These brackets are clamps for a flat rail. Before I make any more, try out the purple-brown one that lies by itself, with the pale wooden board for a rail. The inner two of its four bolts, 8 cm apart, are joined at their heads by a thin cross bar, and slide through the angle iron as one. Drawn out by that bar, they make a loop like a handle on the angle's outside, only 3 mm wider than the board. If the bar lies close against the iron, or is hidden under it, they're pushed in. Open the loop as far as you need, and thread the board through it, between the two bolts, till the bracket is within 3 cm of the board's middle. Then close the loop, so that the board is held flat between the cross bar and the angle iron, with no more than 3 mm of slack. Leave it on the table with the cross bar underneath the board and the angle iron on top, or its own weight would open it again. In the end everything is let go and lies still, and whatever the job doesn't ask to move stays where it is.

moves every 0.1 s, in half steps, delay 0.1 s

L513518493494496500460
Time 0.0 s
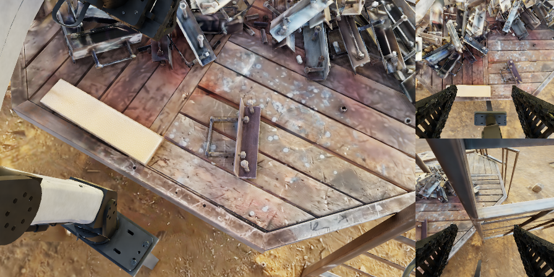C567 R600602267547557568583499444094 L484602344526588539583500444094

L525536485489492500460
L548570472479486498476
L561588465473478498495
L569600460469468496500
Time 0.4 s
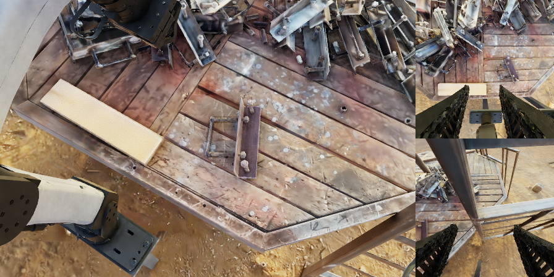C567 R600602267547557568583499444094 L491613338525593528583494445051

L573602461469462496500
L578608466468458495500
L580614469466458496500
L579608470468458495500
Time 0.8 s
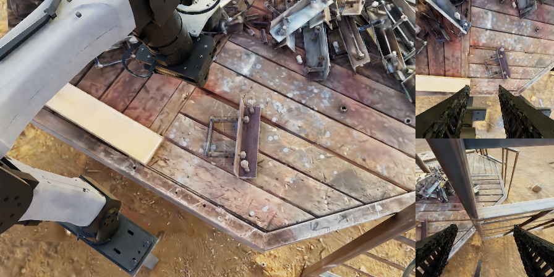C567 R600602267547557568583499444094 L502631330521597513590486458051

L577598469468460492500
L572582471472466491500
L565570472475470491500
L553552478479476492500
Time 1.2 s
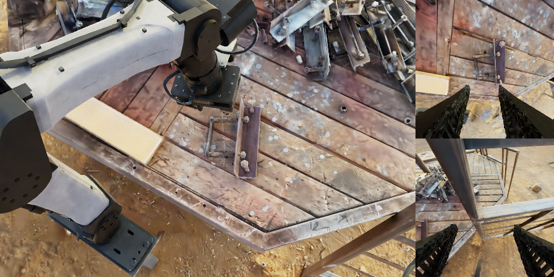C567 R600602267547557568583499444094 L512647326520598502595481475051

L543542479482480492500
L527524485487486495500
L515514486490492498500
L506506489493496498500
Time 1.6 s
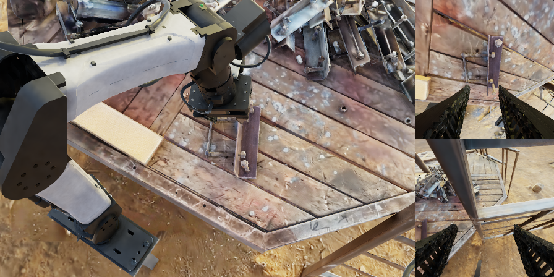C567 R600602267547557568583499444094 L517652324522597499596478483051

L503506489493498501500
L500506489493498501500
L499506487493498501500
L499504487493500501500
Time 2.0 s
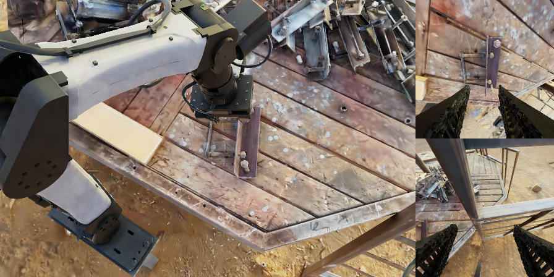C567 R600602267547557568583499444094 L517652324523597499596477484051

L499504490
L496504493
L496502496
L497500497
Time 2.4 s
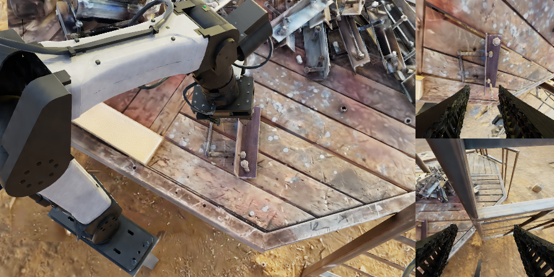C567 R600602267547557568583499444094 L518652323524597497596476485051

hold
L496500498
hold
hold
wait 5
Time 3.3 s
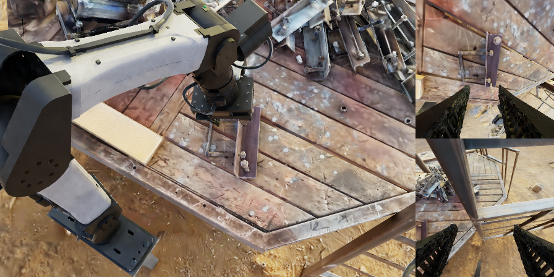C567 R600602267547557568583499444094 L518652323523597496596477485051

L507520496501500499493
L514542495500500497493
L523558495502500496491
L532556503503500492494
L536544510505500490500
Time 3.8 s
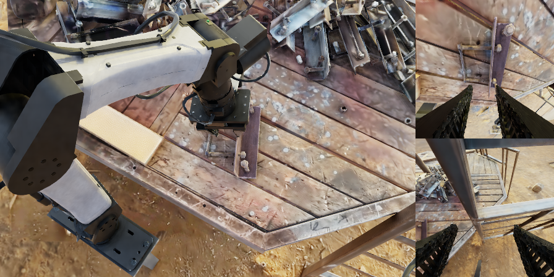C567 R600602267547557568583499444094 L516661320520598492597479484039

L538532514506500489493
L535526514506498489493
L531524512507498490500
L527522511506498492500
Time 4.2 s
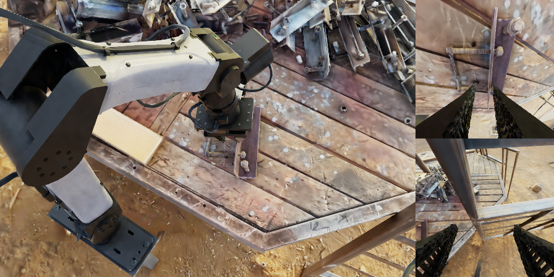C567 R600602267547557568583499444094 L519665320521598493596478484033

L524514511504498493500
L522514512504498493500
L521514511504500493500
L518516508504500493500
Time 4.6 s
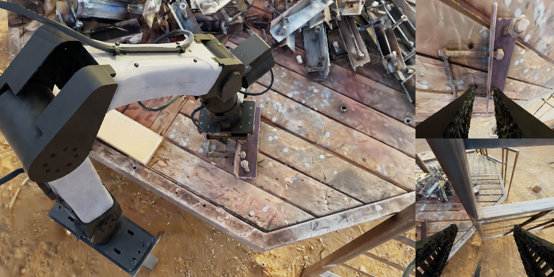C567 R600602267547557568583499444094 L520668320522597493596477484033

L518514508503500494491
L518512508503500494491
L518506508504500493500
L518502508504500493500
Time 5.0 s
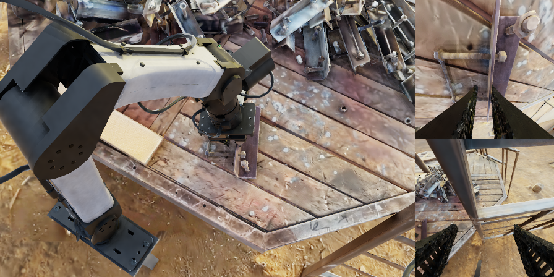C567 R600602267547557568583499444094 L520670320522597493596477484024

L517502506503500494500
L515500508503500494500
L515500508503498494500
L514500506504498496500
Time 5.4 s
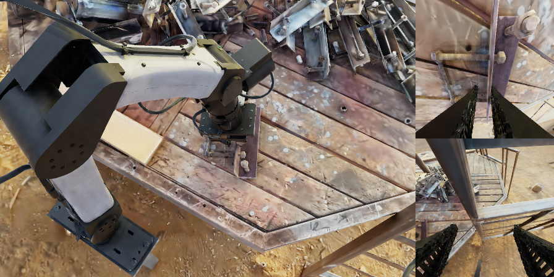C567 R600602267547557568583499444094 L521670321523597494596476484024

L510500505
L506500503
hold
hold
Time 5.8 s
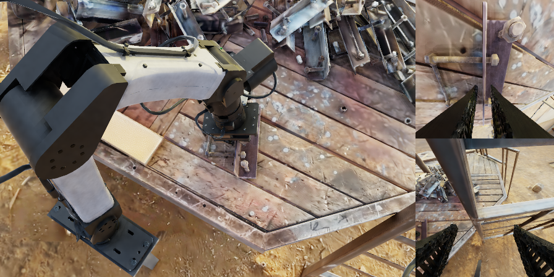C567 R600602267547557568583499444094 L523670321525597495596475484024

hold
hold
L499500501500500500476
L499500501500500500476
L499500501500500500493
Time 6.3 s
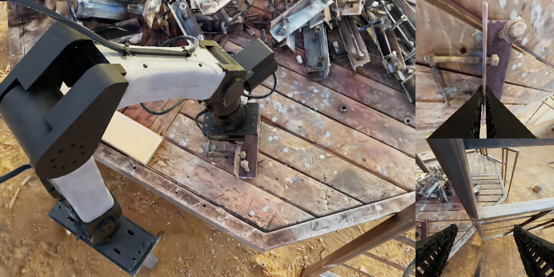C567 R600602267547557568583499444094 L523670321525597495596475485005

hold
hold
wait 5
R477502502498498504460 L499488499
R457504504497496506460 L499474499
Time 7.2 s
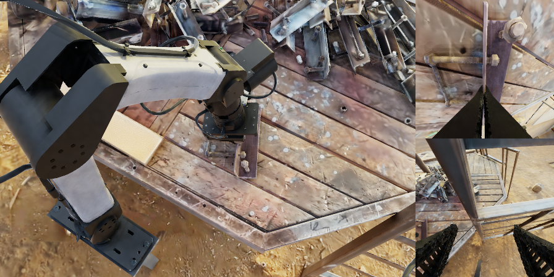C567 R599602267546557568583499444074 L523670321525597495596475485003

R415508506493490512466 L500456497500500494498
R387508502491490517485 L504434499499500487498
R370512504488490522493 L506426495498500477498
R370514504486494526500 L513418491497500465498
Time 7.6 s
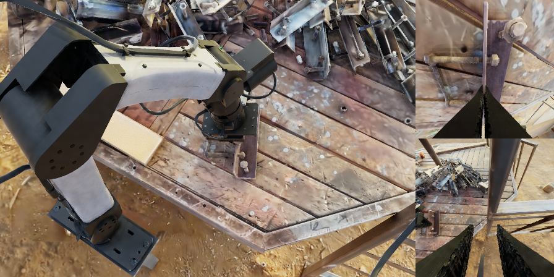C567 R581605272532564570590502457041 L521669319524597493596476485003

R388524520483496532500 L521416494499500455498
R404532532479496536500 L526424492499500449498
R429544553476494539500 L531434493500502448498
R438552571473490542500 L538434494500502445498
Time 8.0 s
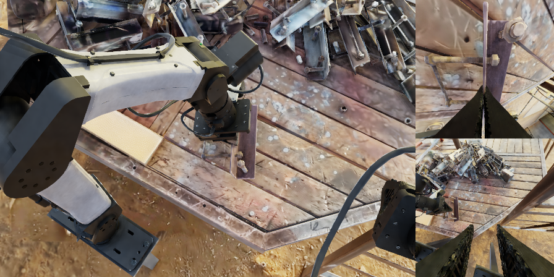C567 R562611278513575565594512467041 L520664317536593490592463490003

R443550583477482543500 L544430497503504442498
R437542591484474548500 L548424502505502438498
R434532600490470551500 L549420503506502437498
R436526607493468551500 L549418503505502435498
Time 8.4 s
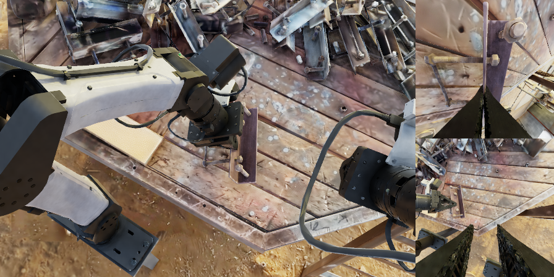C567 R556625290492588548592525471041 L520663315550586488586449492003

R440522606494466549500 L549416503506504437498
R444522599494466546500 L551416505508504438498
R451514582497470541500 L549414506508504441498
R455508569499472537500 L548414507509504442498
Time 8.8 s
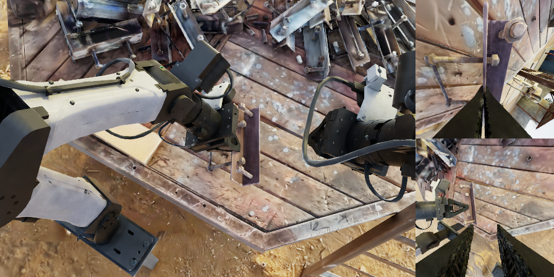C567 R549634306467587536588542479041 L522661313563577487577437497003

R463500551500478530500 L545416510512506448498
R469496540501482527500 L543418511513506452498
R475492520499488520500 L541420511513506458498
R480488508501490516500 L536422513514506462498
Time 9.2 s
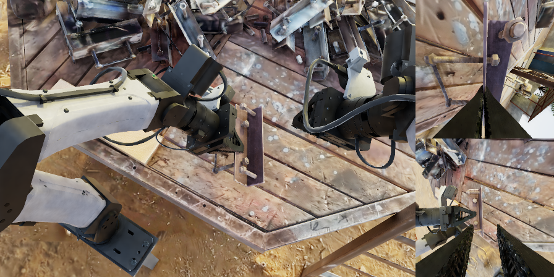C567 R545636313457584533586550485041 L523660312569572487572431498003

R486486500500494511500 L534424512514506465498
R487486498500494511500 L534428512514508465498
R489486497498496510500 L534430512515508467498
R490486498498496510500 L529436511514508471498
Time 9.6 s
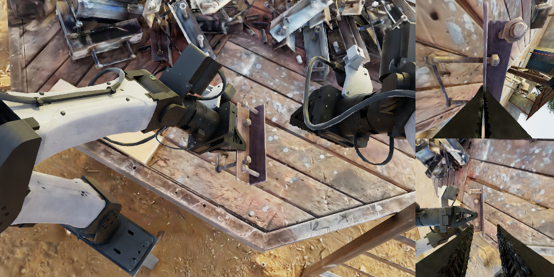C567 R544636314454583533584552487041 L524656313573567488568426498003

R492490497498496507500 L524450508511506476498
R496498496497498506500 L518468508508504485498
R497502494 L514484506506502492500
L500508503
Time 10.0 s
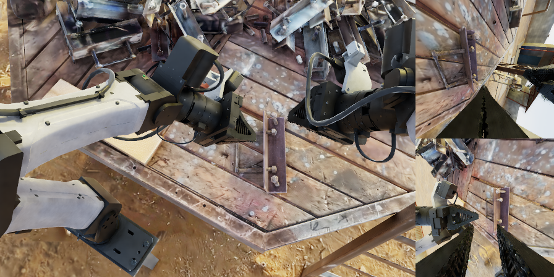C567 R543635314451581531583555489041 L529648314582556489555417490000

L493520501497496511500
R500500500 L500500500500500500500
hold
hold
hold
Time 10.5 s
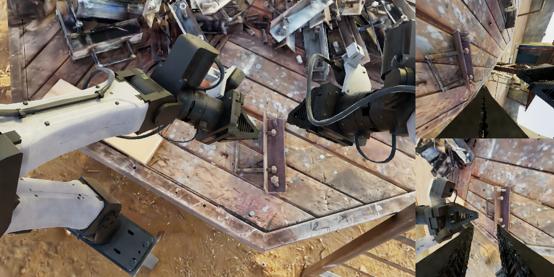C567 R543635313450581531583555488041 L529647314582556489555417489000

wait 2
R510494505500500497500 L501508499501500513540
R520490509497500494500 L503512500502498526540
R536480518498500489500 L504520502503496541530
R547480519496500484500 L497540500501494557507
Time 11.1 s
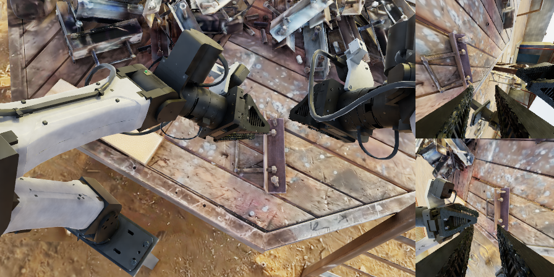C567 R545632316451581532583555489041 L532644315581558490557419486042

R553484513494500479500 L487560498501490568500
R554488507491500478500 L477568499500488574500
R545496502489500480500 L472570499500486576500
R540502499489500483500 L469568502500486576500
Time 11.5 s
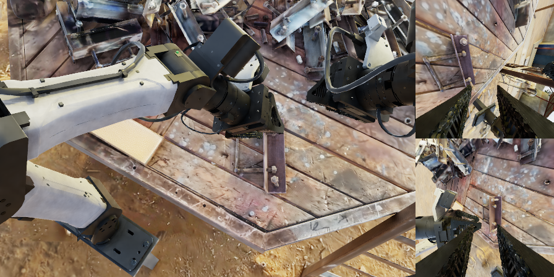C567 R552627321457584534587549489041 L536646315564576492575436485045

R527508491489500485500 L467572500502486578500
R517512489490498490500 L465574500503486579500
R512512489492500491500 L465588497503488568500
R512512492493500493500 L463592499502488555500
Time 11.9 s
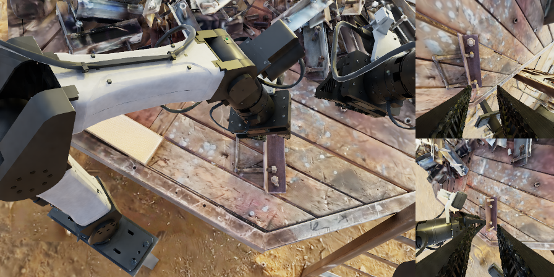C567 R554627320459586531588546489041 L539652314542591495589458485045

R511512495495500491500 L459586500501490542500
R511510495496500493500 L466574502500492533491
R510510496497500494500 L470566500502494526491
R506506497 L476562498504496521494
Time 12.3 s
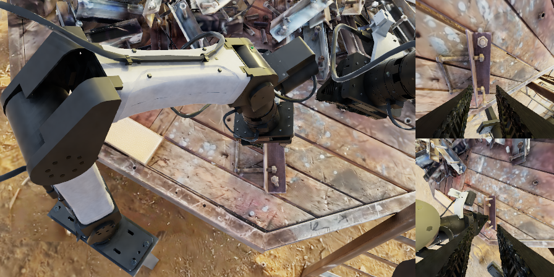C567 R555627320461587530589544488041 L538660315533594495594467488037

R504504499 L477562496502496520500
L473562495502496520491
L468564495501496521492
L466564493501496521500
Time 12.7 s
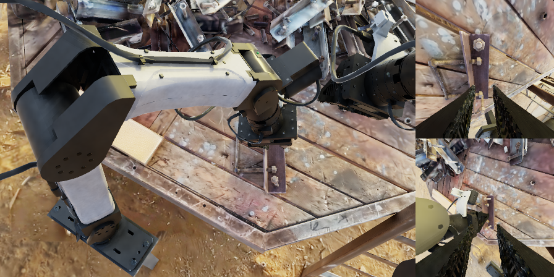C567 R555628320462588530590543488041 L540663315533594496593466488029

L465560495501496521500
L465560492501498521495
L463558493501498521495
L462556492499498523500
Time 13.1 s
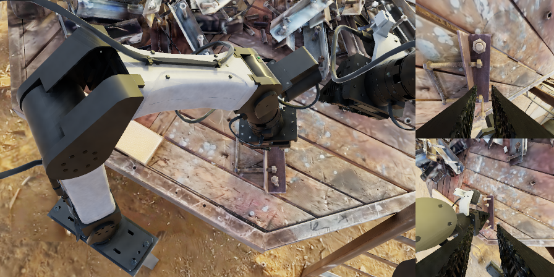C567 R555628320462588530590543488041 L541665315534594497593466488024

L462552492499498523500
L461548493499498523500
L461546493501498521500
L461544493501498521500
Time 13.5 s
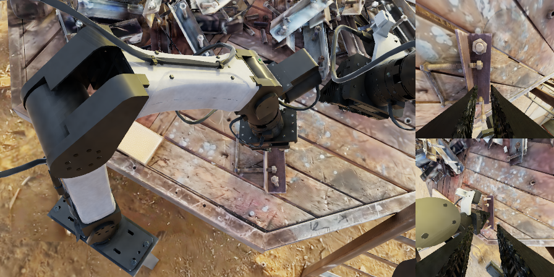C567 R555628320462588530590543488041 L541665315533594496593466488024

L459546492501498521500
L465540492499498520500
L466532493498498518500
L465526495497496517500
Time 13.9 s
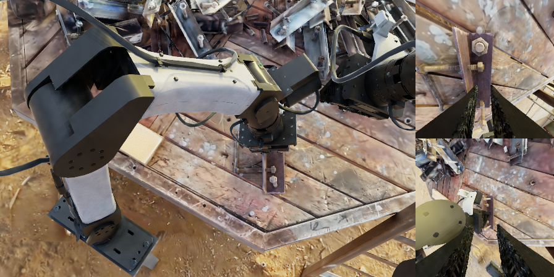C567 R555628320462588530590543488041 L540668315531595498594469488024

L468520495497498514500
L473512495497498511500
L483506494497500508500
L492502494
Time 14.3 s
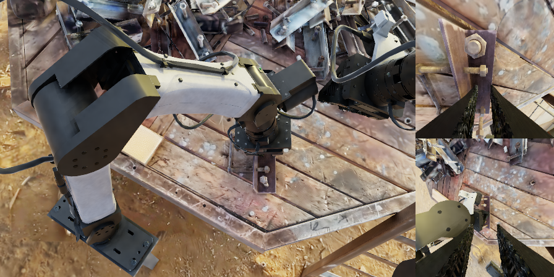C567 R555628320462588530590543488041 L537671314526597498596474489024

L497498497
hold
L503496497
L503496497
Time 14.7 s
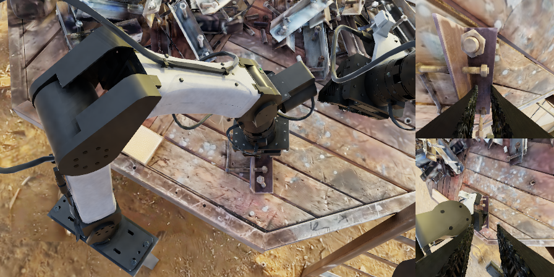C567 R555628320462588530590543488041 L536671314525597497596475489024

L503496497
L503496500
L503496497
L503496497
L503496497
L503496500
L503496500
L503496497
L504496499
L503496500
L504496502
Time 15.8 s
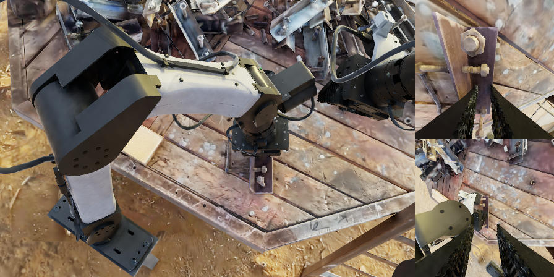C567 R555628320462588530589543488041 L536671314524597497596476489024

L504496502
L504496502
L503484503
L500470503
L493446504
L491422508503500494500
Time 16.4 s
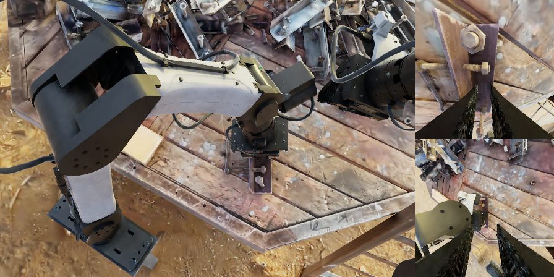C567 R555628320462588530589543488041 L534671313522598496597478489024

L477412511505498490514
L466410516505498485514
L470434515505500485516
L474464513505502487509
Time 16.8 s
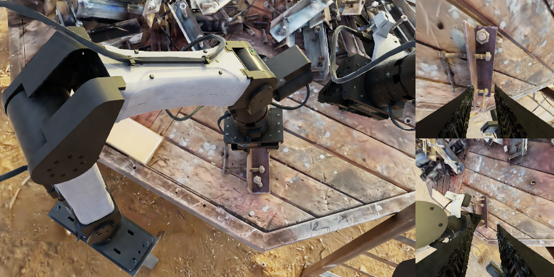C567 R555628320462588530589543488041 L530661314522597495597477492039

L486488505503504489505
L494496503503506489500
L503490506505504487500
L511482509508504485500
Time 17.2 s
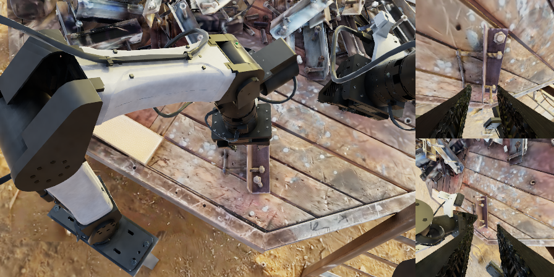C567 R555628320462588530589543488041 L525660314521598493597479492045

L512482510508504485500
L512482510508504485500
L512484510508504485500
L514484509507502488500
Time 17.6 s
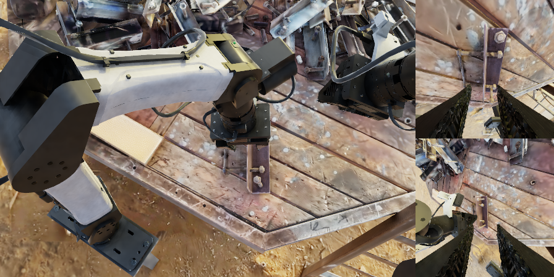C567 R555628320462588530589543488041 L524659313522597493597477492045

L514490509506502489500
L514496509504500493500
L511500506
L506500503
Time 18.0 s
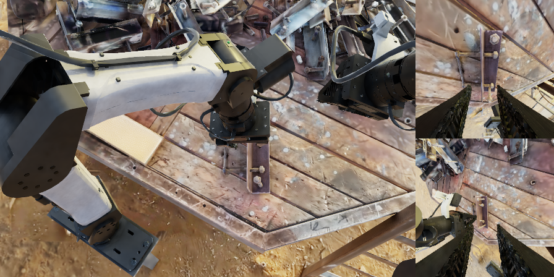C567 R555628320462588530589543488041 L526658314526596495596474490045

hold
hold
hold
hold
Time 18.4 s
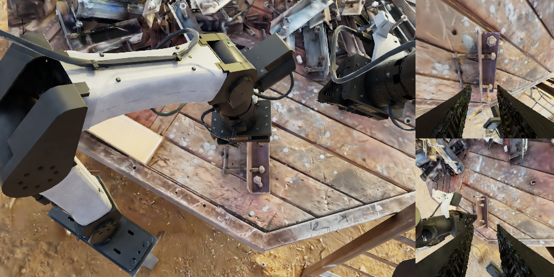C567 R555628320462588530589543488041 L526658315527596496596473490045

L494520497500498497500
L493536496502498493500
L494532497502498493500
L508524503503498492492
L522516509503498489492
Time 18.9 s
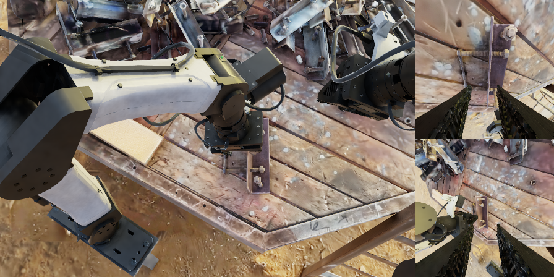C567 R555628320462588530589543488041 L524664313526596495596473490044

L522520509503498492500
L517522503
L515524502500498497492
L511528500497498500492
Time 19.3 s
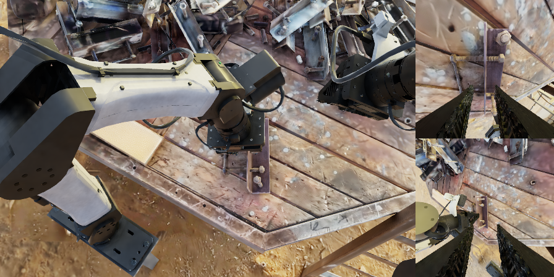C567 R555628320462588530589543488041 L526665314531595498594469489035

L510532499497498503495
L509534497
L509532497497498503493
L507530496497498503494
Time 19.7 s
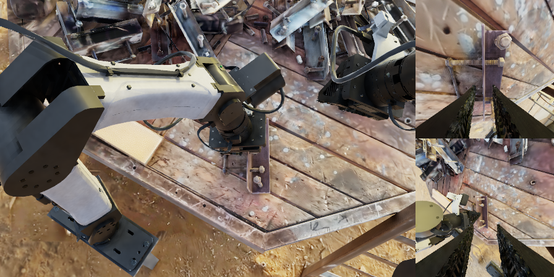C567 R555628320462588530589543488041 L527668315532595499594468489027

L506524495
L504522496496498504500
L503520494496498504500
L503518494496498504500
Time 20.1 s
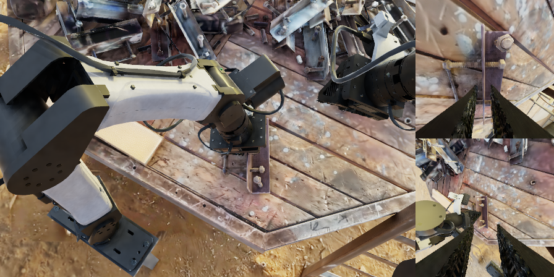C567 R555628320462588530589543488041 L527669315533594499594467489024

L502518493496498504500
L502518493494498505500
L502516493496498504500
L502508496
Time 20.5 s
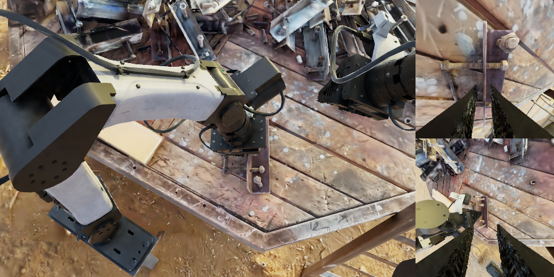C567 R555628320462588530589543488041 L527670314531595498594469490024

hold
hold
hold
L500500500500500500476
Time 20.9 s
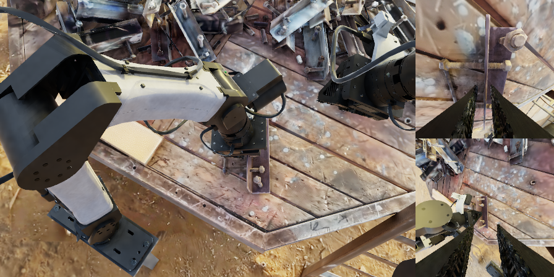C567 R555628320462588530589543488041 L527671314531595497595469491024

L500500500500500500476
L500500500500502500492
hold
hold
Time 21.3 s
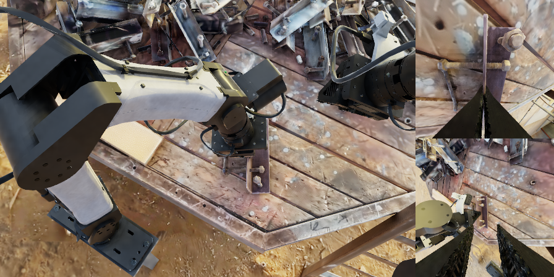C567 R555628320462588530589543488041 L528671314531595497595469491003

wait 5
R492512497500500503495 L497478500499500490498
R483524494501500507495 L496456501498502480498
R469544490502498514500 L494452500495502466498
R458544496511498517500 L496448501497504453498
R462518503516500515500 L508450503500504453498
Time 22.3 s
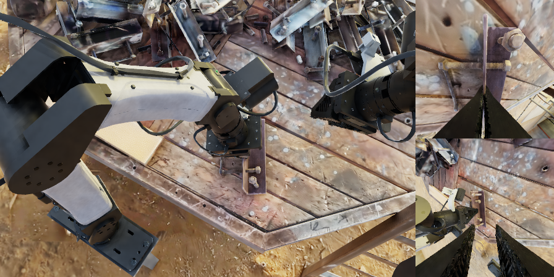C567 R552641315455587521586548484036 L524670313537593494593463494003

R461500511524500514500 L524448508503506451498
R460490518528500512500 L531448510505506449498
R457494513526498514500 L531450510505506449498
R458496514522498512500 L531450510504508452498
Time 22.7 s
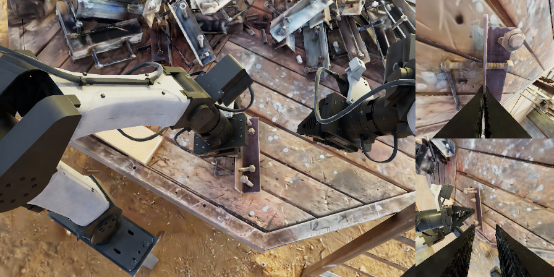C567 R548648313449583523582555484036 L522669313549587493587451496003

R468484519521498508500 L532454508506508459498
R471478519520498506500 L532454508506508459498
R473476517520498506500 L531454507507508461498
R473478512517496506500 L528452507507508461498
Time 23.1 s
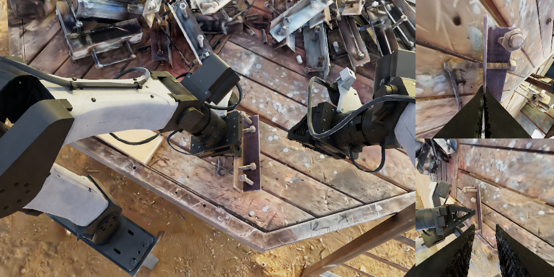C567 R546651313446580525580558485036 L522668314556583492583444496003

R473478509517496506500 L528452507507508463498
R474476510518498505500 L528452507507508463498
R474480508515498505500 L528452507507508463498
R474478510515498505500 L527450505507506463498
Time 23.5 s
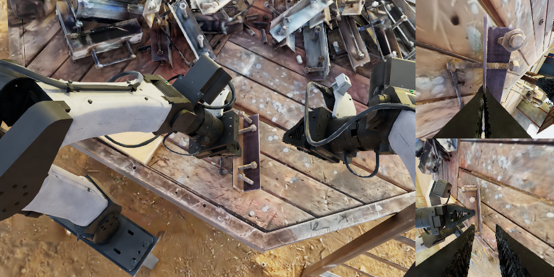C567 R544654312443578526577561485036 L522668314562578491578438497003

R477470513517496503500 L527450505508506468498
R481468512515496502500 L525452507508506471498
R484466512514498500500 L525452507509506472498
R485466511514498500500 L527452508509506475498
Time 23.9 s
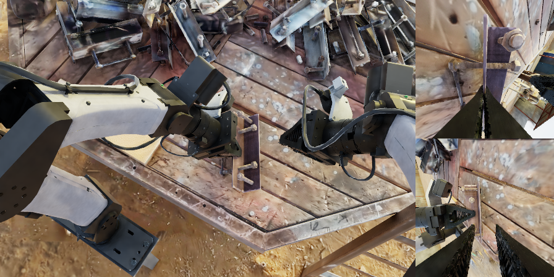C567 R543655313442577527577563486036 L522668313564576491576435497003

R484466509513498499500 L527452508509506475498
R484466509513498499500 L527454511511506476498
R487470509511498500500 L522460512511504479498
R493480507508498500500 L517472512509502486498
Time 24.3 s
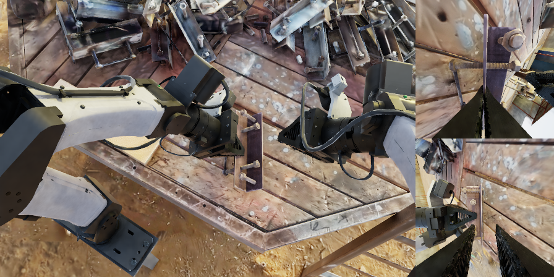C567 R541651314442576530577563490036 L525664313570571490571429495003

R498494504 L510486507504502493498
L504496504
L501500504
L501500504
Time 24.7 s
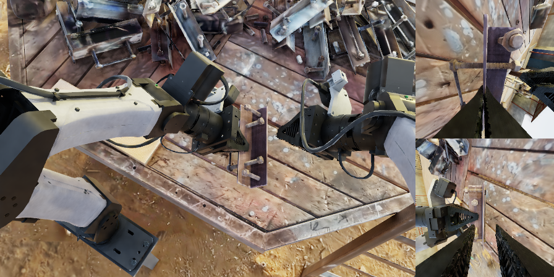C567 R541651314442575531577563491036 L526662314572569491568427493003

L501500504
hold
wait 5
R486516502501500507500
R473532506502500517500
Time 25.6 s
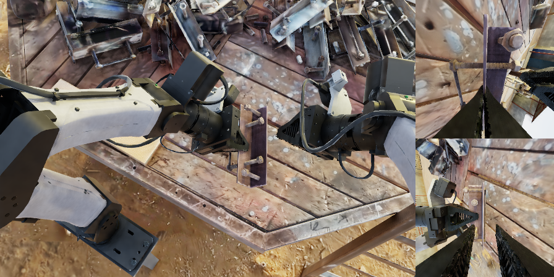C567 R541651314442575531577564491036 L526662314572568491568427493003

R464544509502500517500
R466542516501502513500
R471538522501502507500
R479536522
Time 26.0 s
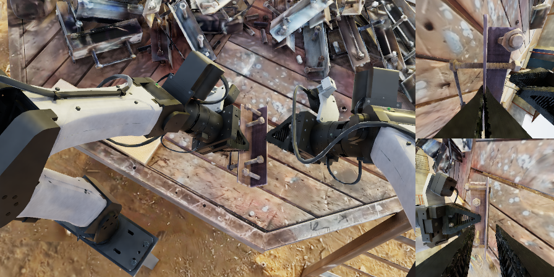C567 R535655315437570533573568494036 L526662314572568491568427493003

R485538516497502503494
R490538512494504503494
R490538510494502503500
R490538507493502501500
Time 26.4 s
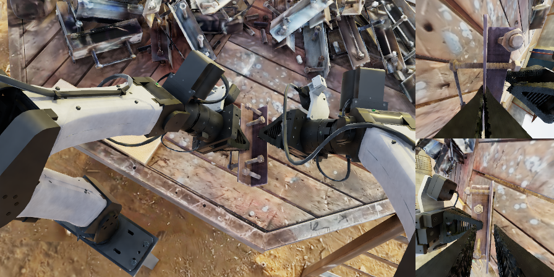C567 R532657317436569534572569495031 L526662314572568491568427493003

R491536505493502501500
R493536504493502501493
R493536504493504501493
R497536503493504501500
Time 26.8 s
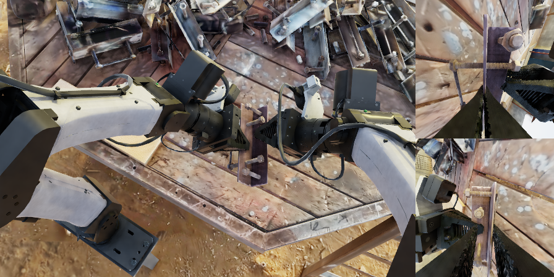C567 R531658318436569534572570495025 L526662314572568491568427493003

R500532500493502501500
R501530499492502500500
R501530499492502500500
R501530499492502500500
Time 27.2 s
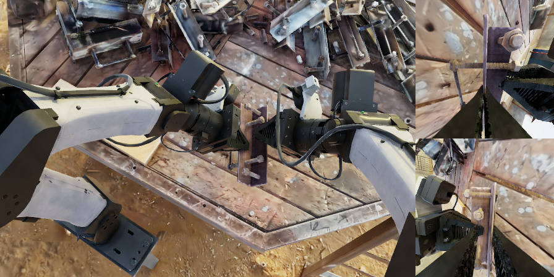C567 R530658319436568534571570495025 L526662315572569491568427493003

R501530499492502500500
R500526497493502498500
R500516497 L504496499
R501506499 L504496499
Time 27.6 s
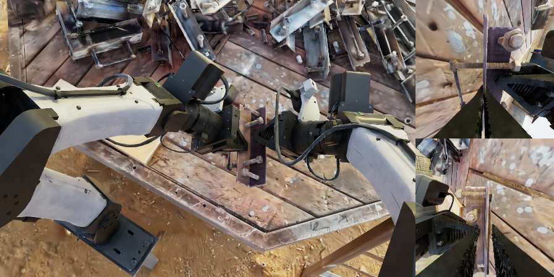C567 R530662318436569532571570492024 L525662314571570491569428494003

R504500502 L504496499
R506500503 L503496500
R504502502 L503496500
R504502502 L503496500
R504500502 L501496499
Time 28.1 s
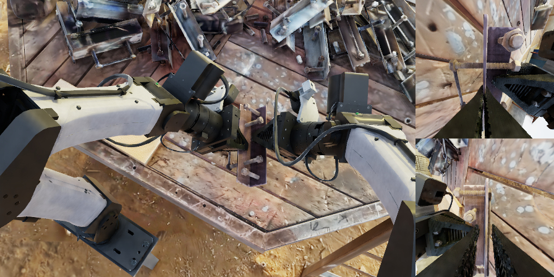C567 R530662318436570532571570492024 L525662315572569491569428493003

L501498499
hold
hold
hold
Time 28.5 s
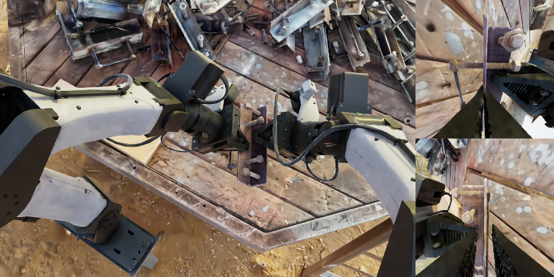C567 R530662318436570533572569492024 L526662315572569491568427493003

hold
R501498499501500501476
R501498499501500501476
R500496500500498503492
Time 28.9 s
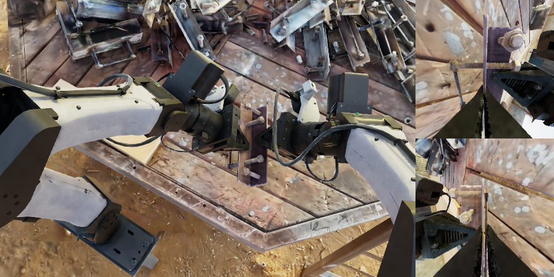C567 R531663318437571533572568491008 L526662315572569491568427493003

R497496500500498503493
R499496499500498503493
R497496500
R497496500
R497496500
R497496500
R497496500
R496496498
R497496500
R496496501
R496496501
R496496501
R499496501
R499496501
R499496501
R499496501
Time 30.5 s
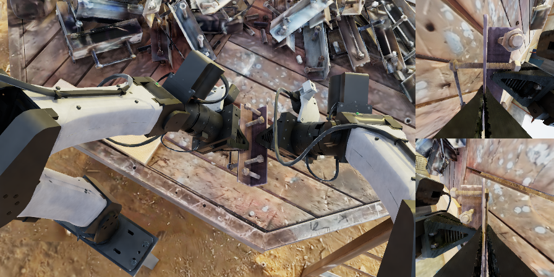C567 R531663318437570532572569492008 L526662315572569491568427493003

R499496501
R499496501
R499496501
R499496501
R499496501
R499496501
R499496501
R499496501
R499496501
R499496501
R499496501
R499496501
L500500500503500500514
L500500500501500501514
L497502500501500501511
L493510498497498506500
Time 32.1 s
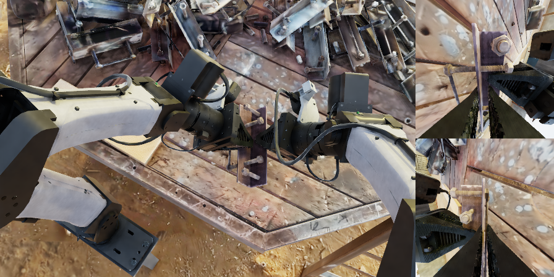C567 R530662318436570531571570491008 L527661315574567492567426491016

L493510498497496506500
L494510497496496504500
L483502499496496504500
L475492499496496504500
R500496503 L455474498497498506514
R503494503 L436458499494500505514
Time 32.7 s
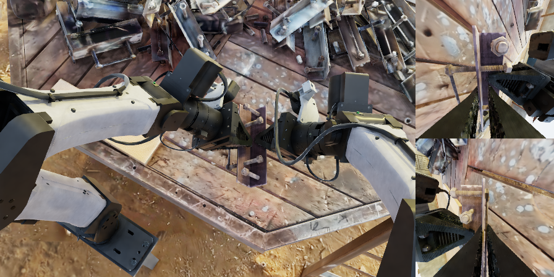C567 R530662318435569531571570492008 L525658316574566494566425491022

R507484502500502492493 L426466503490494512522
R508470500500502486493 L424484500482490519516
R513450499501504477493 L400496501474482530533
R517434498503504468493 L377496509468472536526
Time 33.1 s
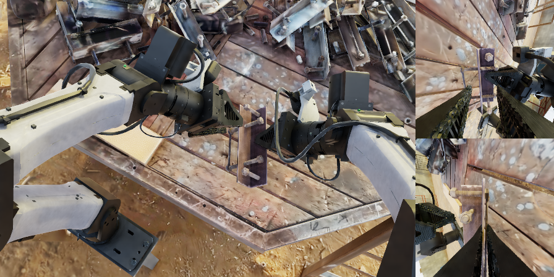C567 R530661318436571529572569489008 L515651322573568500568427494057

R519426494503502459493 L357486516465464541537
R520422489503502456493 L348484513463462543525
R525432485503502453493 L341496506459462547512
R530444480500502450493 L337508502455462548500
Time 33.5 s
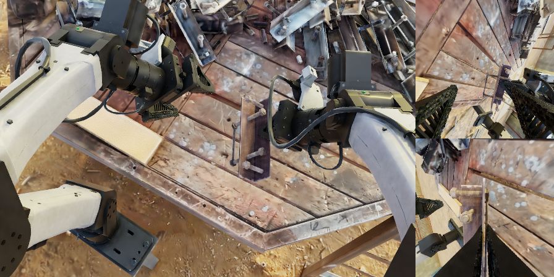C567 R531652318447580529581558489008 L494642334563577513575436516093

R533454477499504449493 L339524497449462548500
R536454480500504448493 L340530496447462546500
R537452481502504446493 L343536496448460544500
R539448483502504446493 L344538498449460542500
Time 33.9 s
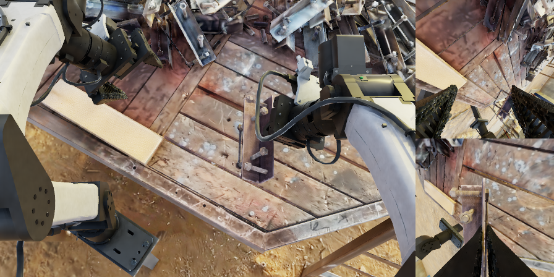C567 R533648315462589524590542488008 L470642343544588517578453542093

R542446486505504446493 L347544500449458542500
R543446484503504445493 L349548502449458539500
R547448483505506446493 L357548499451458538500
R547448483505506446493 L364546495452456534500
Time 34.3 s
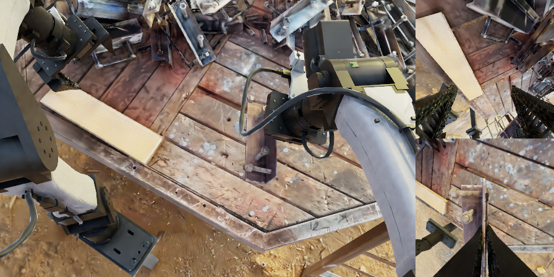C567 R534644314478595522596525489008 L446647352524596514572472563093

R549452485506506451493 L384542488455460531500
R547454486506508454493 L402538483458464525500
R544458489506508459493 L424532475461470520500
R543462493507508463493 L439530470463474516500
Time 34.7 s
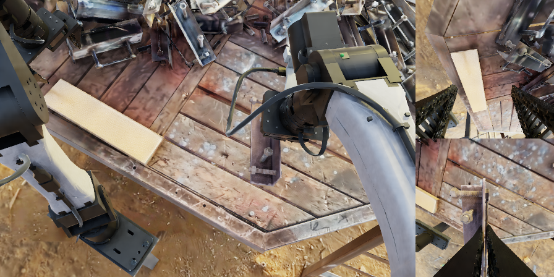C567 R535641312490597520599512490008 L430650358510599510563486576093

R540466496507508469493 L462526462466480510500
R537472496508508473493 L479524454467484506500
R535474497509508475493 L490522452469488502500
R533476500509508478493 L493520452470490500500
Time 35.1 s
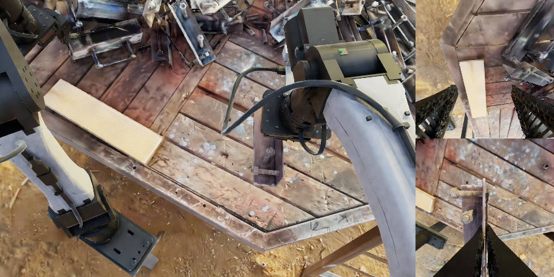C567 R536640312493598520599509490008 L426651359506600508560490579093

R533476500509508478493 L496520452470492500500
R530476500508508479493 L496520452470492500500
R527478499508506482493 L497518456472492499500
R524482499508506485493 L500512462479494498500
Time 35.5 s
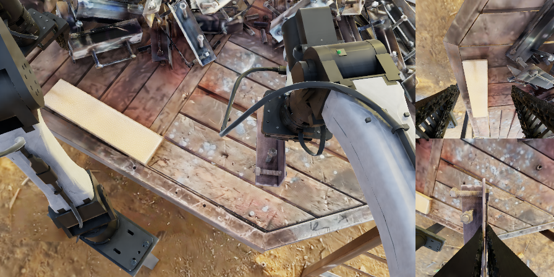C567 R538638311498598521599504489008 L425653356505600501558496581093

R520488503506504489493 L504504472485498498500
R514496503503502492493 L505498482492500497500
R508502503 L506498489
R503504503 L504500496
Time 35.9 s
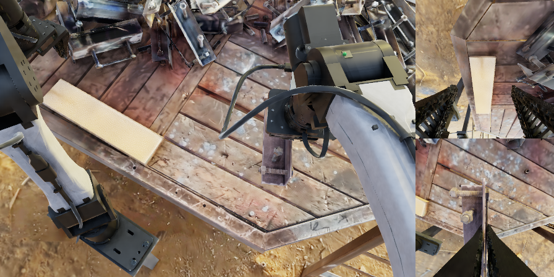C567 R540636311503597524599500487008 L425653353505600495557501582093

R500504503
R500504503
R497504503
R497504503
R497504503
R499504501
R499504501
R499504501
R499504501
R499504501
R499504501
R499504501
R499504501
R499504501 L499522499
R499504501 L497542497
R499504501 L496566496
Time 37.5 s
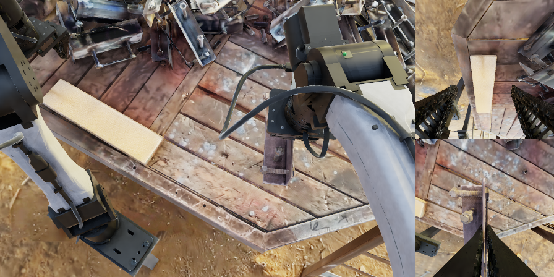C567 R540636311504597524599499487008 L425655352505600495556501583093

R499504501 L499576496
R499504501 L497562503
R499504501 L497554508506502503495
R499504501 L497546508506502503495
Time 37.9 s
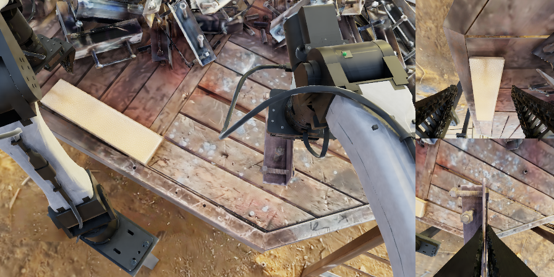C567 R540636311504597524599499487008 L425664351506600494556502583092

L500546506
L500540503
L500534503
L501530501
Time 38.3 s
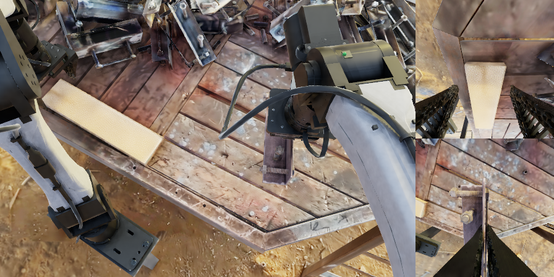C567 R540636312504597524599499487008 L425669351506600495556501583089

L503530500
L503528500
L503526497
L503526497
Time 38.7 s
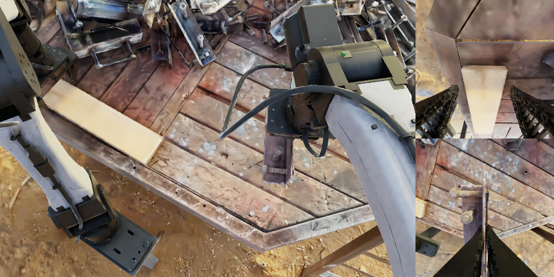C567 R540636312504597524599499487008 L425671352505600495556501583089

L504524496
L504522496
L503516497
L504514496
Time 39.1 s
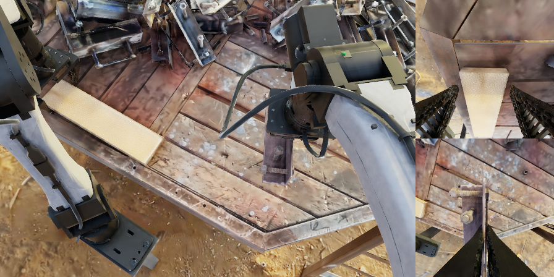C567 R540636312504597524599499487008 L425673352505600496556500583089

L504512496
L504512496
L504510496
L503508497
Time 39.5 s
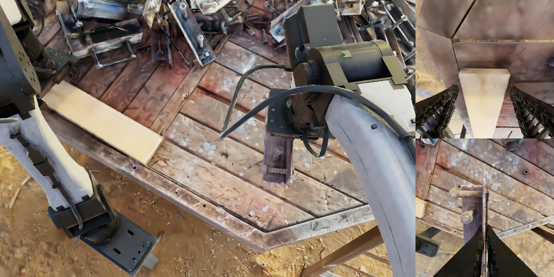C567 R540636312504597524599499487008 L425674351505600496556501583089

hold
hold
hold
hold
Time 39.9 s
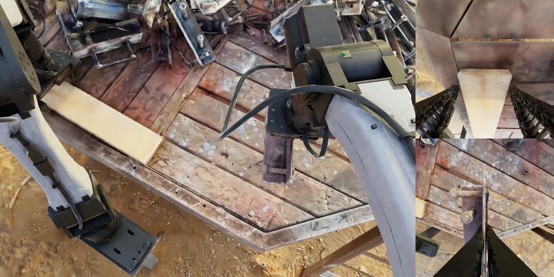C567 R540636312504597524599499487008 L425674351505600496556501583089

hold
L500500500500500500466
L500500500500500500466
L500500500500500500483
L500500500500500500486
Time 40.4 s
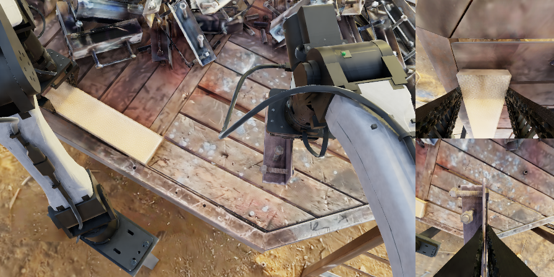C567 R540636312504597524599499487008 L425674351506600496556500583069

L500500500500500500486
L500500500500500500486
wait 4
L500474500
L500450500
L527414497500496500490
L553382495
L587368490501490501490
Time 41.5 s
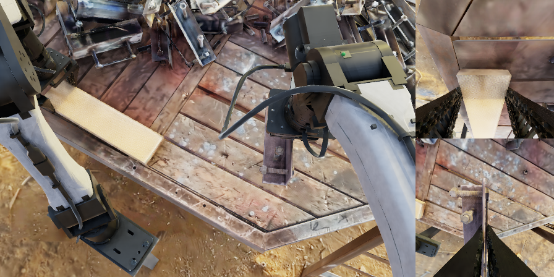C567 R540637311504597524599499487008 L427672351506600494557501582069

L610368482501484501490
L606388472500480500490
L593406468497478500490
L580414472499476499490
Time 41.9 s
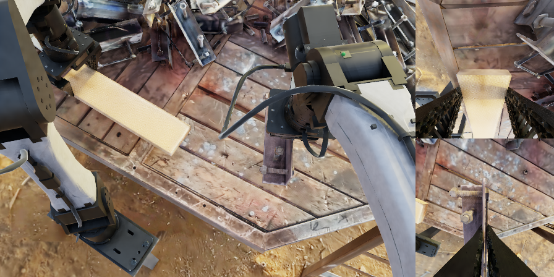C567 R540637311504597524599499487008 L444657350504600495557502582069

L553428481501478499490
L553434478504480499490
L555440474503484497490
L559442472503486497490
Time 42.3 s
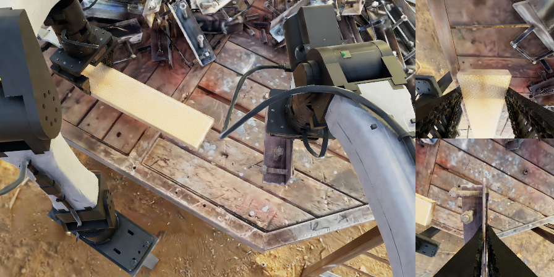C567 R540637311504597524599499487008 L452653349503600494553504585069

L555446471503488497490
L545450475504486496490
L529454478504488496490
L525458480504488496490
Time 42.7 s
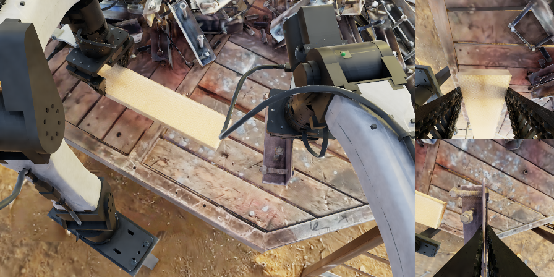C567 R540637311504597524599499487008 L460650346502600494552504586069

L523460478504490496490
L525462477504492496490
L526462475504492496490
L525466474502492496490
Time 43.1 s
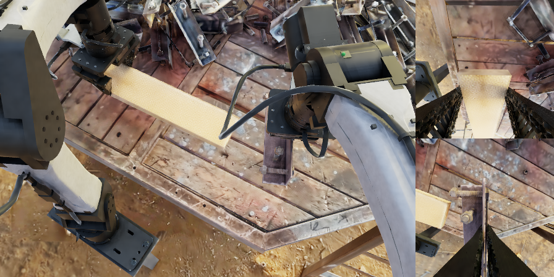C567 R540637311504597524599499487008 L462649346502600495550503586069

L524470472502492496490
L519472474500494494490
L512472475502494496490
L508472476500494494490
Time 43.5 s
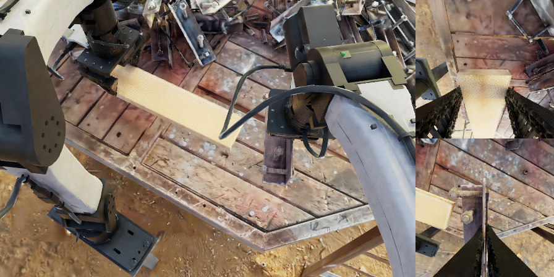C567 R540637311504597524599499487008 L465648345502600496550503586069

L508474476500494494490
L508474476502494496490
L506474478500494497490
L506476480
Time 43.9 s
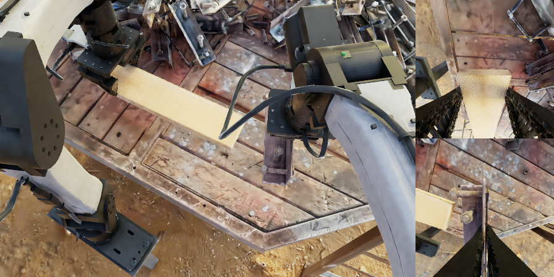C567 R540637311504597524599499487008 L465646344503600497549502587069

L505486487
L504494496
L503496503
L501496507
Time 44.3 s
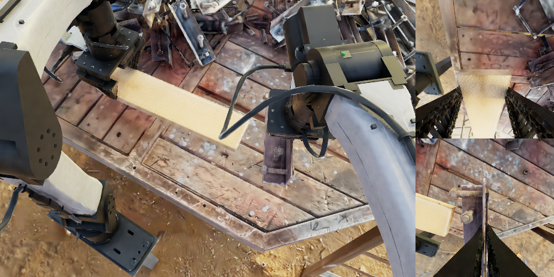C567 R540637311504597524599499487008 L466645341504600494548503588069

L501496507
L501496507
L501496507
L501496507
L501496507
L500496506
L500498506
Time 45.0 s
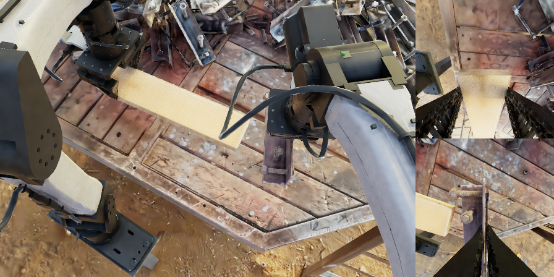C567 R540637311504597524599499487008 L466645342504600495548502588069

hold
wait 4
R475498518500498494493
R451498532502498487493
R449494536505498487493
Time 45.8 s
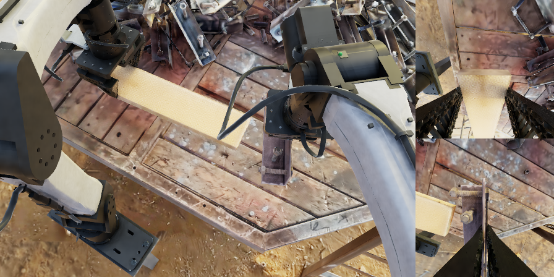C567 R537639313505597522599497490008 L466645342504600495548502588069

R455484537507504490493
R461472534509508497493 L504502499
R458468531510506502493 L509502497499500493490
R454470527513504505493 L509502497499500493490
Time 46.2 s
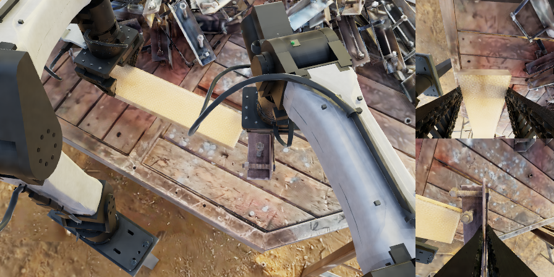C567 R533640315513597520599489490008 L464644342501600497547502588069

R451472513514502509493 L510502496497500494490
R449472501512500510493 L511502495497502494490
R448474497512502513493 L511502495497500494490
R447474490512502516493 L511502495497500494490
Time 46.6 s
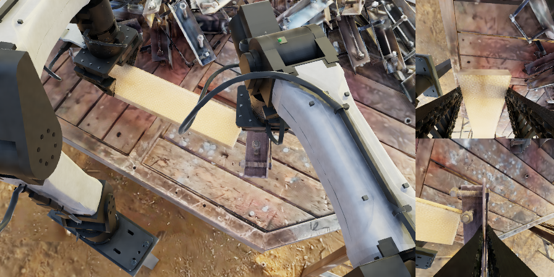C567 R533640315518596520598484488008 L464644343501600497548502588069

R447474490511514517493 L511502495497500494490
R449472490514524517493 L511502495497500491490
R449468493514534517493 L513502493497498491490
R449468495514540517493 L514502495497498491490
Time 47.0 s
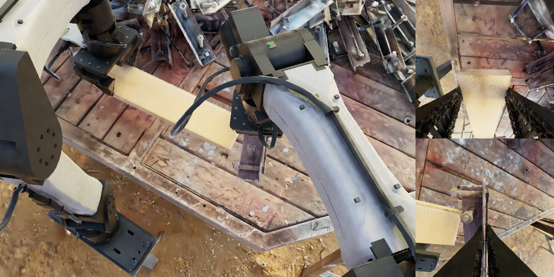C567 R531641314520596519596484479008 L464644343500600497549502587069

R446468504514540515493 L514502495497498491490
R443468512514540515493 L513502493497496491490
R428474532512528513493 L513502493496496493490
R435484536505520509493 L504502496
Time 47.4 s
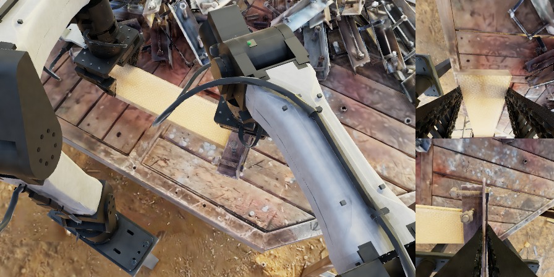C567 R522638316519596522592491462008 L466644342505600496549501587069

R439504535501516507493 L496514498
R442516529501512507493 L492526500
R448522521500512506493 L492534500
R447532522500510506493 L492550497
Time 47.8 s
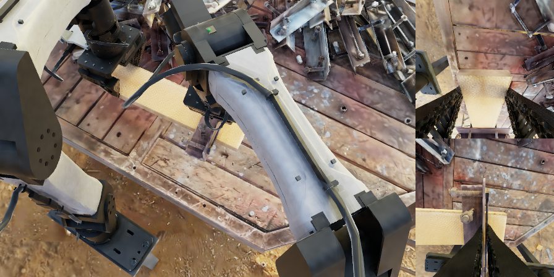C567 R512641322516596523591495459008 L467646342506600496547501588069

R443540526501508507493 L492560500
R441546528501508507493 L493566501
R448556527504508507493 L493578504503502506490
R454564527507506507493 L494586505
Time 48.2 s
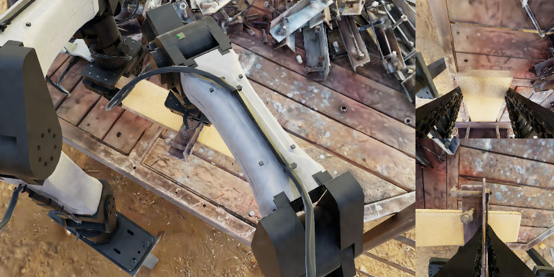C567 R504650325515596522591495458008 L466654341506600495547501588069

R471548519505506506493 L494572505
R487550512504508504493 L493568510503502506490
R498548510504508502493 L493564512503502506490
R504546507504508502493 L493562510503502506490
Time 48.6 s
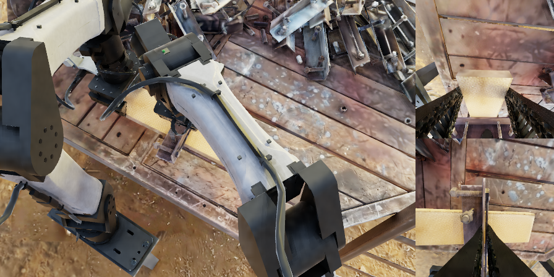C567 R500657327513596523591498458008 L467662341506600496547501588069

R504540504503506500493 L491554508503502506490
R504532504503506500493 L490544507503502506490
R503528503501506501493 L491538505503502506490
R504528502501506501493 L490536504
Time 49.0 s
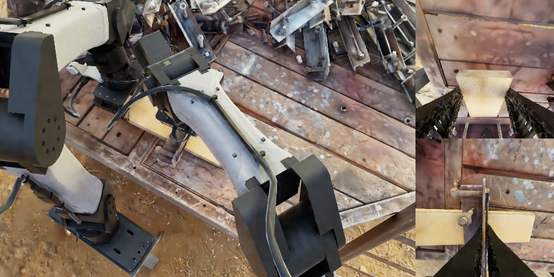C567 R500664327513596524591499458008 L467668341506600496547501588069

R504524502 L490532504501502507490
R504526502 L490530504503502506490
R506530500 L490526504503502506490
R506532500 L490526504503502506490
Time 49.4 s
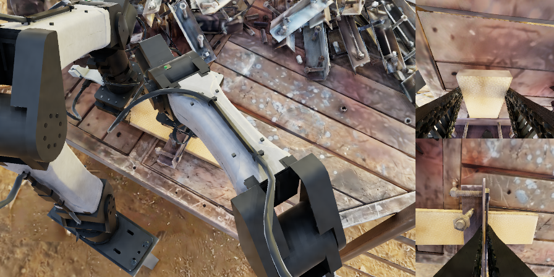C567 R500665328512596524591499458008 L467670341506600496547500588069

R506534500 L490524504501502507490
R504532499 L490522504501502507490
R504532499 L490520504501502507490
R504532499 L490520504501502507490
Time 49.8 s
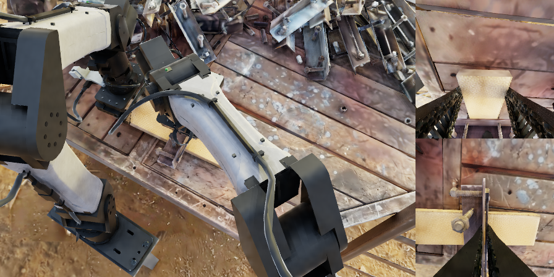C567 R500666328512596525591500458008 L467671341506600496547500588069

R504532499499506499493 L490520504501502507490
R504530499499506499493 L489520502500502506490
R504530499 L489518500
R504530499 L492514500
R504530499 L492512500
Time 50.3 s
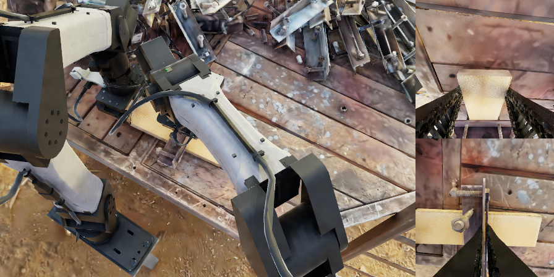C567 R500666328512596525590500457008 L467672341506600496547501588069

R504530499 L492510500
R504528499 L492510500
R504528499 L492510500
R504528499 L492508500
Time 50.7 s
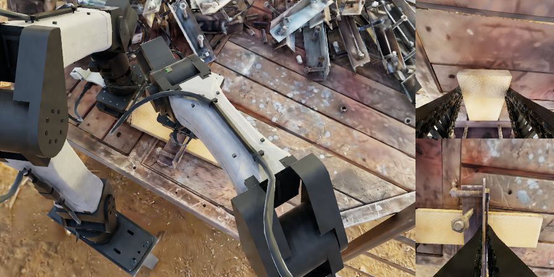C567 R500666328512596525590500457008 L467672341506600496547501588069

R504528499 L490508498
R504528499 L492508500
R503518500499502499514 L493504498500500503517
R500506500500500500513 L497502497500500503517
R500488494500500500512 L496482498499500501522
R502474482 L495464494497500503509
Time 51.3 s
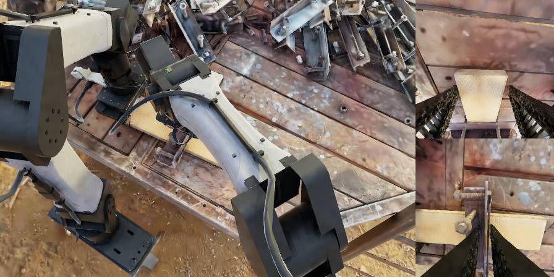C567 R499666329511596527590502457020 L467672342507600498547499588087

R498440469494502497506 L492428494497502503505
R494404462496502498505 L489392497
R493370457496502498527 L487362498
R497354450497504497525 L483348488
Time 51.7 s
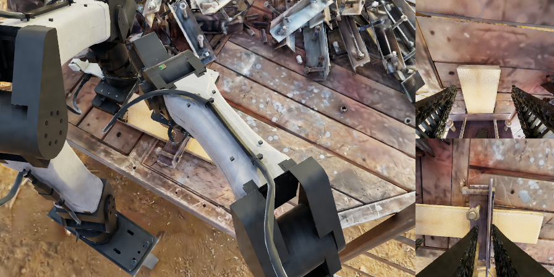C567 R496658328510596527591502459037 L467663345507600499547497588093

R510388452494506497512 L484390474491502503500
R520432454492508494500 L484434463489502502500
R530472459490508493500 L483468458487502504500
R526486470490508493500 L484476466490502504500
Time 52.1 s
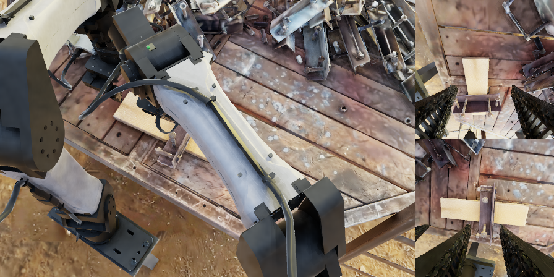C567 R493646325508595529591504460049 L467652346507600500547497588093

R523486475495506494500 L485476475494502503500
R522484477495506494500 L487476480
R520484481496506496500 L489476485
R517486486497504497500 L495478491
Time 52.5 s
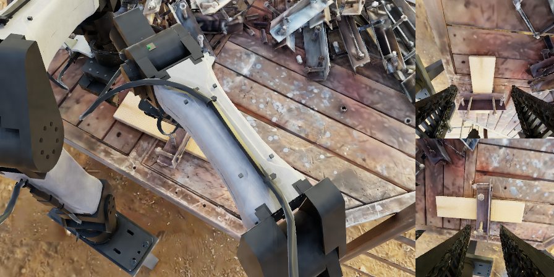C567 R495645323510596526591502458049 L466651343506600496548501588093

R512492492 L497486497
R509498497 L499496499
R507504502
R506506503
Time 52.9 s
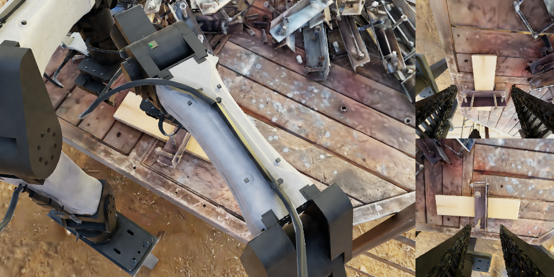C567 R496643322510596526590502457049 L466649342506600496548501587093

R504506502
R503506503
R501506501
R500504503
R500504503
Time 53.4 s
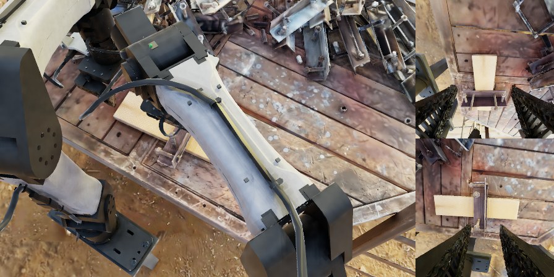C567 R496644321511596526590501457049 L466649342506600496548501587093

R500504503
R499504501
R499504501
hold
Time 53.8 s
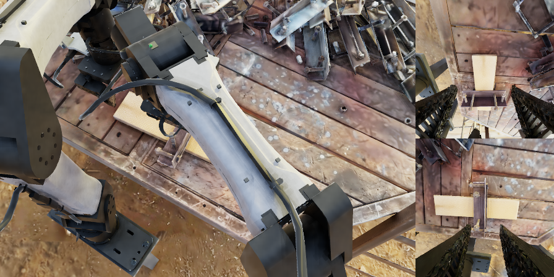C567 R496644321511596526590501457049 L466649342506600496548501587093

hold
hold
hold
hold
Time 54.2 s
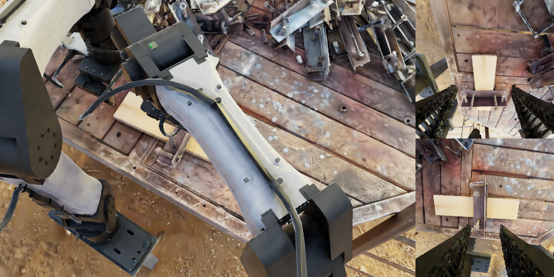C567 R496644321511596526590501457049 L466649342506600496548501587093

hold
hold
hold
hold
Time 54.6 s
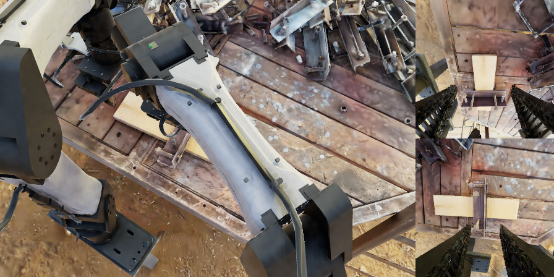C567 R496644321511596525590501457049 L466649342506600496548501587093

done
